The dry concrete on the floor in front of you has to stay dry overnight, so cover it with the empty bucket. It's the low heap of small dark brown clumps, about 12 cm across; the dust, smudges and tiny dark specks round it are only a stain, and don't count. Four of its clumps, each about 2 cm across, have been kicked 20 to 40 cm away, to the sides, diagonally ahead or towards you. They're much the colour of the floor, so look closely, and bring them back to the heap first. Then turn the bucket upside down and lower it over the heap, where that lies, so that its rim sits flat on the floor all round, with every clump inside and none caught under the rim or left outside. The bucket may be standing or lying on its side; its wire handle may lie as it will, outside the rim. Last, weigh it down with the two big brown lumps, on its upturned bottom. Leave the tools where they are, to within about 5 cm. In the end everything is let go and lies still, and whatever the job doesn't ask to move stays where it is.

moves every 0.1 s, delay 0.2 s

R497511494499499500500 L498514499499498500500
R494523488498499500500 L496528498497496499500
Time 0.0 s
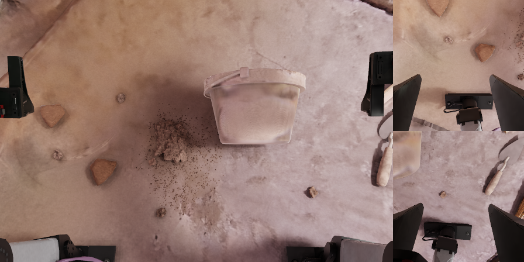C569 R582642317498587549600501503087 L407642319500587550600502498087

R491529483498498499500 L496537495497494499500
R488528480500498499500 L495536492498493500500
R489526481500498499500 L493531491499493500500
R490528481500498499489 L492531492499493500485
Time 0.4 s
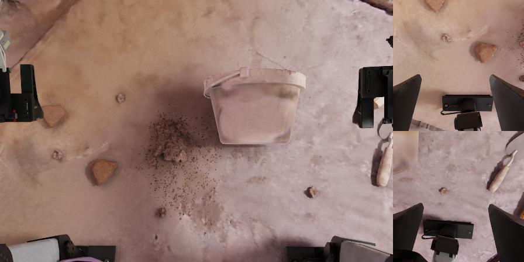C569 R580655312497590544600501506087 L407657319500590544600500501087

R490530483499498499489 L492534493499492500485
R489529483499499499493 L493534493499493500491
R489529483499499499491 L492534493499492500489
R489529482500499498491 L492534493499492500489
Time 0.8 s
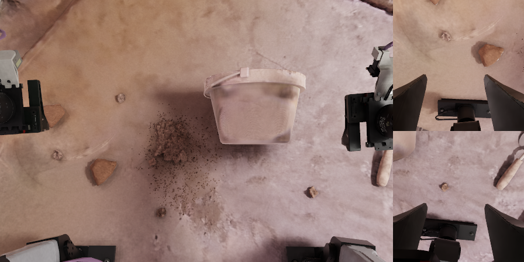C569 R577666306496591541600501508075 L405671318498592540600499507071

R490529482499499498494 L492533493499492500494
R490529482499499499491 L492533493499492500491
R490530483499499499491 L492534494499491500491
R490529483499499499495 L492533493499491500495
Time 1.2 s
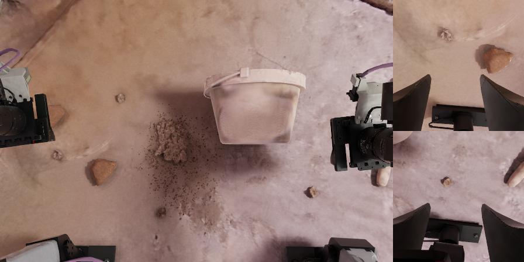C569 R574676300496592539599500510065 L404683316496593536599499513059

R491529483499499499494 L492534494498492500500
R491530483499500499494 L492536495498492500500
R492530484499500500500 L493538496497493500500
R493530487499500500500 L494534496497494500500
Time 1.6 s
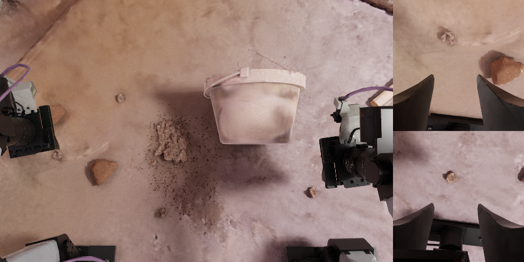C569 R570689292495594535599500513055 L402697315493594534598499521054

R494528491499500500500 L495526498498495500500
R494524492 L495518500499496500500
R495520494500499499500 L495514501
R497513497 L495511500
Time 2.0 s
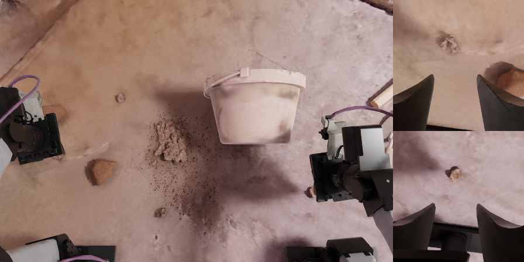C569 R568699289495595532599501514055 L402705315493594532597499524054

R498511499 L496507500
R499509501 L497504499
R498508502 L497502500
R498507502 L497502500
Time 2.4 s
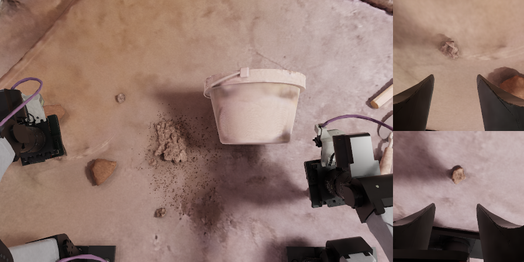C569 R567704287495595532599500515055 L401707315493595531597499525054

R498507502 L496501500
R499507502 L496501500
R499507502500500500500 L497501500
R499504502
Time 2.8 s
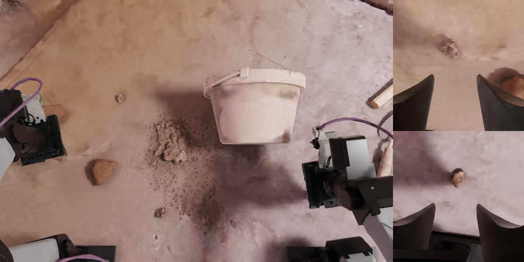C569 R567707288495594533599500515055 L401707315492595532597499526054

R499501502
hold
R499500502
hold
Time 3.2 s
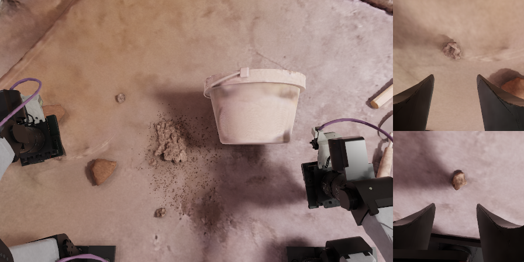C569 R567707288495594533599500515055 L400708315492595531597500526054

hold
hold
R500508502 L499508501
R501516504 L497516503
R501521503500500499495 L497521502499500500495
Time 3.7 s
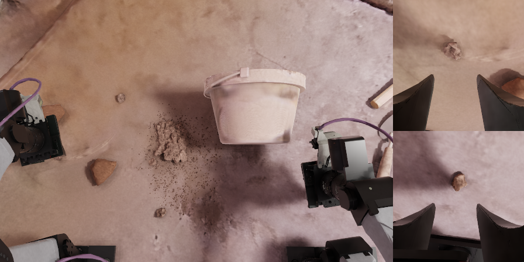C569 R567708289495594535599500515055 L400708315492594532596500526054

R502520502499500499495 L498520502498501500495
R502516502499500499495 L499516502
R502513502 L499513502
R502510502 L499510502
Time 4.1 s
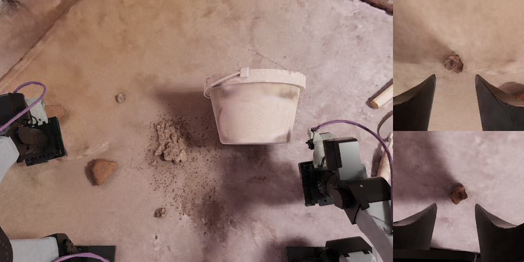C569 R567715290495594533599500515050 L399715317492595532596500527050

R502506501 L499506501
R502506501 L499506501500501500495
R502506503 L499506502500501501495
R502508502 L500508501
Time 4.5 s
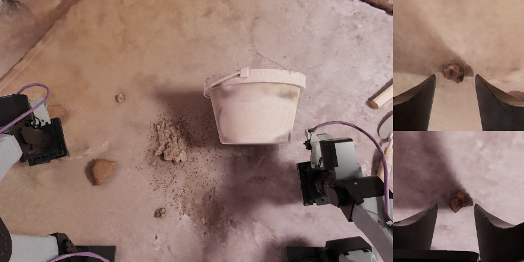C569 R567718291495594533599500515049 L399718317492594532596500527048

R502508502 L500509501
R502507500 L500509500
R502505498499500500495 L501509498498501500495
R501505496498500500495 L502509496497501499495
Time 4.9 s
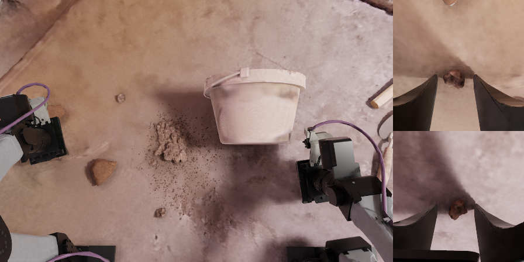C569 R567719293495593536599499515049 L398718319491594534596500527046

R501505495498500500495 L502509495497501499495
R501505495497500500495 L502509494496501499495
R501505494497500500495 L502509494496501499495
R501505494497500500495 L502509493496501499495
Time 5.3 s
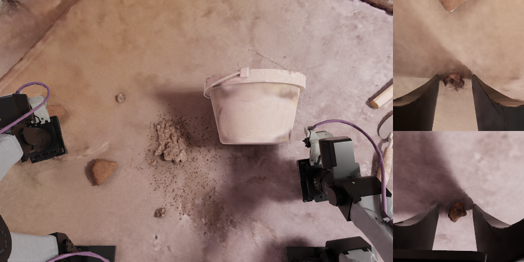C569 R567719294495593537599499515043 L398718320490593535596500527039

R501505494497500500495 L502509493496501499495
R501505494497500500495 L503509493496501499495
R501505494497500500495 L503509492496501499495
R501505494497500500495 L502509492496501499495
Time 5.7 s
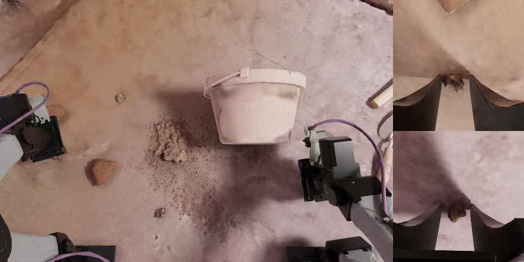C569 R567719294495593537599499515037 L398718320490593535596500527034

R501505494497500500495 L503509492496501499495
R501505494497500500495 L503509492496501499495
R501505494497500500495 L503509491496501499495
R501505493497500500495 L503509491495501499495
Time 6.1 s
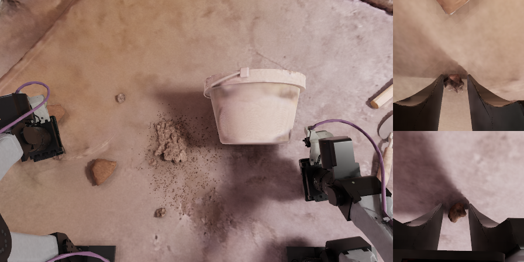C569 R567719294495593537599499515032 L398718320490593535596500527028

R501505493497500500495 L503509491495501499495
R501505493497500500495 L503509491495501499495
R501505493497500500495 L503509491495501499495
R501505493497500500495 L503509491495501499495
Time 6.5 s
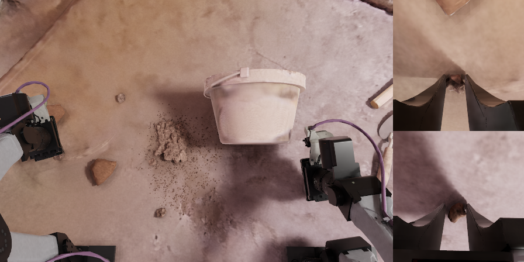C569 R567719294495593537599499515026 L398718321491593535596499527022

R501505493497500500495 L502509491495501499495
R501505494497500500495 L502509491495501499495
R501505494497500500495 L502509491495501499508
R501505493497500500495 L502509491495501499500
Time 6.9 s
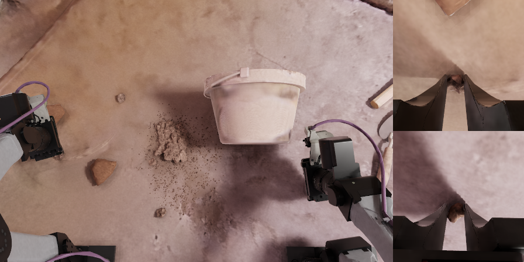C569 R567719294496593537599499515020 L398718321491593535596499527021

R501505493497500500495 L502509491495501499500
R501505493497500500495 L503509491495501499500
R501505493497500500508 L502509491495501499500
R501505493497500500500 L502509491495501499500
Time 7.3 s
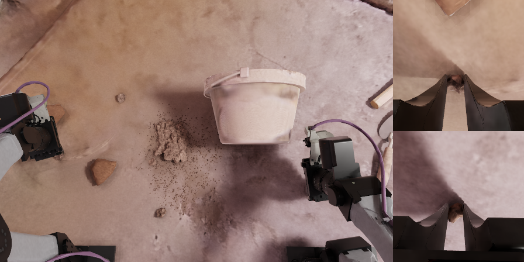C569 R567719294496593537599499515019 L398718321491593535596499527021

R501505493497500500500 L502509491495501499500
R501505494497500500500 L502509491495501499500
R501505493497500500500 L502509491495501499500
R501505494497500500500 L502509491495501499500
R501505494497500500500 L502509491495501499500
R501505493497500500500 L502509491495501499500
R501505494497500500500 L503509491495501499500
R501505494497500500500 L506496492495503499500
R501505493497500500500 L509483493495504499500
R501505494497500500500 L520475499497509500500
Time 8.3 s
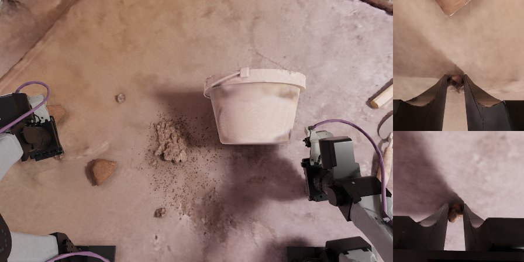C569 R567719294496593537599499515019 L399718318492594532596499527021

R501505494497500500500 L529468512502514501500
R501505494497500500500 L533463522507516502500
R501505494497500500500 L536466523508517502500
R501505494497500500500 L540473520507517501500
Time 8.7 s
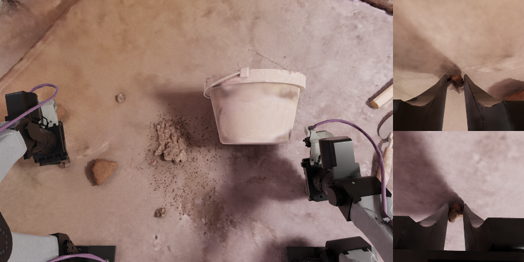C569 R567719294496593537599499515019 L406716315496597524598500518021

R501505494497500500500 L541477517506517500500
R501505494497500500500 L542479516506516500500
R501505494497500500500 L544481515506515500500
R501505494497500500500 L544483514506514499500
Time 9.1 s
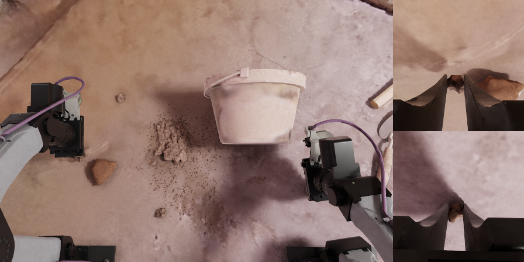C569 R567719294496593537599499515019 L419713318500597525600500499021

R501505494497500500500 L545484512505513499500
R501505494497500500500 L546485512504513499500
R501505494497500500500 L545485511503512499500
R501505494497500500500 L545484511504512499500
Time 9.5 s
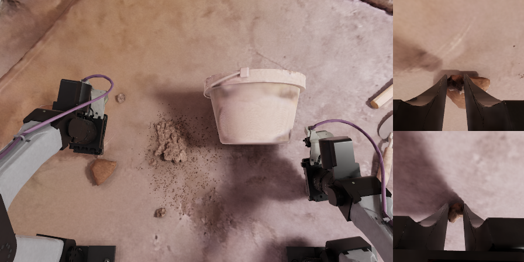C569 R567719294496593537599499515019 L432711319505596526598500483021

R501505494497500500500 L547483511504513498500
R501505494497500500500 L546483510504513498500
R501505493497500500500 L548483509504515498500
R501505494497500500500 L549483507505516498500
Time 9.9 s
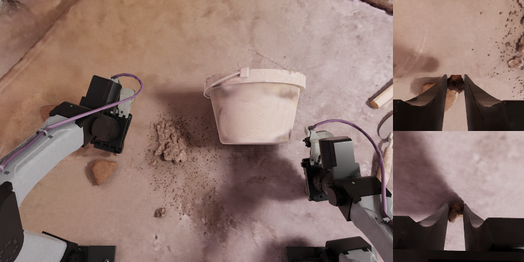C569 R567719294496593537599499515019 L446710321508596525595500469021

R501505494497500500500 L548484507505516498500
R501505494497500500500 L547490505505516497500
R501505494497500500500 L547496504504517497500
R501505493497500500500 L537497504504514498500
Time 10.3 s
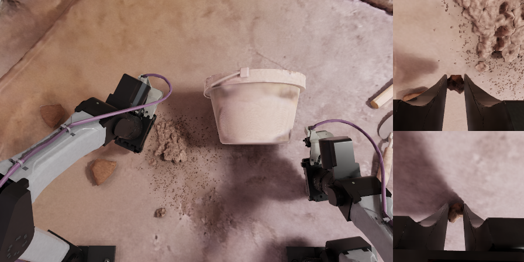C569 R567719294496593537599499515019 L459709321513596525589500455021

R499490495497500500500 L529501505504511498500
R497476497 L524505506505509497500
R490463503499501500500 L520506504504508497500
R482451518507501502500 L513507499502507498500
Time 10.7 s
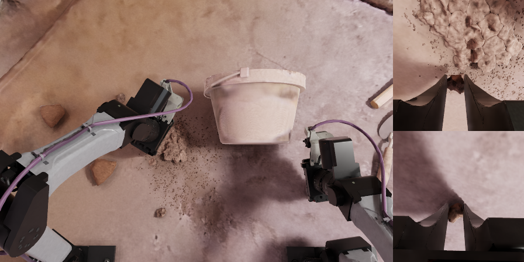C569 R567718288497596527599499515019 L468713322517595527584501446021

R479445526511503502500 L507507496500505499500
R476448522511504502500 L507503496500505500517
R473451520510504502500 L507499496500504499517
R471453518509505503500 L508497497501504499511
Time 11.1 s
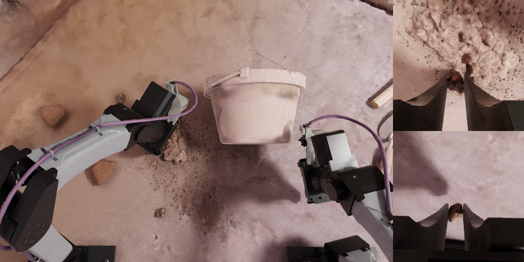C569 R560706290495595530599500517019 L468716322517595527583501445032

R468456517508504503500 L508495497501504499500
R464460516507503503500 L508494498501504499500
R463463515507502503500 L508493498501504499500
R460468516506501503500 L508484498501504499500
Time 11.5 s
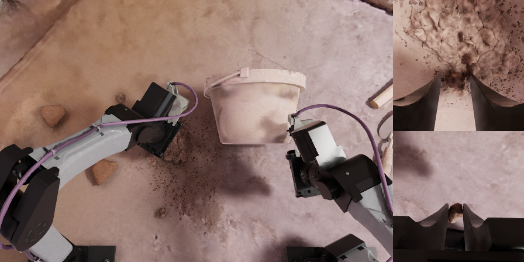C569 R549696292494595532598500519019 L468716322517595526583501445037

R458472516505500502500 L508474498501504499500
R457475515504499501500 L510464501503504498500
R456480516503497501500 L510455514506502495500
R455483517504496501500 L506450521507499494500
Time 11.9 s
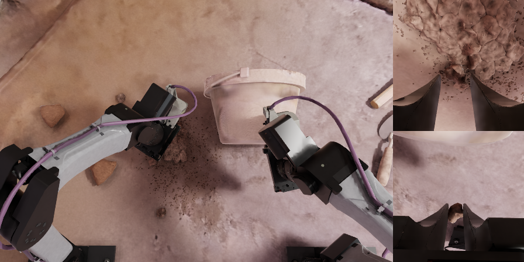C569 R538692294493595531597500523019 L466715319513597521583501445037

R455486517503496501500 L501448525508497494500
R455488518503496502500 L492458532508494494506
R454490520504496502500 L485469535507492495506
R454492520504495502500 L481478535506491496500
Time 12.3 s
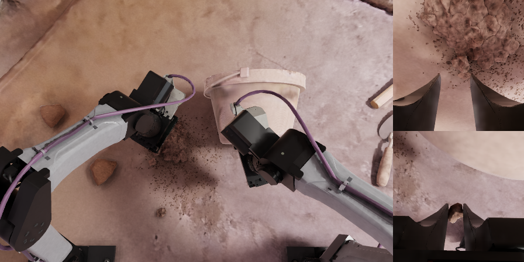C569 R525692297493596528596498530019 L465707324513596523586501449040

R453493522504496502500 L481483535505492497507
R453494523504496502500 L481488535504492498507
R453495524504497503500 L481492535503492498500
R454497525505498503500 L479490535503492498505
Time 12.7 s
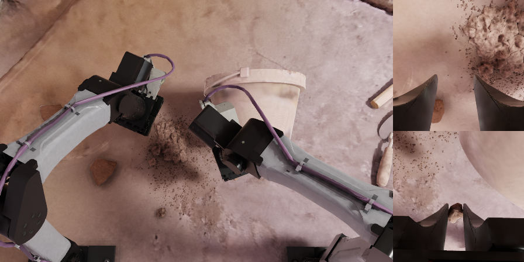C569 R510695302493596526593497536019 L455705335510596528593501462049

R455498527505498504500 L479488535503492499505
R455498528505499504500 L479486535503493499500
R457501529505499504500 L480490534504493498500
R458503529505499504500 L479495534504494498500
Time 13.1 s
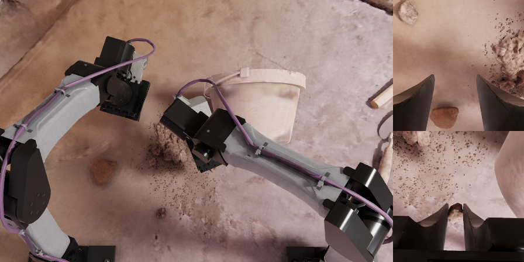C569 R497699308493596526592497538019 L446705345507596528596501473053

R460505528505500504500 L479497533503494499500
R463509528506500504500 L488501530504497499500
R467510526506500504500 L496503524504499499500
R472509522505501503500 L501503518504501499500
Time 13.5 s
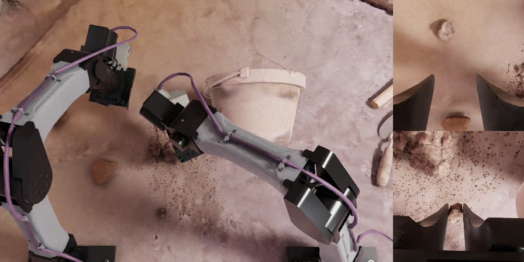C569 R488705315491596527592498539019 L439708352504596528598501482053

R478503518505501503500 L502499516504501499500
R482501516505501503500 L502493513504501498500
R484500514505500504500 L503490512504502498500
R484500514505500504500 L503488511505502498500
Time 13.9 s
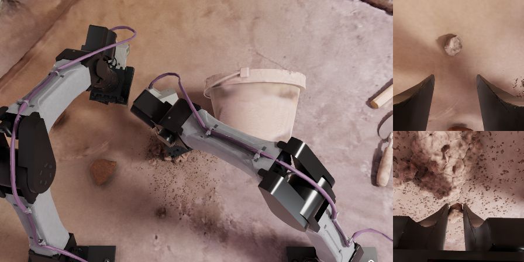C569 R484711318492596527592497538019 L438712354504596528598501483053

R487500512505500503500 L504488511505502499500
R489499510504501502500 L504489510504502499500
R491499509504501502500 L503489509503502499500
R491500509504500502500 L503489508503502499500
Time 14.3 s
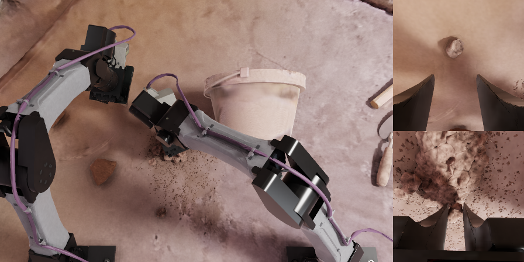C569 R481714320490595529592498538019 L438712355504595530598501483053

R492501508503500502500 L503493505
R495504506 L502497501
R496503505 L502498500
R497501504 L502498500
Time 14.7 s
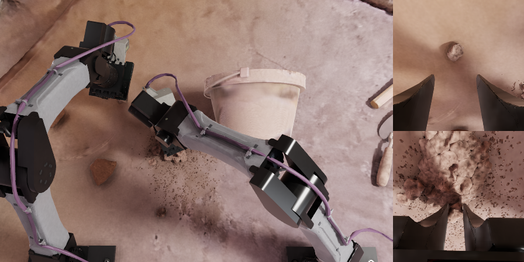C569 R480715321488595530592499538019 L439710357505595532598501482053

R498500504
R498500504
R498500504
R498499503
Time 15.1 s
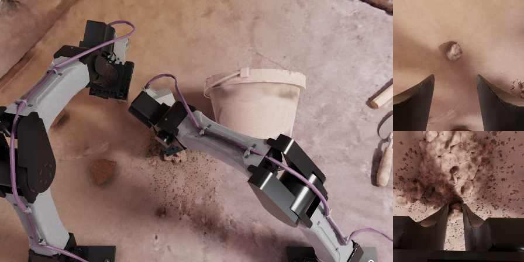C569 R480716321488595530592499538019 L439710357505595532598501481053

R498499503
R498498503
R498498503
R498498503
R498498503
R498498503
R498498503
R499498502
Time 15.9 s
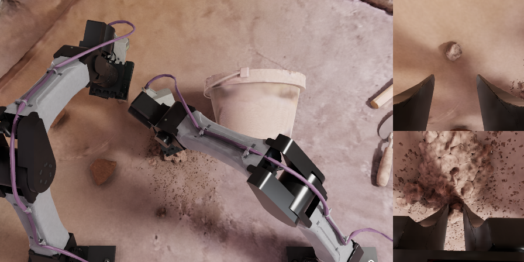C569 R479716322489595530592499538019 L439710357506595532598501481053

R499498501
hold
R499498500501500500517
R500498500500500500517
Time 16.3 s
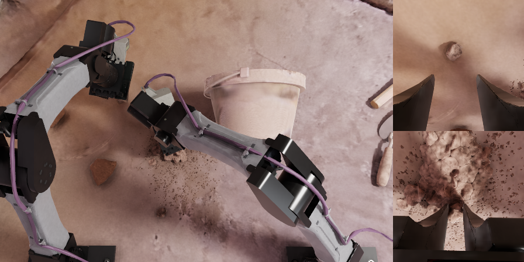C569 R479716322489594531593498538022 L439710357506595532598501481053

R499497499500500500511
R499496498
R500482498
R500469498
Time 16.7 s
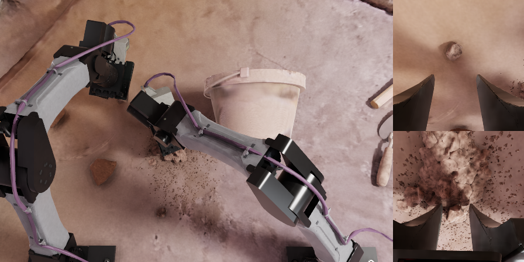C569 R480715322490594532593498538035 L439710357506595532598501481053

R496459491500494502500
R493456483501489503500
R495463481500488502500
R491467474501482504500
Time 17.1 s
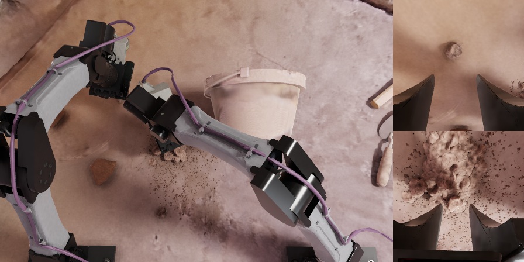C569 R480709320492595529591495541035 L439710357506595532598501481053

R491474468501477506500
R495482456500473504510
R500491448498471502510
R502495460498478501506
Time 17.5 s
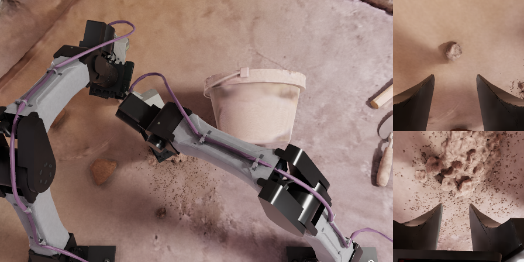C569 R477704313484594530583497556039 L439710357506595532598501481053

R503495460498479501506
R503493459498478501506
R503491461498481501500
R501490458498478502500
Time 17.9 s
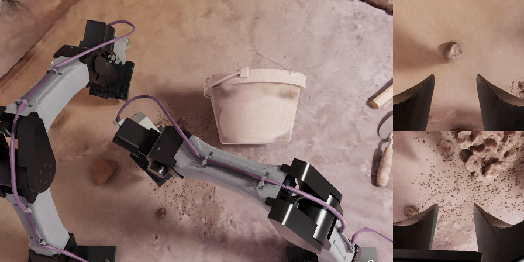C569 R476705299478595524567496575050 L439710357506595532598501481053

R502490458498477502500
R505491465498481502500
R503494467498481502500
R503497470498482502500
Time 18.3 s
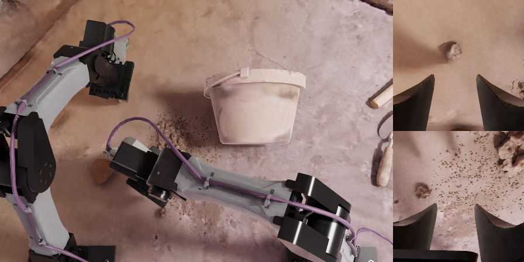C569 R475704289474595520552497585050 L439710357506595532598501481053

R504499470498482501500
R505498475498485501500
R504500482498489502500
R503501487498492502500
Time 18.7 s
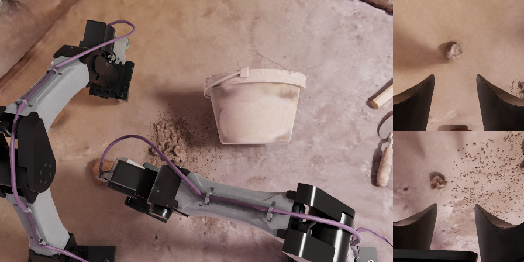C569 R474706283472595516539496592050 L439710357506595532598501481053

R504502489497493502500
R504503489497494501500
R505505488497494501500
R504507488497494500500
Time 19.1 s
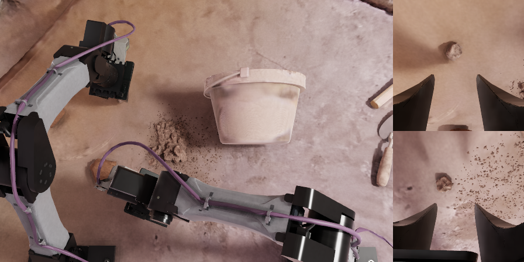C569 R472707282469594515535497594050 L439710357506595532598501481053

R505509487497494499500
R505507489497495499500
R507508490497496499500
R509508490497497498500
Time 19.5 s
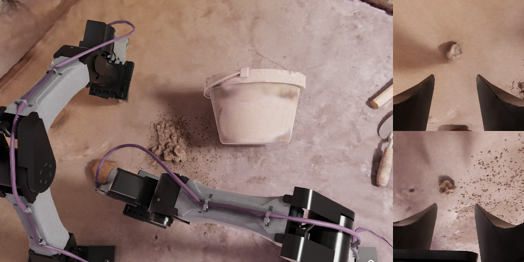C569 R471707281468593515532497595050 L439710357506595532598501481053

R509507490496497498500
R509506491496497498500
R509506491496497498500
R507504492497497499500
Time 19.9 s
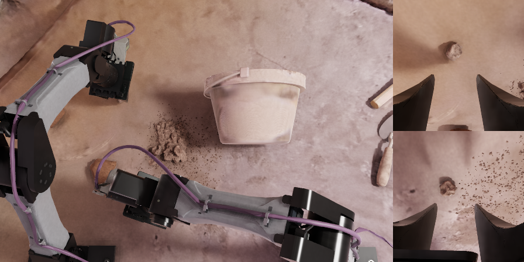C569 R472709280468594513531497595050 L439710357506595532598501481053

R504500495
R501497497
R499495499
R499495500
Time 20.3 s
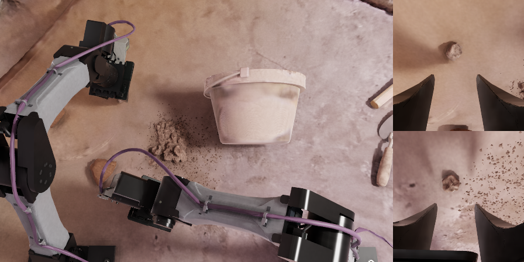C569 R474711278470595510529499596050 L439710357506595532598501481053

R499495500
R499495501
R499497501
hold
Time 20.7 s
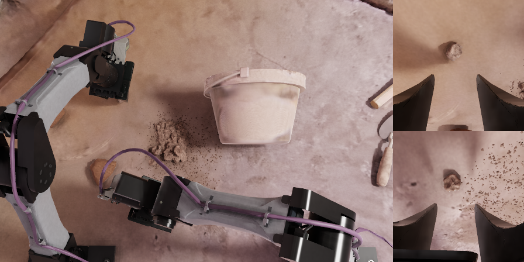C569 R474710278469594510529500596050 L439710357506595532598501481053

hold
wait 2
R497509500 L499510503
R494517499500501499500 L499517506
R494522498 L499523507
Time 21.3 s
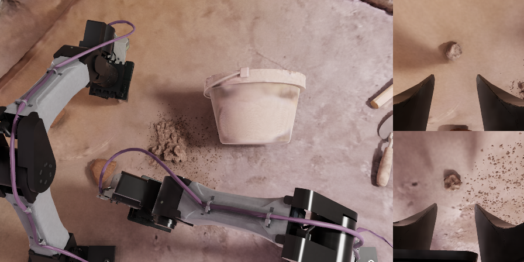C569 R473710279467594510529499596050 L439710357506595532598501481053

R497525497499501496500 L497527502
R500529498499502494495 L497530499496500500495
R500528499499502495495 L497528499496500500495
R500526500499502495500 L497528497496500501495
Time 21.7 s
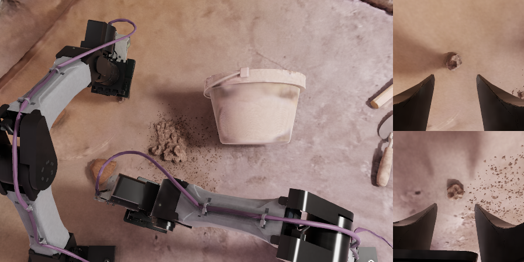C569 R470713278466593510528499596047 L440712361506593536598501481051

R501524501499502495500 L496529495495500501500
R501524501499502495500 L496528494495500501500
R500523501499502496500 L496529494494500501500
R500522501499502496500 L496529493494500501500
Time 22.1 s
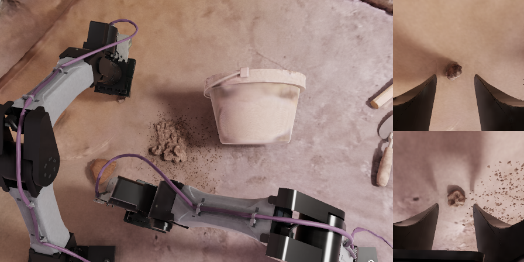C569 R469716278466594510528499596046 L440714363507593537598501481048

R501520501499502496495 L496527493494500501495
R502518501499502496495 L496521494495500501495
R502516501499502497495 L496519494496500500495
R502515501499502497495 L496518494496500500495
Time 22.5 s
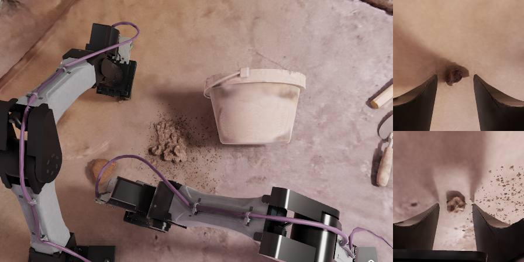C569 R469718278467594510528499596041 L440717362506593535598501481043

R504515500499502496495 L496518493496500501495
R504513500499502496495 L496518493496500501495
R503509500500502497495 L496517493496500501495
R503509500500502497495 L496513493496500500495
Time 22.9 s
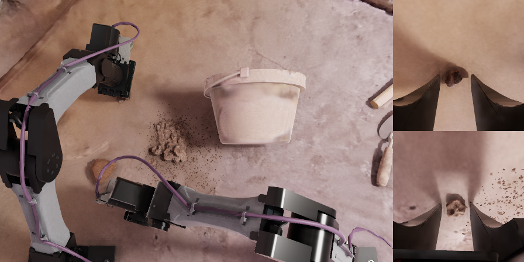C569 R469719278467594510528499596035 L440718362506593535598500481036

R503509500500502497495 L496512494497500501495
R503509500499501498495 L496512494497500501495
R503509500499501498495 L497512493497500501495
R503509499499500497495 L498512493497500501495
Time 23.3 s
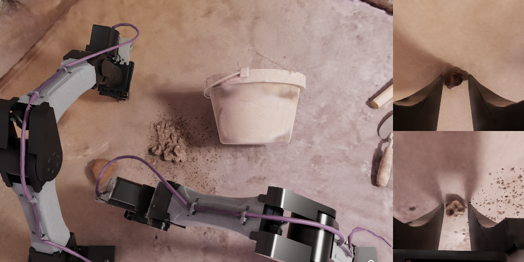C569 R469719278467594511529499596030 L440718363507593535598500482031

R504509499499500497495 L498512493496501501495
R503509499499500497495 L498512492496500501495
R504509499499500497495 L498512492496500501495
R504509499499500497495 L498512492496501501495
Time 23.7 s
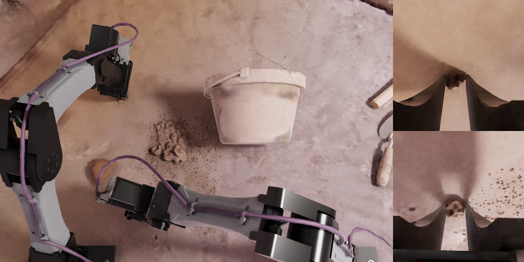C569 R468719278467594511529499596023 L440718363507593535598500482024

R504509499499500497495 L498512492496500502495
R504508499499500497495 L498512492496500502495
R504509499499500497495 L497512492496500502495
R504509499499500497495 L498512492496500502495
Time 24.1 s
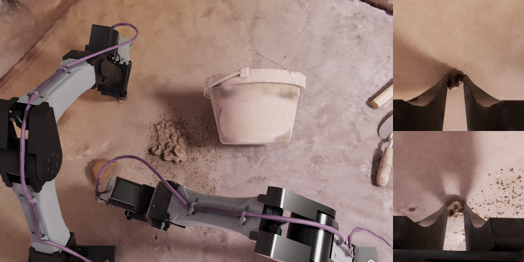C569 R468719279467594511529499596020 L440718363507593535598499482019

R504509499499500497508 L497512492496500502495
R504509499 L497512492496500502495
R504509499 L498512492496500502508
R504509499 L498512492496500502500
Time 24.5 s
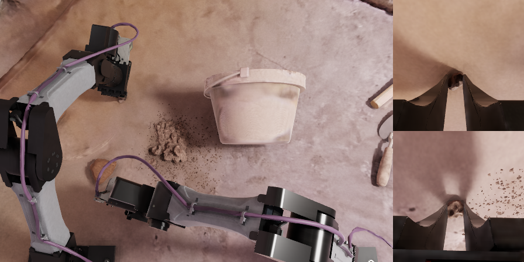C569 R468719279467594511529499596020 L440718363507593535598499482018

R504509499 L497512492496500502500
R504509499 L498511492496500501500
R504509499 L498511492496501501500
R504509499 L498511492496500501500
R504509499 L497511492496500502500
R504509499 L497511492496500502500
R504496501499501497500 L498511492496500502500
R503483503499502497500 L498511492496500501500
R502474516500508499500 L498511492496500501500
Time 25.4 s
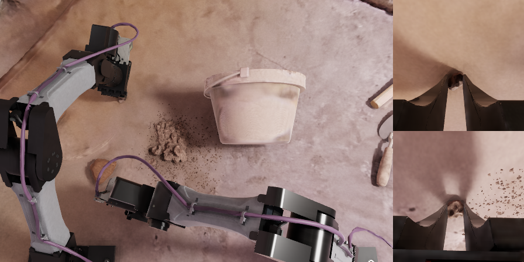C569 R470719278470595510530499596020 L440718363507593535598499482018

R496465530501513503500 L498511492496500501500
R493464535502514505500 L498511492496500502500
R496470545503517505500 L498511492496500502500
R498477548503519504500 L498511492496500502500
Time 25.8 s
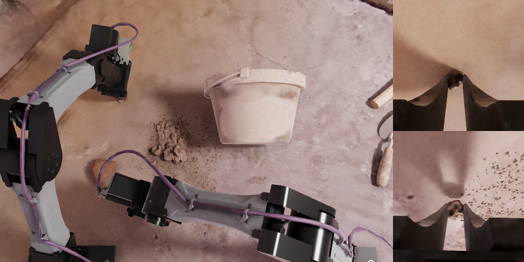C569 R472713283474596511538500592020 L440718363507593535598499482018

R499482544503517504500 L498511492496500501500
R501486546503517503500 L498511492496500501500
R503486547502517502500 L498511492496500501500
R502486548502517502500 L498511492496500502500
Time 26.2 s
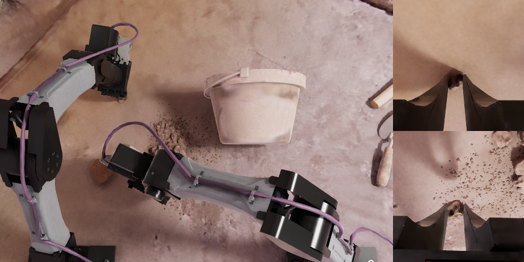C569 R473711293476596515552499586020 L440718363507593535598499482018

R502484550503517503500 L497511492496500502500
R502483551503518503500 L497511492496500502500
R502483548503517503500 L498511492496500501500
R504484550504518503500 L498511492496500501500
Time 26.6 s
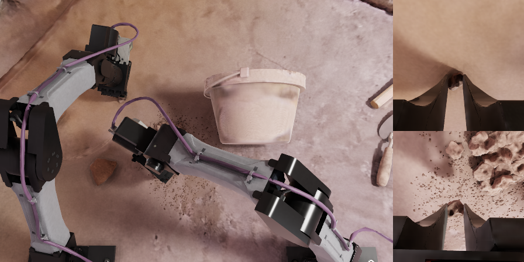C569 R475709308480596519567499574020 L440718363507593535598499482018

R506485551504519503500 L498511492496500501500
R505486544504517502500 L498512492496500502500
R506493540504516502500 L497511492496500502500
R505498535504515503500 L497511492496500502500
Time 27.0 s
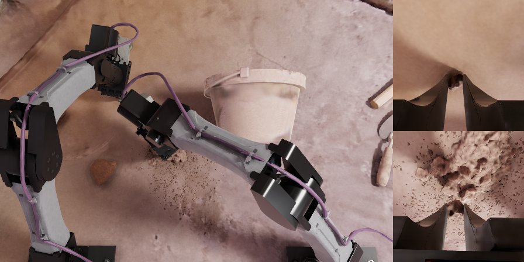C569 R477708321484596523579499562020 L440718363507593535598499482018

R505500532504514502500 L498511492496500501500
R503501528504511503500 L498511492496500501500
R501501523504508503500 L498511492496500501500
R500500518504506503500 L498511492496500502500
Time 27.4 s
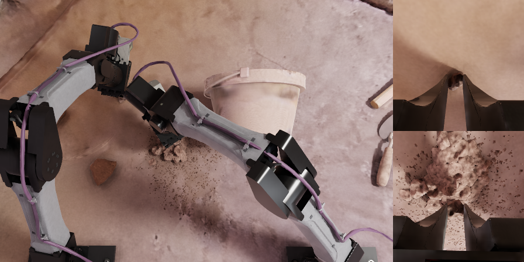C569 R479712326487596525585498553020 L440718363507593535598499482018

R502501514503505502500 L497511492496500502500
R504501513503504501500 L497511492496500502500
R506503511502503500500 L498511492496500501500
R508507509501503499500 L498511492496500501500
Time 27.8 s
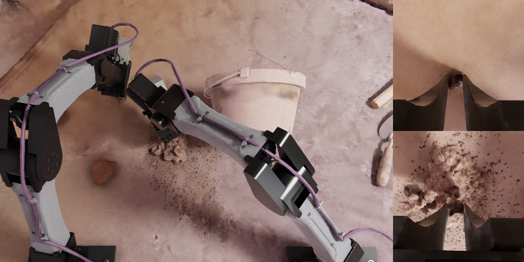C569 R477713329484595528586500550020 L440718363507593535598499482018

R509509508501503499500 L498511492496500501500
R509509507501503499500 L498511492496500502500
R508505507501503499500 L497511492496500502500
R507501508501503499500 L497512492496500502500
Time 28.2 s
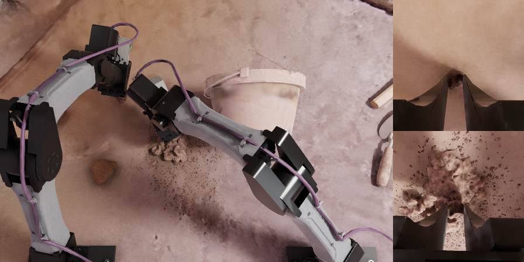C569 R477716329484595528587500550020 L440718363507593535598499482018

R507499508 L498511492496500501500
R507499509 L498511492496501501500
R507499509 L498511492496500501500
R507499509 L497511492496500502500
R506499507 L497511492496500502500
R503499505 L498511492496500502500
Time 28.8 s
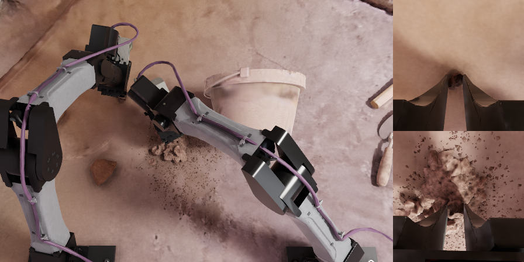C569 R478716330485595528588499548020 L440718363507593535598499482018

L498511492496500501500
L498511492496500501500
L498511492496500501500
L497511492496500502500
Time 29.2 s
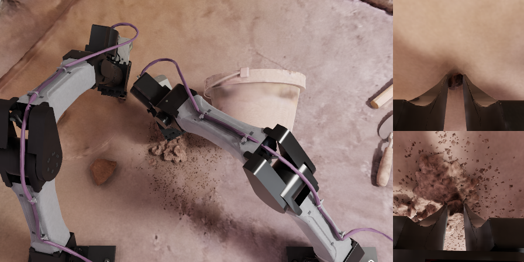C569 R479716331486595529588498548020 L440718363507593535598499482018

L497511492496500502500
L498511492496500502500
R499499500500499500517 L498511492496500501500
R499498500500499500517 L498511492496500501500
R499497500500499500511 L498511492496500501500
R499496500 L498511492496500502500
R499481500 L497511492496500502500
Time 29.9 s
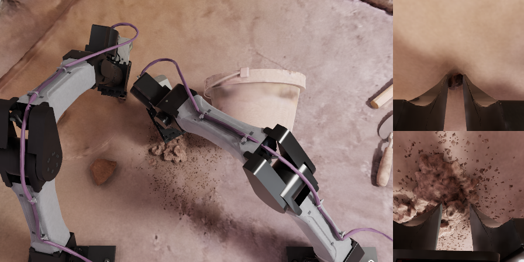C569 R479716331486595529588498548036 L440718363507593535598499482018

R498466500 L497511492496500502500
R496453503502497503500 L498511492496500501500
R494448506504494506500 L498511492496500501500
R497448504504492506500 L498511492496500501500
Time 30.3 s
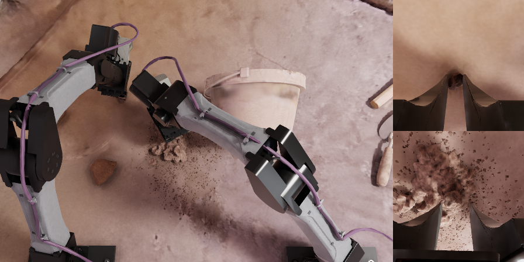C569 R480710330488596527588497548036 L440718363507593535598499482018

R500440503505488508500 L498512492496500502500
R501432503506485510500 L497511492496500502500
R502427502507483512500 L498511492496500502500
R506421501509480514500 L500497491496501501500
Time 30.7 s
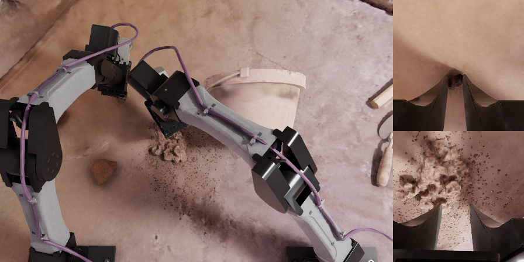C569 R482700331485595526583498555036 L440718363507593535598499482018

R511419498509476514500 L502482490496502501500
R515424496509475512509 L513476483497506501500
R517434494509476511509 L525471483502509501500
R515445493508478509506 L532466484505511500500
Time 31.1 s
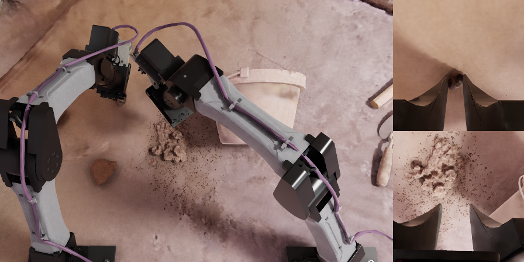C569 R486680332470591529572502569042 L439719358506596527598500481019

R518451492507479508507 L538466478506513499500
R522454491507479508506 L538468477507513498500
R524453492508479508500 L537471476507512498500
R528454491508480508507 L538469477507512498500
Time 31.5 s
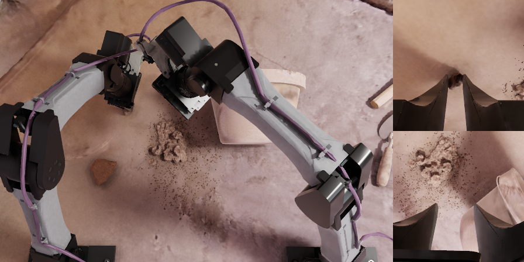C569 R492668333459586529560501580050 L449716348508597525595500469019

R530456491508480508507 L539467476507512497500
R531460491508480507500 L538465477508511497500
R534465492508480506507 L536469478507511497500
R535469492509479506507 L534474478506510497500
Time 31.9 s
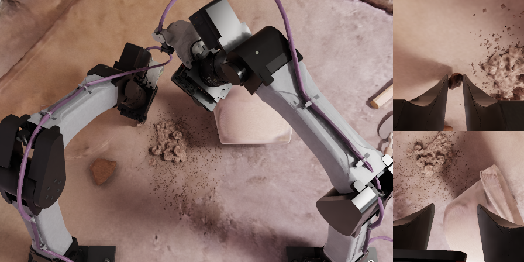C569 R501658334452583529550499587057 L458714340511596524591500459018

R534471493509480506500 L530479479505509497500
R535474493509479506506 L523487485505506497500
R535477494509478506506 L518492492506504497500
R533479495510479506500 L514495496506503496500
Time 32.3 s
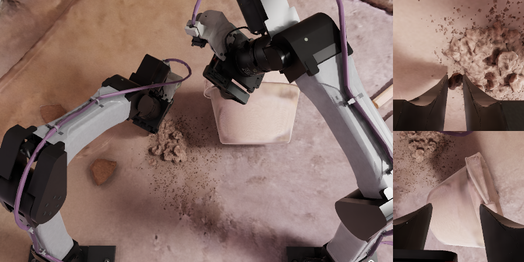C569 R514652335446580526538495592065 L467714333514596523586500449018

R533480496512478507500 L511495498506502497500
R533480495514478507500 L509494499505501497500
R532481495514478508500 L509494500505501497500
R531486496516478508500 L508492500504501498517
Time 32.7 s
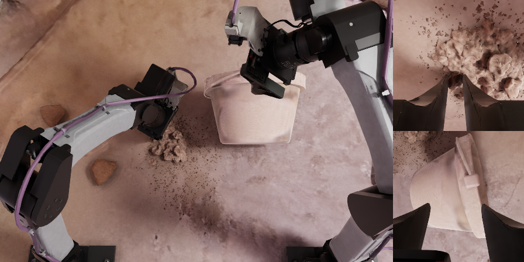C569 R529651338441578522525491596068 L468717332515596524585500447018

R530490498517478510500 L507491499503501498517
R526492497517480510500 L508491498503501497511
R513500496516482509500 L512490496501502495500
R501507496515484508500 L513489495501502495500
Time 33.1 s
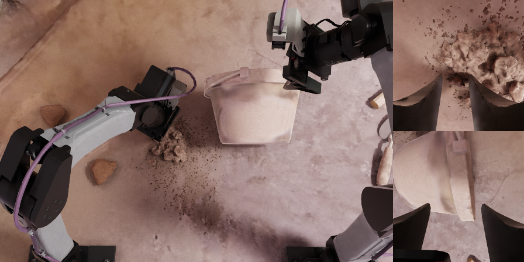C569 R544653341434572521511482598068 L467717333513595527585503448034

R494501494512488507500 L513475496501502495500
R493493492508492506500 L513460496501502495500
R493486491506495506500 L504449501502497495500
R493484491506496505500 L497441511507491494500
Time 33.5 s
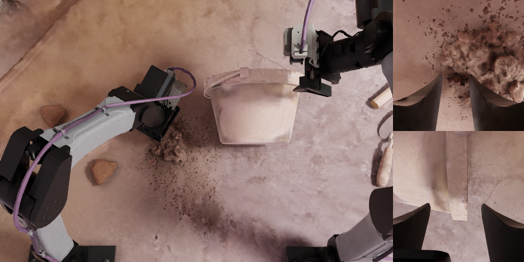C569 R545658341430569519503476597068 L465716329510597521585502448034

R494485492505497505500 L496441518510489492500
R494486492504497504500 L484451521511484493506
R495488494503497504500 L473462520510481495506
R497493496502498503500 L475469515508483496500
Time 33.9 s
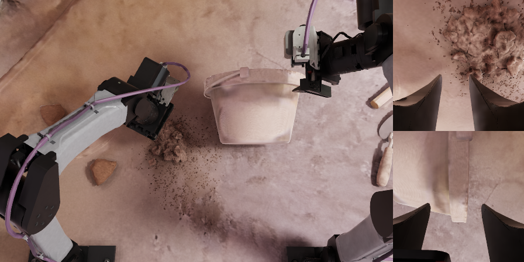C569 R544655340428566520501472596068 L461707331511597524590501457038

R499498497 L470474511508482498510
L465479508507481499510
L466481507507482499506
L464481509508481499513
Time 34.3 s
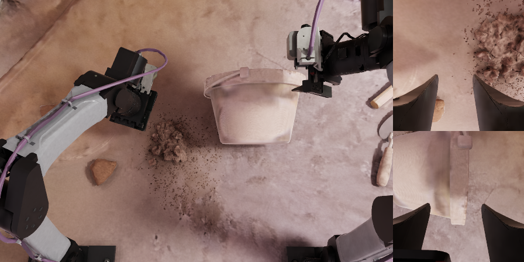C569 R544653339426564520501470596068 L450705334506596527597501475049

L463480510509482499513
L461480511508482499508
L459479511508482500514
L459479511508482500514
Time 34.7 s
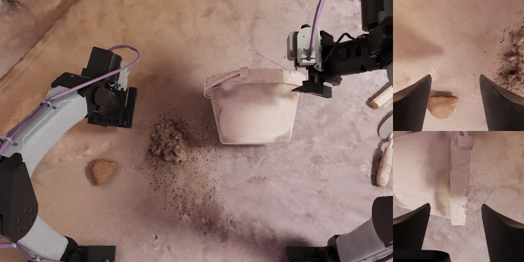C569 R544654339426564520501471596068 L437705336501596528600501494065

L459479511509482501508
L458478512509481501512
L457477512509481501511
L461477512509482501506
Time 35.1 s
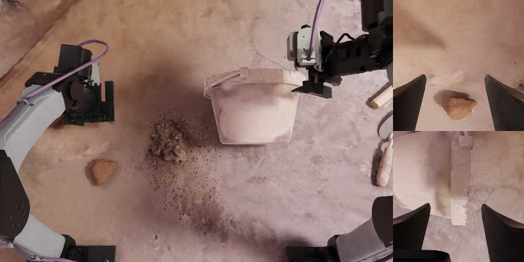C569 R544654339426564520501471596068 L425705337495596529599502510080

L460476513509481502500
L460475515509480502500
L465475516509482502500
L467479516509482502500
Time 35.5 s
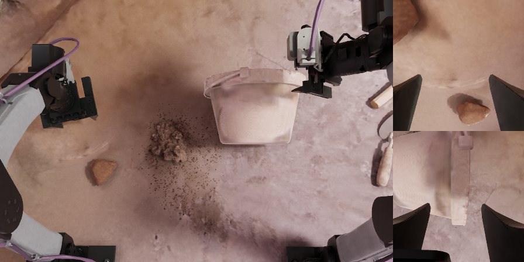C569 R544654339426564520501471596068 L410704338488595529595502532086

L470485514508484502500
L471488513507484502500
L475489514507486502500
L484486513506491503500
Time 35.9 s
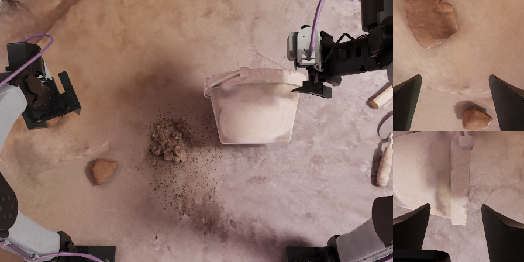C569 R544654339426564520501471596068 L402704339484594529589501545086

L488488513507493503500
L490490513507495503500
L490493511506495502500
L491497507504495502500
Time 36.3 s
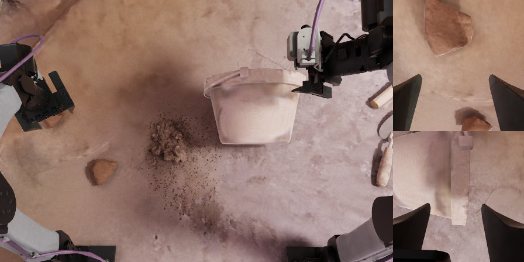C569 R544654339426564520501471596068 L398704341481593530586501551086

L492499505503495502500
L492500504503495502500
L492501502502495502500
L493499502502496502500
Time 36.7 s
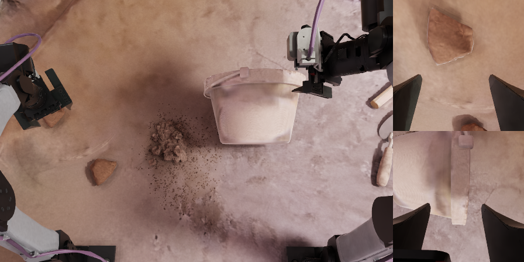C569 R544654339426564520501471596068 L397706342480593531584500554086

L495496502502497502500
L496494502502498502500
L496493502502498502500
L496493502502498502500
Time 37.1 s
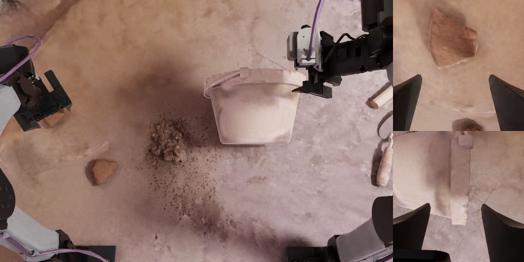C569 R544654339426564520501471596068 L396707342479593530583500555086

L496493502502498502500
L497494502502498502500
L498494503502499501500
L498494503
L499494503
L499494503
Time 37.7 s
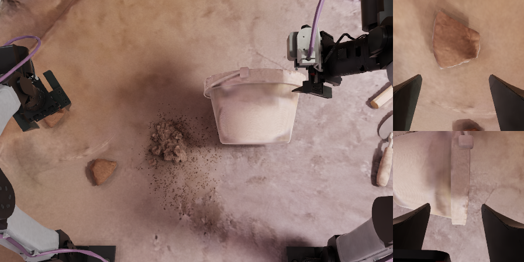C569 R544654339426564520501471596068 L395707342478593530583501556086

L500494503
L500494503
L500494503
L500495503
L500495503
L500495503
L500495503
L500496502
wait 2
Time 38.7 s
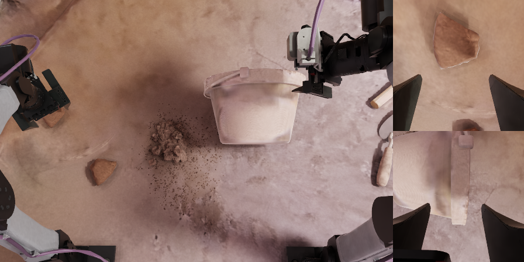C569 R544654339426564520501471596068 L395706342478592532583501556086

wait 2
R494509506
R489516510500498499500
R487519510
R484520508497498500494
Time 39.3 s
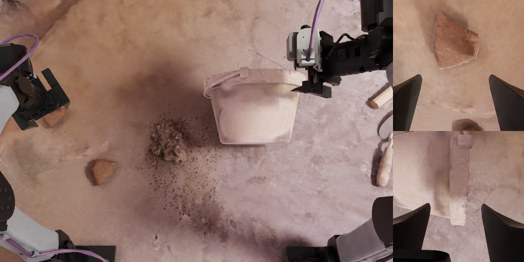C569 R543656341426564522501469595068 L395706342478592532583501556086

R484522507496499500494
R485522506496499500500
R487521505495499500500
R488519504496499500500
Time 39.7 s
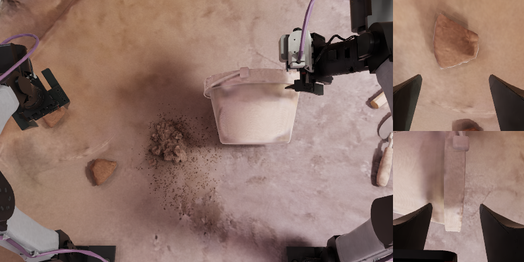C569 R540659343426564521500468595063 L395706342478592532583501556086

R490515504496499500500
R489516503496499500500
R489516504496499500500
R488518504496499500500
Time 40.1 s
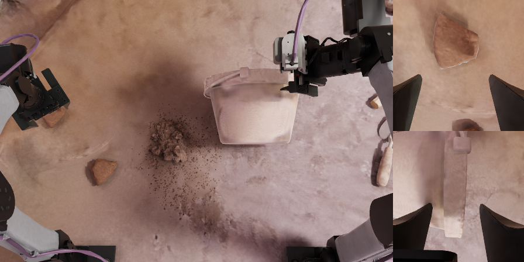C569 R539661343426564521500468595063 L395706342478592532583501556086

R489516504496499500500
R490515503496500500460
R491513503496500500460
R492512502496499499460
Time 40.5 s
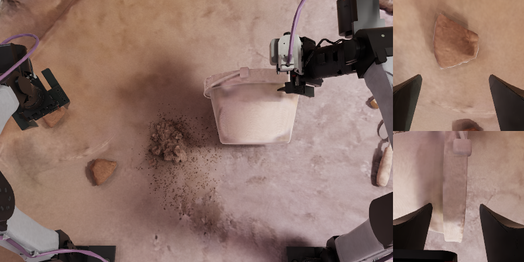C569 R538663344426564521500468595038 L395706342478592532583500556086

R493510502497499499471
R493510503497499499471
R493510503497499499471
R494510503
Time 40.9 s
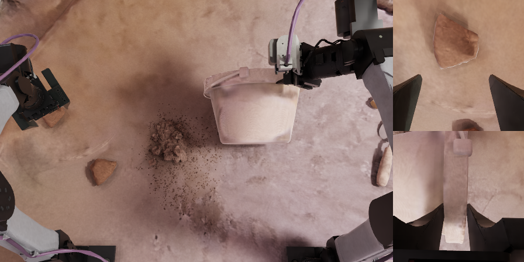C569 R538663344426564521500469595029 L395706342478592532583500556086

R494510503
R494510503
R495510503
R495510503
R495510503
R495510503
R495510503
R495504502
R495497502
R496486502
R497475503
R497458502500503499490
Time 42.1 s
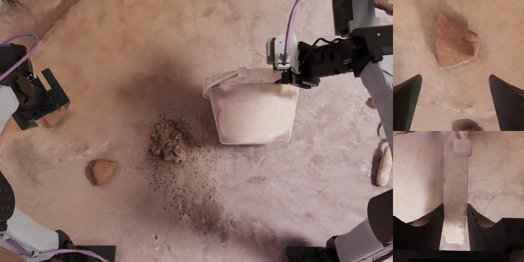C569 R537663343427566517499474596029 L395706342478592532583500556086

R495443500500506498490
R489442495499511500490
R484452490496516501490
R483467484490520502490
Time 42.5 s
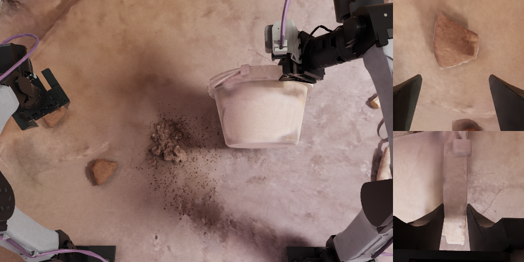C569 R537653342432572518503478598029 L395706342478592532583500556086

R485473480487522502490
R486475480487523503490
R487475480488524504490
R487476479487524505490
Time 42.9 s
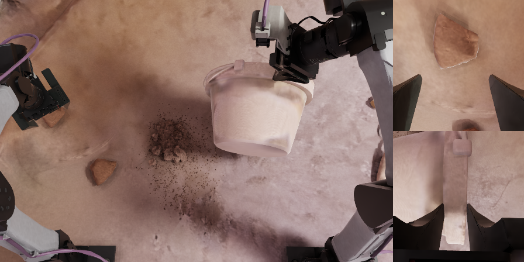C569 R533649337439577519521492597029 L395706342478592532583500557086

R487476478487523507490
R487475478487522509490
R486476478486521510490
R485478478485519511490
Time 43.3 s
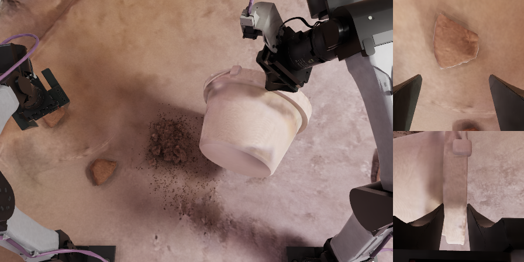C569 R530650332445581518545511589029 L395706342478592532583500557086

R484479479485518513490
R482481482485516515490
R480485482483515517490
R477489484481513519490
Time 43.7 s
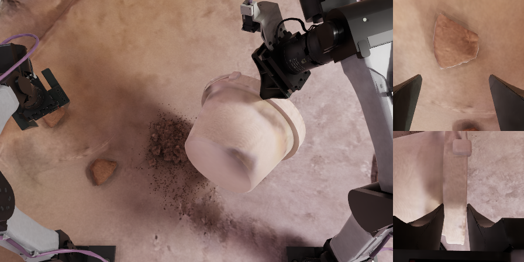C569 R527650328444582515560527575029 L395706342478592532583500557086

R476490486480512521490
R474489490479511522490
R473491493479511524490
R471495498478510525490
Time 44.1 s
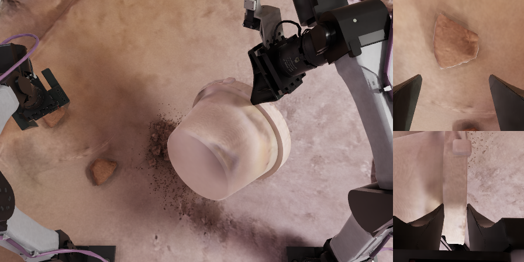C569 R523653326438578509564544562029 L395706342478592532583500557086

R471499501476510526490
R469501504477509527490
R468504506477509529490
R469507506477509529490
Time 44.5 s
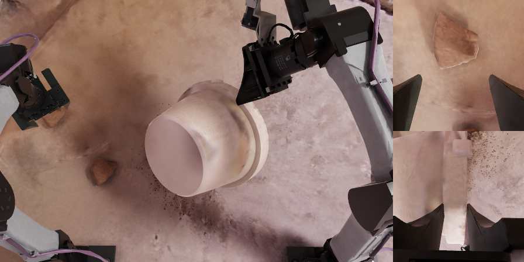C569 R515658329426568505561563548029 L395706342478592532583500557086

R470508504476507530490
R478498498478504525490
R480499495478502524490
R479502499481501525490
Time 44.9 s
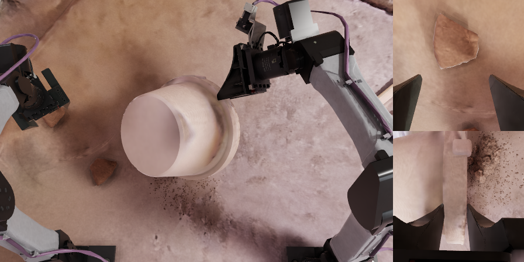C569 R506670336414551507550581532029 L395706342478592532583500557086

R481505499481500523490
R484511494477498521490
R487511493479497519490
R489507492481496517490
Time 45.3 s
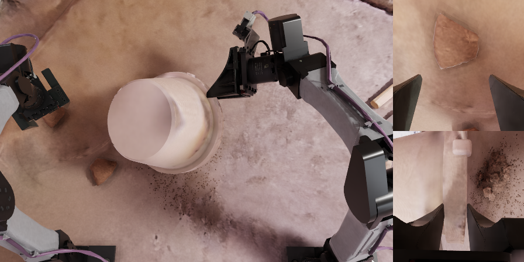C569 R501677340407537509538589525029 L395706342478592532583500557086

R491504489483495515490
R493498489486494513490
R495496487487493511490
R496495487489493509490
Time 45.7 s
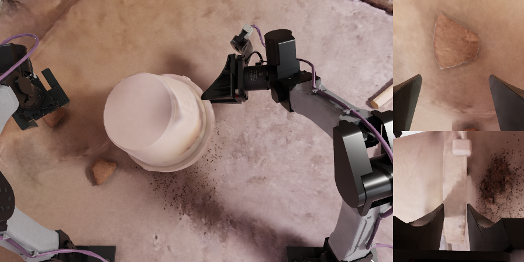C569 R498685342404525509526595515029 L395706342478592532583500557086

R497495488491493508490
R497496489493493507490
R497496490494493507490
R497497490495494507490
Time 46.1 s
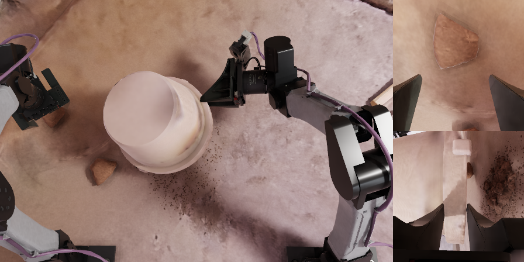C569 R498687342403522508523597510029 L395706342478592532583500557086

R498497490495494506490
R498495489494494505490
R498492490495493505490
R498490490497493504490
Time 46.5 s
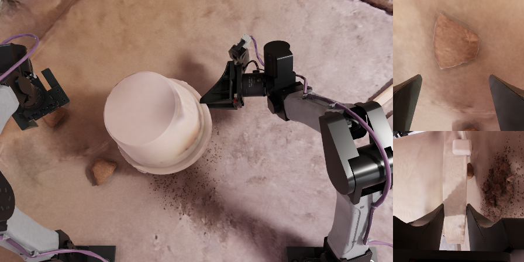C569 R497690342402519508520598507029 L395706342478592532583500557086

R498489491498493504490
R499488491499494504490
R498488492499494504490
R498489493499494504490
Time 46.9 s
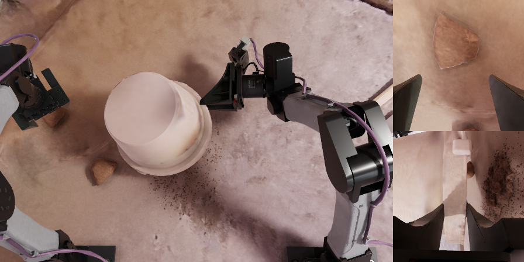C569 R497690341402519507519598506029 L395706342478592532583500557086

R499491494500496503490
R499492498501497502490
R500495500
R500496502
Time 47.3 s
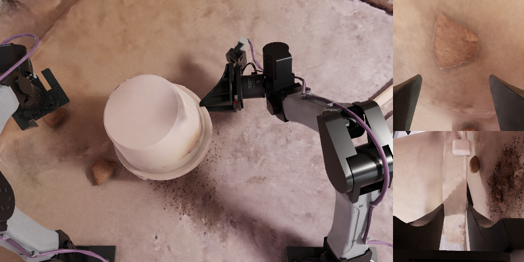C569 R497688339401516501516599505029 L395706342478592532583500557086

R500497503
R500497504
R500497503
R500497504
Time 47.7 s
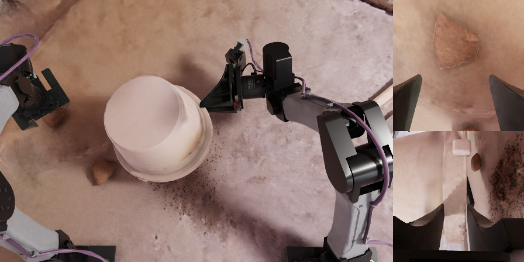C569 R497688339401516501516599505029 L395706342478592532583500557086

R500497503
R500498502
hold
hold
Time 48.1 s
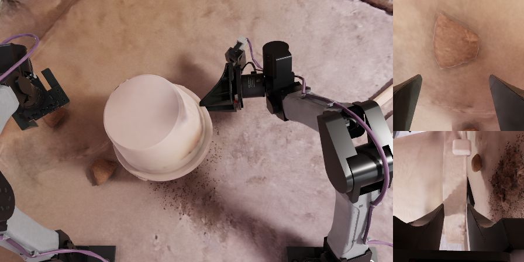C569 R497687339401515501515599506029 L395706342478592532583500557086

R500511504
R499523507
R499537510
R499550510
R500543507497501499490
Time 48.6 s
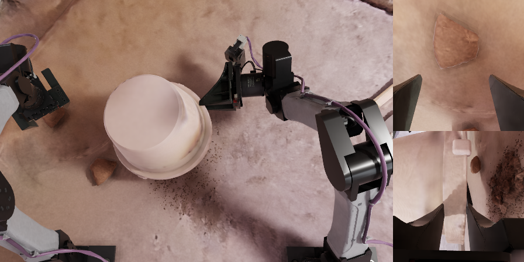C569 R496690341401514501514599509029 L395706342478592532583500557086

R501533505
R501524504
R501521503
R502523501
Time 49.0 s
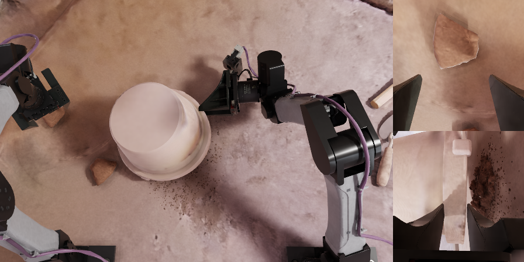C569 R496702343401515501515599508029 L395706342478592532583500557086

R502518500497501499517
R502513500498501499517
R502509501498501499516
R502510501
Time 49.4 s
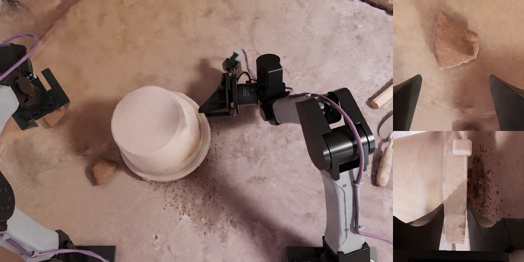C569 R496705343401515501515599507044 L395706342478592532583500557086

R502511501
R502512501
R502512501
R505514502499502495500
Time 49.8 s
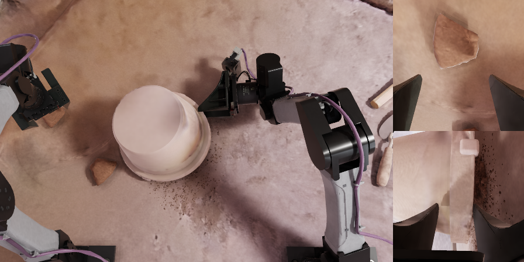C569 R496705343401514500514599507046 L395706342478592532582500557086

R507514503499502492500
R507511506504502490500
R508506511510501490500
R510503514513501489500
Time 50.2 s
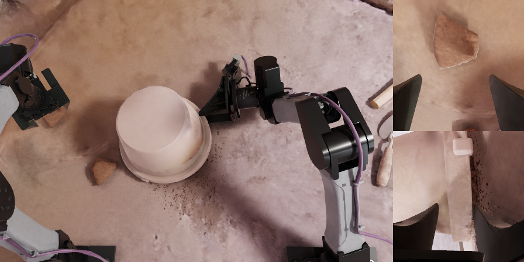C569 R497710340403523498523597495046 L395706342478592532582500557086

R511501515514502489500
R516500517513503488500
R520497518512503488500
R528486524511503491500
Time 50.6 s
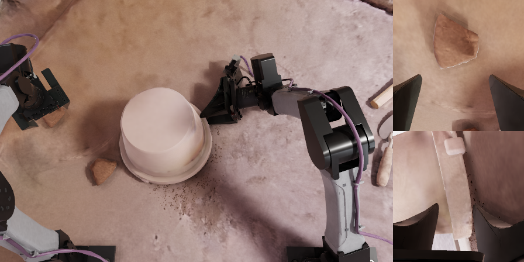C569 R499714342406535497535594497046 L395706342478592532582500557086

R533476527512502495500
R528463523514501496500
R521454515515501496500
R524448502517503489500
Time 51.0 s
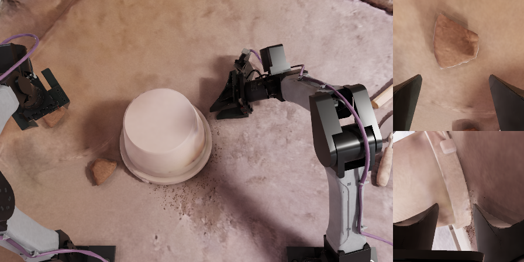C569 R509709347409542500542591495046 L395706342478592532582500557086

R532446495518506484500
R540457491517507480511
R545474486514508478511
R539495485509507480507
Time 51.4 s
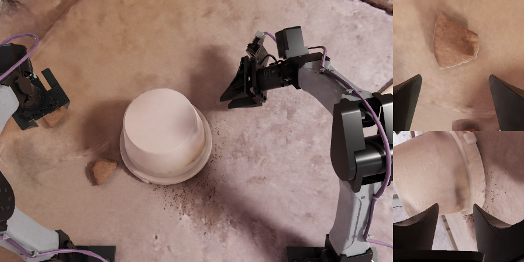C569 R517691345415552510553585504053 L395706342478592532582500557086

R539502482507506479509
R541501479506506479509
R540498480507505480505
R541494480508505480508
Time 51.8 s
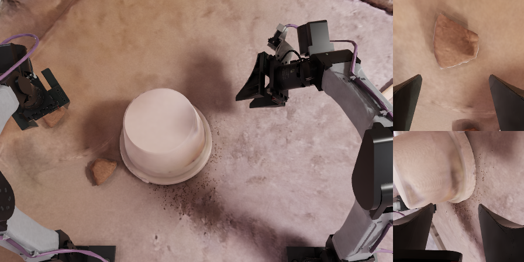C569 R527688340427566518568574504064 L395706342478592532582500557086

R543495477507505479508
R542497477506505480505
R543495478506505479509
R544494477505505479509
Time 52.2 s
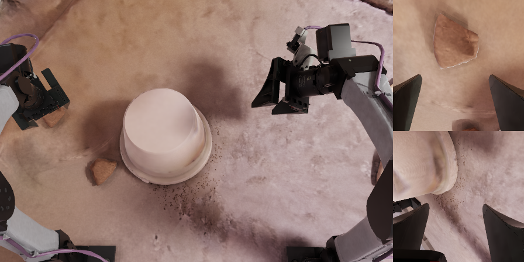C569 R537684335439575525578563504071 L395706342478592532582500557086

R543494476505505479506
R544492477506506479507
R544491476505506479507
R544491477505506479500
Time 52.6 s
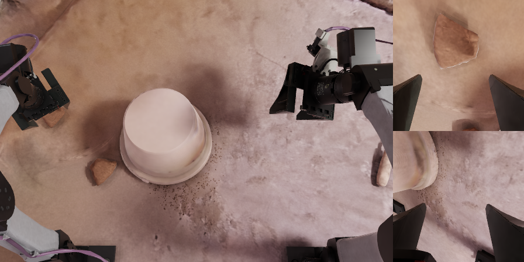C569 R549678328456583533589546502084 L395706342478592532582500557086

R544490477505506479500
R545489476505506479500
R544489477504506479500
R542489479504506480500
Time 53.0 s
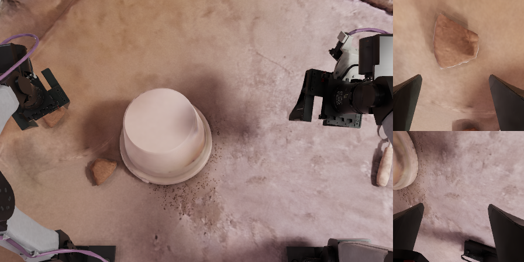C569 R559673322470587540594533499086 L395706342478592532582500557086

R539491482504506481500
R535491484504505482500
R531492485503504484500
R526494487501504487500
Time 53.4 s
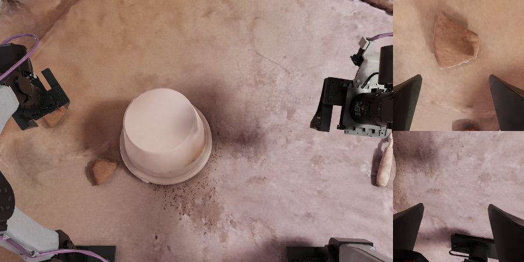C569 R569668316487588545598517494086 L395706342478592532582500557086

R523496489501503489500
R520496491501503490500
R518495491502502490500
R517495491502502491500
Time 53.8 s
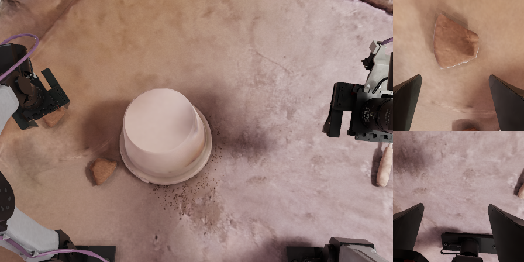C569 R574667314495589546599510492086 L395706342478592532582500557086

R517495491501502491500
R517496491501503491500
R516496492501502492500
R514497493501502493500
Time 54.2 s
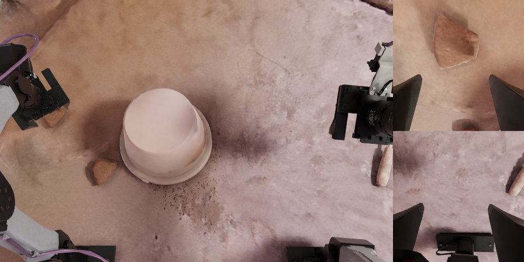C569 R576666313500588547599505491086 L395706342478592532582500557086

R511498494500501494500
R509499494500501495500
R509499495500501496500
R508499495500501496500
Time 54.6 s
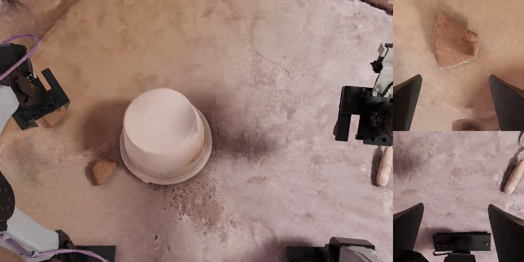C569 R577665312502588548599503490086 L395706342478592532582500557086

R508499495500501496500
R506499496500501496500
R505500497
R503501498
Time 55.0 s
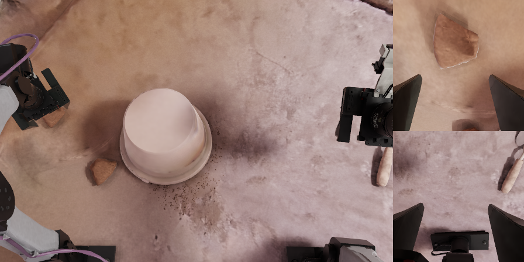C569 R579665312504587548599501490086 L395706342478592532582500557086

R501502499
hold
hold
hold
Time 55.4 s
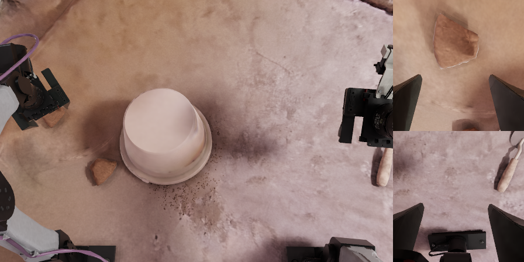C569 R580665311506587548599499489086 L395706342478592532582500557086

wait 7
L498508501500504501500
L497515503500507501500
L495524503499508501500
L495532499496506500500
L496535498495505499500
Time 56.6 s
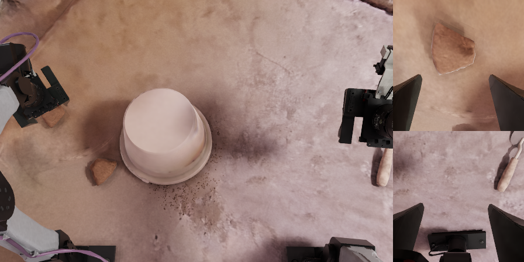C569 R580665311506588548599499489086 L394706346477590537584499554086

L497534496494504499500
L498528496495503499500
L498524496495503500500
L498523495495502500500
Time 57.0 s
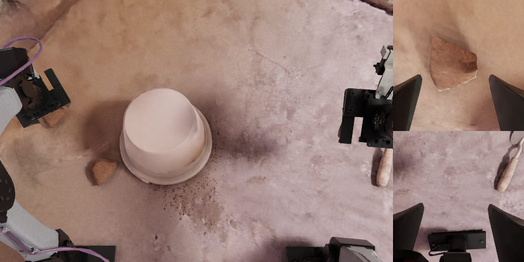C569 R580665311506588548599499489086 L392713347479590537586499552086

L498523495495502500500
L498523496496501500500
L498522496496501500500
L498521494495501500500
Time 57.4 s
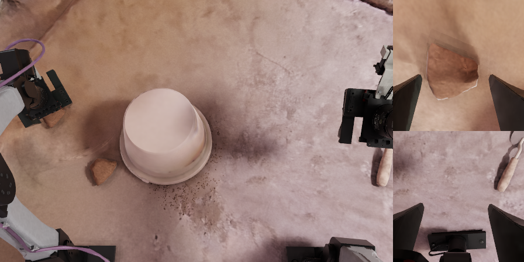C569 R580665311506588548599499489086 L392716349479590537586499551086

L499519492495501500495
L499516493496501500495
L499514493496501500492
L499515492496501500492
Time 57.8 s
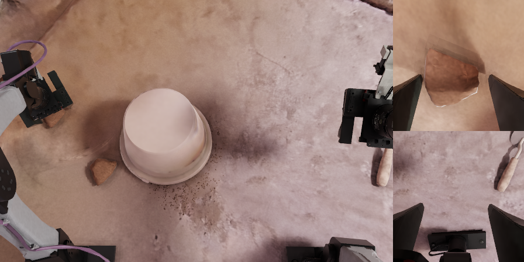C569 R580665311506588548599499489086 L392717349479590537586499551082

L499515492496501500492
L500513493496501500492
L500510494496501499492
L500510494496501499492
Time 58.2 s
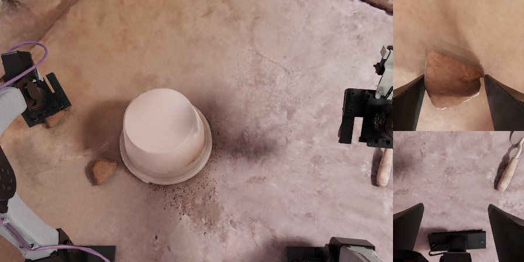C569 R580665311506588548599499489086 L391718349479591537586500551071

L501510494497501499492
L501510494497501499492
L501510494496500499492
L501510494496500499495
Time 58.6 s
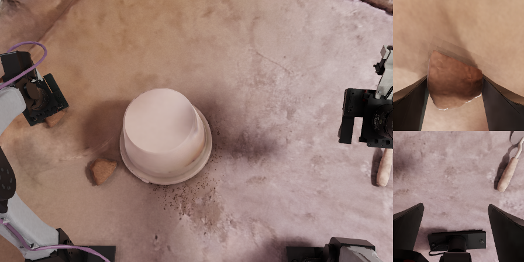C569 R580665311506588548599499489086 L391718349479591537586500550062

L501510494497500499495
L501510494497500499506
L501510494496500499500
L501510494496500499500
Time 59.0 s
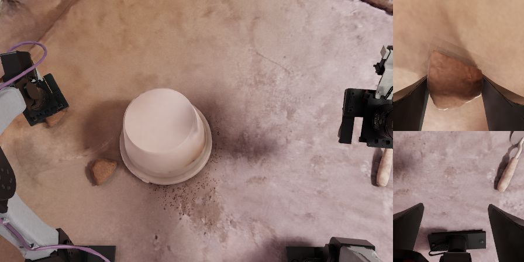C569 R580665311506588548599499489086 L391718349479591537586500550062

L501510494497500499500
L501510494496500499500
L501510494496500499500
L501510494497500499500
L501510494497500500500
L501496496496500499500
L502482498496500499500
L505462501
L507442511503501501500
L517429516508502502500
L527421516510502502500
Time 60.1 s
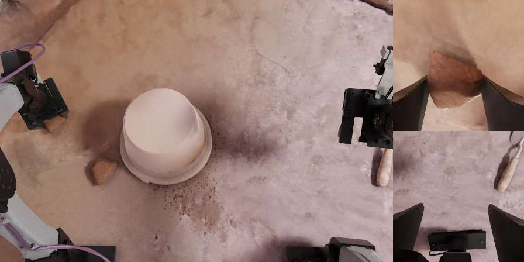C569 R580665311506588548599499489086 L393715343482595524587504550062

L524435516512502503500
L526446514512501503500
L529457506509500503500
L535459502508500503500
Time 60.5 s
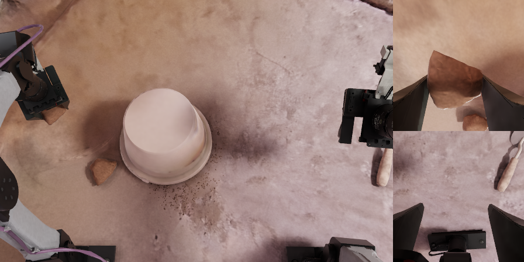C569 R580665311506588548599499489086 L400701344483595527588503546062

L539456503510501502500
L539455501511500502500
L537456501511499502500
L537456499511499502500
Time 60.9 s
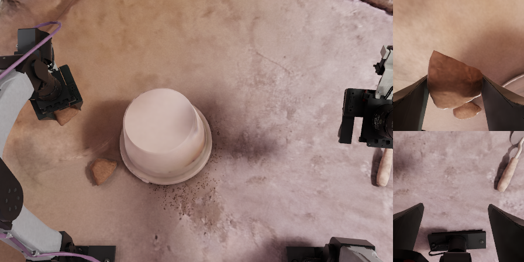C569 R580665311506588548599499489086 L412697340484596525590504543062

L536455498511499501500
L535455498511499501500
L535452498512499501500
L536452497512499500500
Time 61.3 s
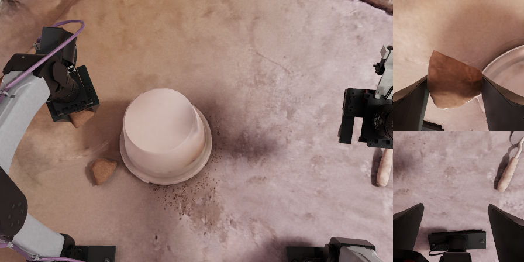C569 R580665311506588548599499489086 L424691336484596525592505540062

L535452497512499500500
L540448495512499499500
L545445492512499499500
L546448492512499499500
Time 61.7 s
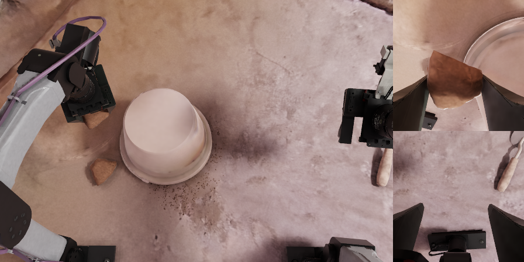C569 R580665311506588548599499489086 L436684332484595526593506537062

L543454493512499499500
L536462494511498499500
L535479493509498499500
L536494492508498500500
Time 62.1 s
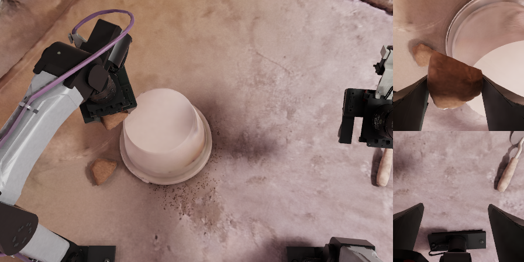C569 R580665311506588548599499489086 L452672327486594532594503533062

L526498494506498500500
L515507497505497500500
L506515499504497501500
L502517497504498502500
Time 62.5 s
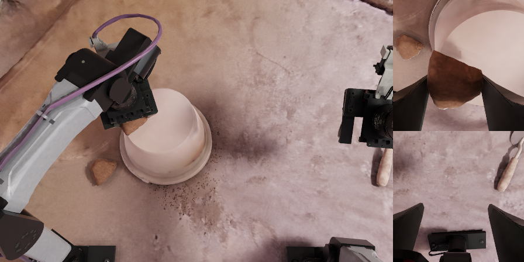C569 R580665311506588548599499489086 L460673325487593534595501533062

L502511496504499501500
L501501497505499500500
L500500497503499501500
L501500497502499501517
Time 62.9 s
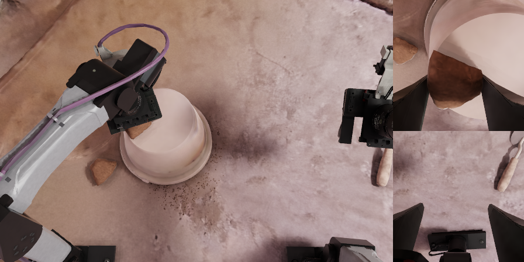C569 R580665311506588548599499489086 L460679325486592536594501534062

L501500497502499501517
L502498497501499501512
L503497497
L503476497
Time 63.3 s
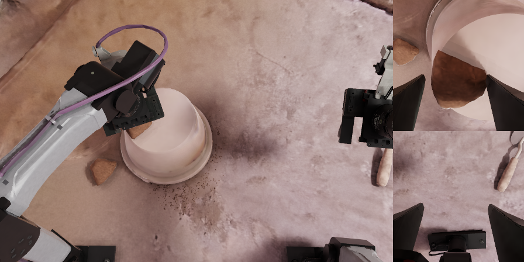C569 R580665311506588548599499489086 L460679325485592536594502534078

L504454497
L498446497505506498500
L491449496508512495500
L478472484506519496500
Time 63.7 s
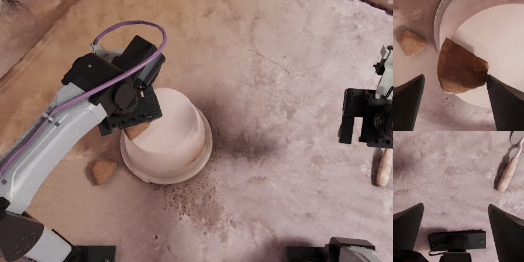C569 R580665311506588548599499489086 L459669323484593534594504533078

L470483478508522496500
L472492479506519498500
L474503478505519499500
L476511479505520499500
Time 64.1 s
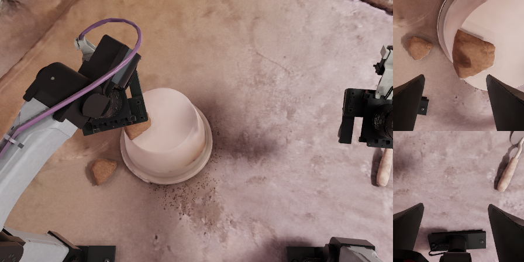C569 R580665311506588548599499489086 L451666318495590543599498516078

L474514476505519499500
L475512477507519498506
L476514477508520498506
L476516477507519498500
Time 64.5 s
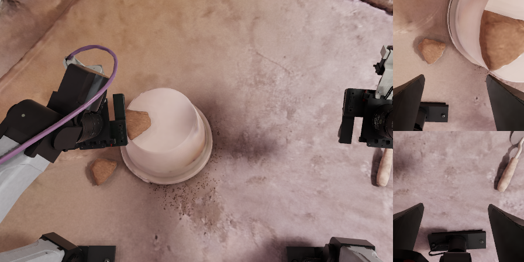C569 R580665311506588548599499489086 L444673312503588547600496502081

L477518478507520498500
L479519479507520498500
L481520480506521499500
L484521481507522499500
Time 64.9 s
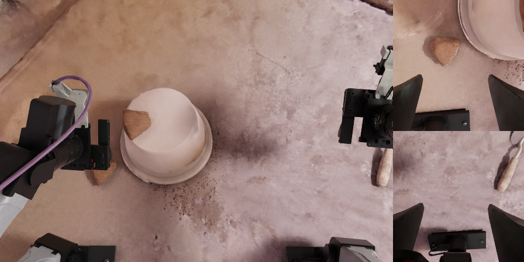C569 R580665311506588548599499489086 L433683304512585551599494487084

L485523482508522499500
L488523483508522499500
L493524488510522499500
L498523494511522499500
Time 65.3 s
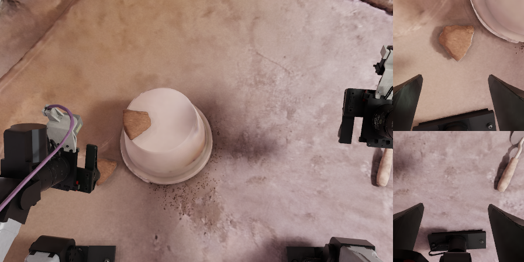C569 R580665311506588548599499489086 L426693298520583552596494473084

L501521496511520499500
L502516498510517499500
L503508499509514499500
L506505503507511500500
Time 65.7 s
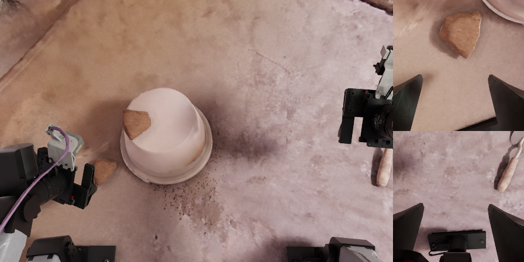C569 R580665311506588548599499489086 L424703295528579554591496459084

L507503506507508500500
L507503505505506499500
L507503503504505499500
L508503504504505499500
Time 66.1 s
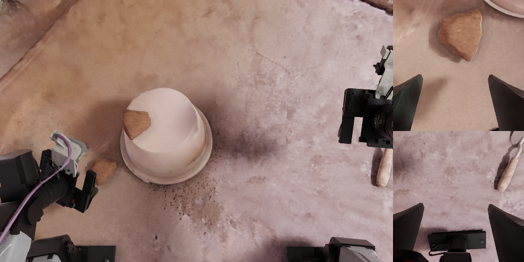C569 R580665311506588548599499489086 L424705296529578556589498455084

L508503504503505499500
L508504504503505499500
L506501503502504498500
L506499501501503498500
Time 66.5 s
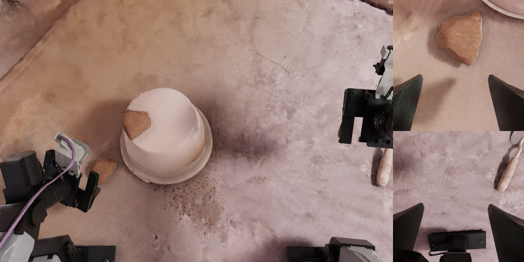C569 R580665311506588548599499489086 L425707298530576558588500453084

L505497501502503499500
L505496501503503499500
L505496501502503499500
L505496502502503499500
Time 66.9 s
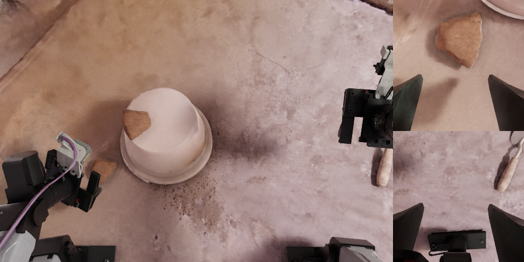C569 R580665311506588548599499489086 L425708297531576557588499453084

L504495502502503499500
L503495502502502499500
L502496502
L501497502
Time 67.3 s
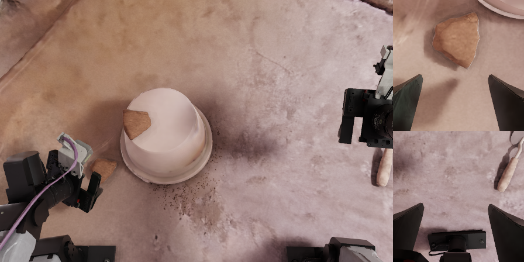C569 R580665311506588548599499489086 L426708297533576556587499451084

L500497502
L500497502
L499497502
L499497502
L499497502
L499497502
L499497502
L499497502
L499498501
hold
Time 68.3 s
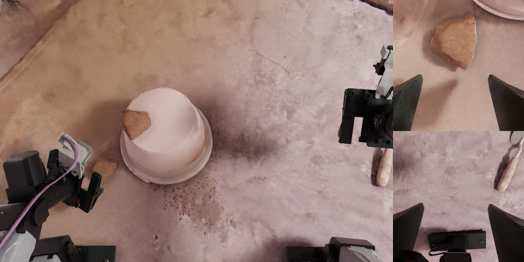C569 R580665311506588548599499489086 L426708298534575557587499450084

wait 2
L501502503500504500500
L502504506500507500500
L503509511500513500500
L504514513499516500500
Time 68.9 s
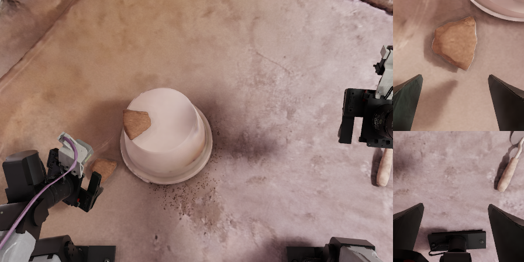C569 R580665311506588548599499489086 L427707300536574556584500446084

L507518513499513500500
L509518511500508500500
L510517507499504500500
L510520500496502499500
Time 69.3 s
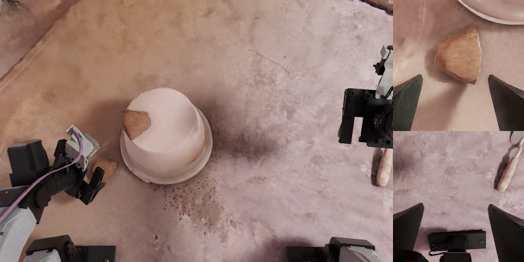C569 R580665311506588548599499489086 L428711307542573554577502437084

L508522495494500499500
L506523492493499499500
L505523490493498500500
L504523489493497500500
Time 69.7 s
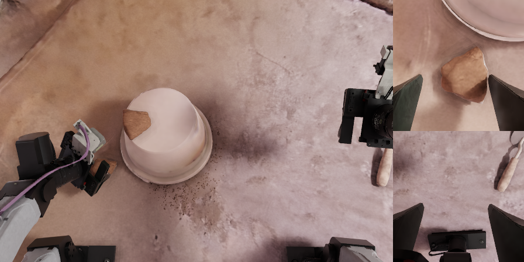C569 R580665311506588548599499489086 L431713310544572554575503434084

L503523489493497500500
L503523489492497500500
L501521488492497501495
L500518487493497501495
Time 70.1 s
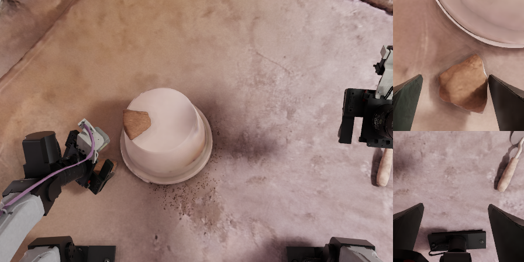C569 R580665311506588548599499489086 L432715311544572553575502434083

L499516487494497501492
L499515487494498501492
L499515487494498501492
L498515487494498501492
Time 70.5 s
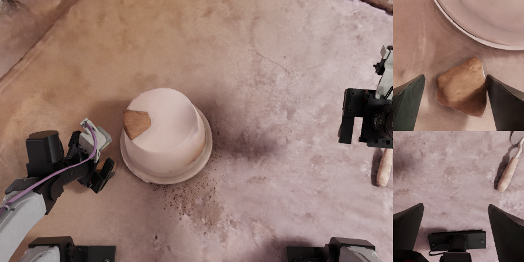C569 R580665311506588548599499489086 L432716311544572553576502435074

L499512490495498501492
L499508493497499500492
L499508494497499501492
L498507494497499501492
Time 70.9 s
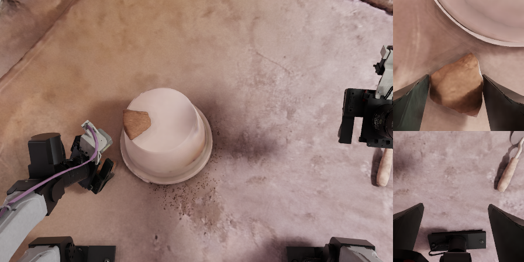C569 R580665311506588548599499489086 L432717310544573552576500435063

L498507493497499501492
L498507493497499501495
L498508493497499501495
L498507494497499501506
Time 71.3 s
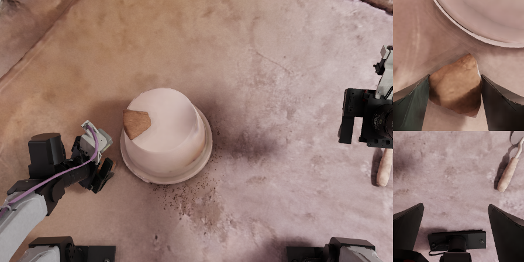C569 R580665311506588548599499489086 L433717310544573552576500435062

L498507493497500501500
L498507493497500501500
L498507493497499501500
L498507493497499501500
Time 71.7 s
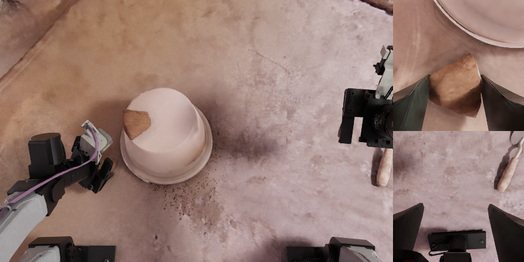C569 R580665311506588548599499489086 L433717310544573552576500436062

L498507493497499501500
L498507493497500501500
L498507493497500501500
L498494497497499501500
L498481501497499501500
L498459507
L499440517503500501500
L502422529511500500500
L503435531514500499500
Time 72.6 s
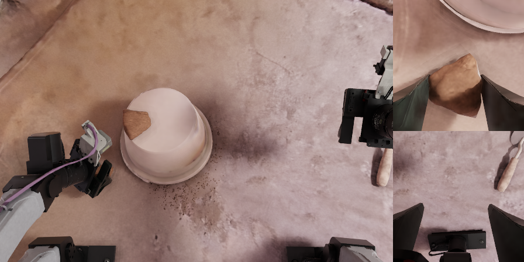C569 R580665311506588548599499489086 L431713305541581542577493437062

L504436525512500499500
L506437523508500499500
L509426533510500499500
L517426544510500499500
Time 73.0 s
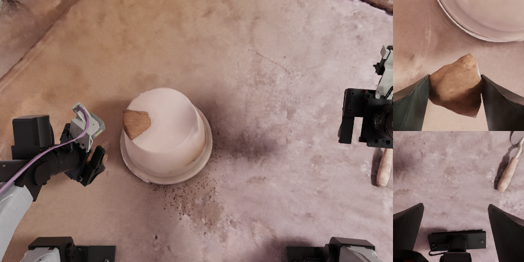C569 R580665311506588548599499489086 L432697310540580545577497437062

L524436544507499499500
L534445540504499499500
L540449535503499498500
L541455529503498498500
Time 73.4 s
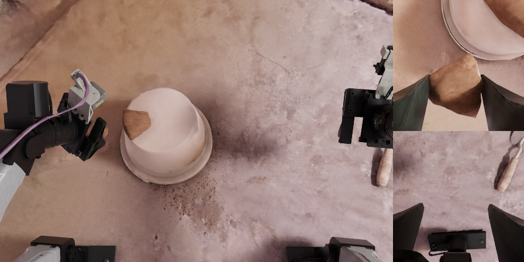C569 R580665311506588548599499489086 L441678324540578547576501434062

L539460524503497497500
L536465519503497497500
L538469516503498496500
L542471514503498496500
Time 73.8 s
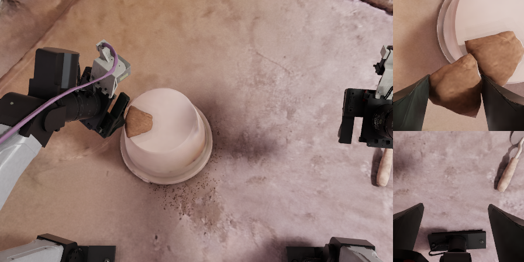C569 R580665311506588548599499489086 L452672330539580546575501434062

L543473512503498496500
L545479510503498495500
L543482511504497495500
L540483512505497495500
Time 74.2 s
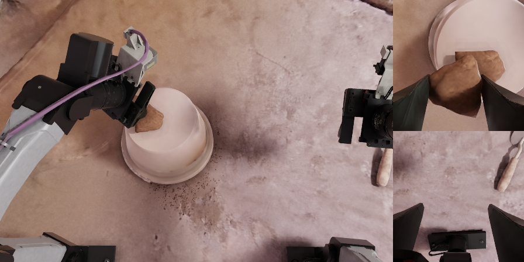C569 R580665311506588548599499489086 L465669332540580545575500433062

L538492511505497495500
L535501510505497496500
L526502507504497496500
L515510503502497498500
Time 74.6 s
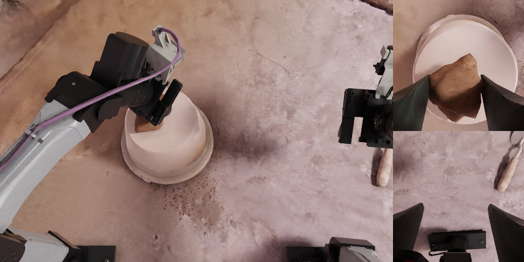C569 R580665311506588548599499489086 L478671334542577548575501434062

L507515502501497498500
L504515501501498498500
L502513500
L500507499
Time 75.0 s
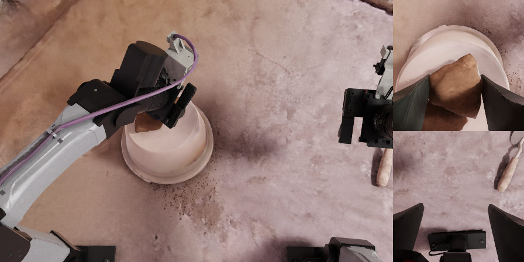C569 R580665311506588548599499489086 L483677335543576549576500435062

L499502500
L499502500500499500517
L499502500500499500517
L499500499500499501512
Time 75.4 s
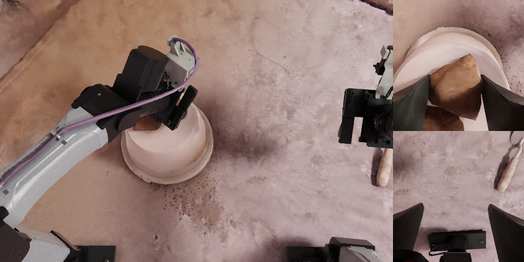C569 R580665311506588548599499489086 L483678335543575550576500435072

L499499498
L499478498
L499456498
L493444491504500497500
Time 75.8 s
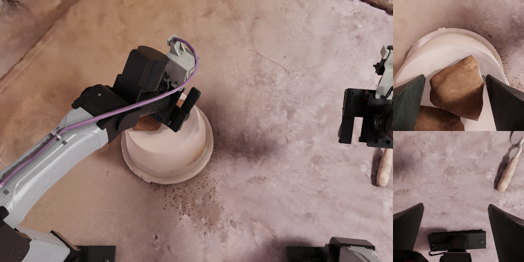C569 R580665311506588548599499489086 L482677333540578547576500436078

L489439487510500492500
L480451474512500490500
L477458471514500489500
L478471473513500490500
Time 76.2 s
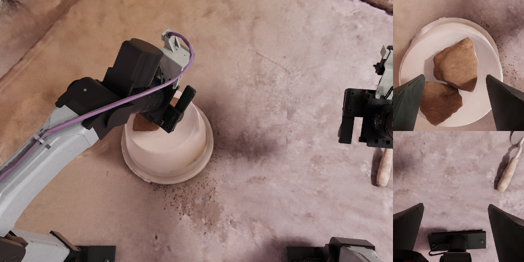C569 R580665311506588548599499489086 L479666329542575550576500436078

L485481482509500493500
L488485486507500494500
L490485488506500494500
L489484487506500494500
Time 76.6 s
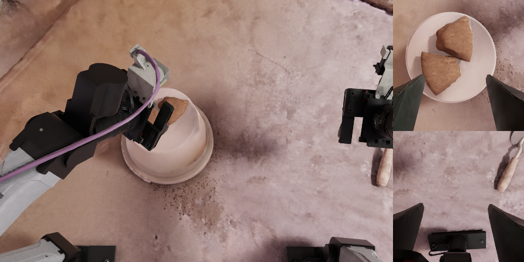C569 R580665311506588548599499489086 L473661321547567557577501436078

L490482490507500494500
L492483492507500495500
L493485493506500495500
L494485493505500496500
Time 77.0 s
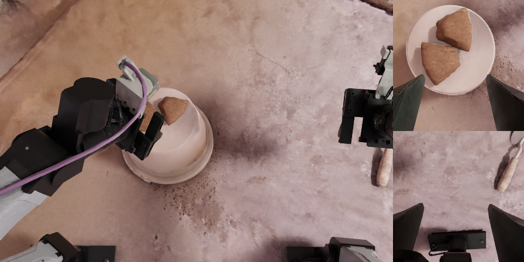C569 R580665311506588548599499489086 L470660317550563560577501436078

L493485493505500496500
L493485494505500495500
L494487496504500496500
L497487498504500496500
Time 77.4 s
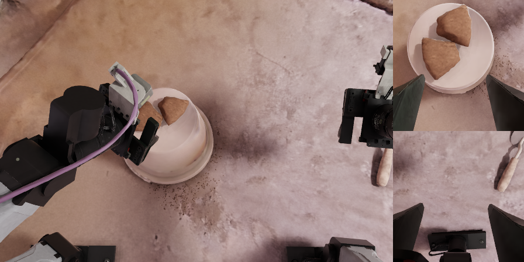C569 R580665311506588548599499489086 L468659315550561561577501436078

L499488499503500497500
L499488499503500497500
L499487500503500497500
L498487500503500497500
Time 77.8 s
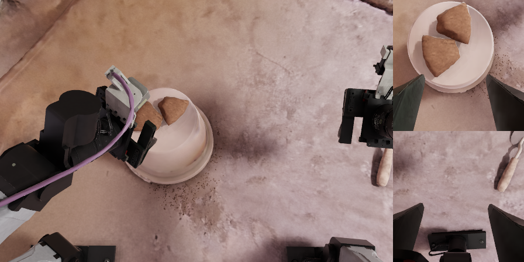C569 R580665311506588548599499489086 L468659314551560562577501436078

L499488500503500497500
L499490500503500498500
L500493501
L500495501
L500496502
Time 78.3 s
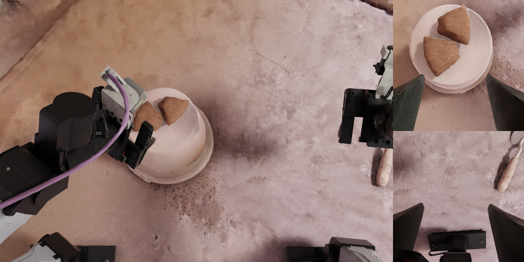C569 R580665311506588548599499489086 L468657314552558563577502436078

L500497501
L501497501
L501497501
L501497500
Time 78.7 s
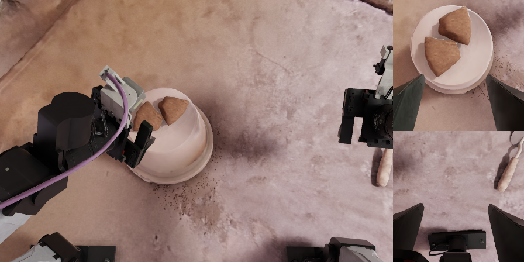C569 R580665311506588548599499489086 L467657314552557563577502436078

L501497500
L501498500
hold
hold
hold
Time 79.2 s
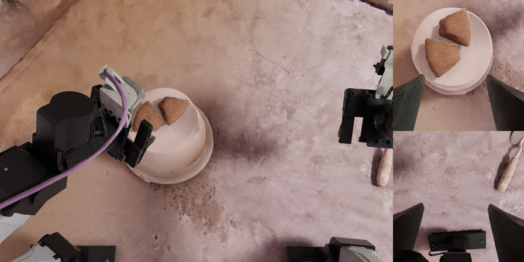C569 R580665311506588548599499489086 L468656314552557564577502436078

hold
hold
hold
hold
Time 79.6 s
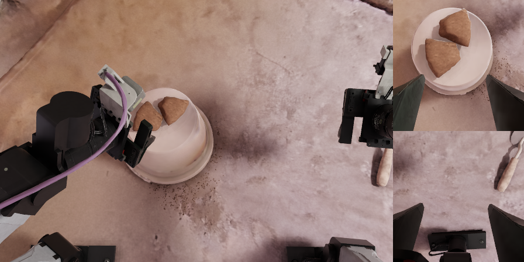C569 R580665311506588548599499489086 L468656314552557564577502436078

hold
hold
hold
hold
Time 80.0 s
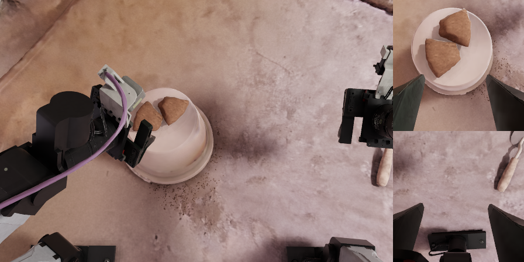C569 R580665311506588548599499489086 L468656314552557564577502436078

hold
hold
hold
hold
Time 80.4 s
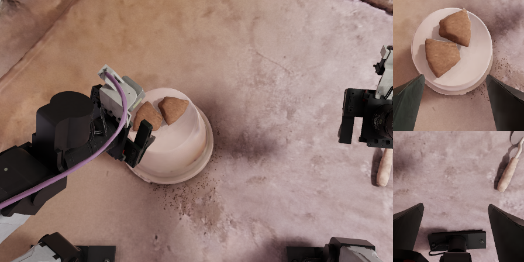C569 R580665311506588548599499489086 L468656314552557564577502436078

done
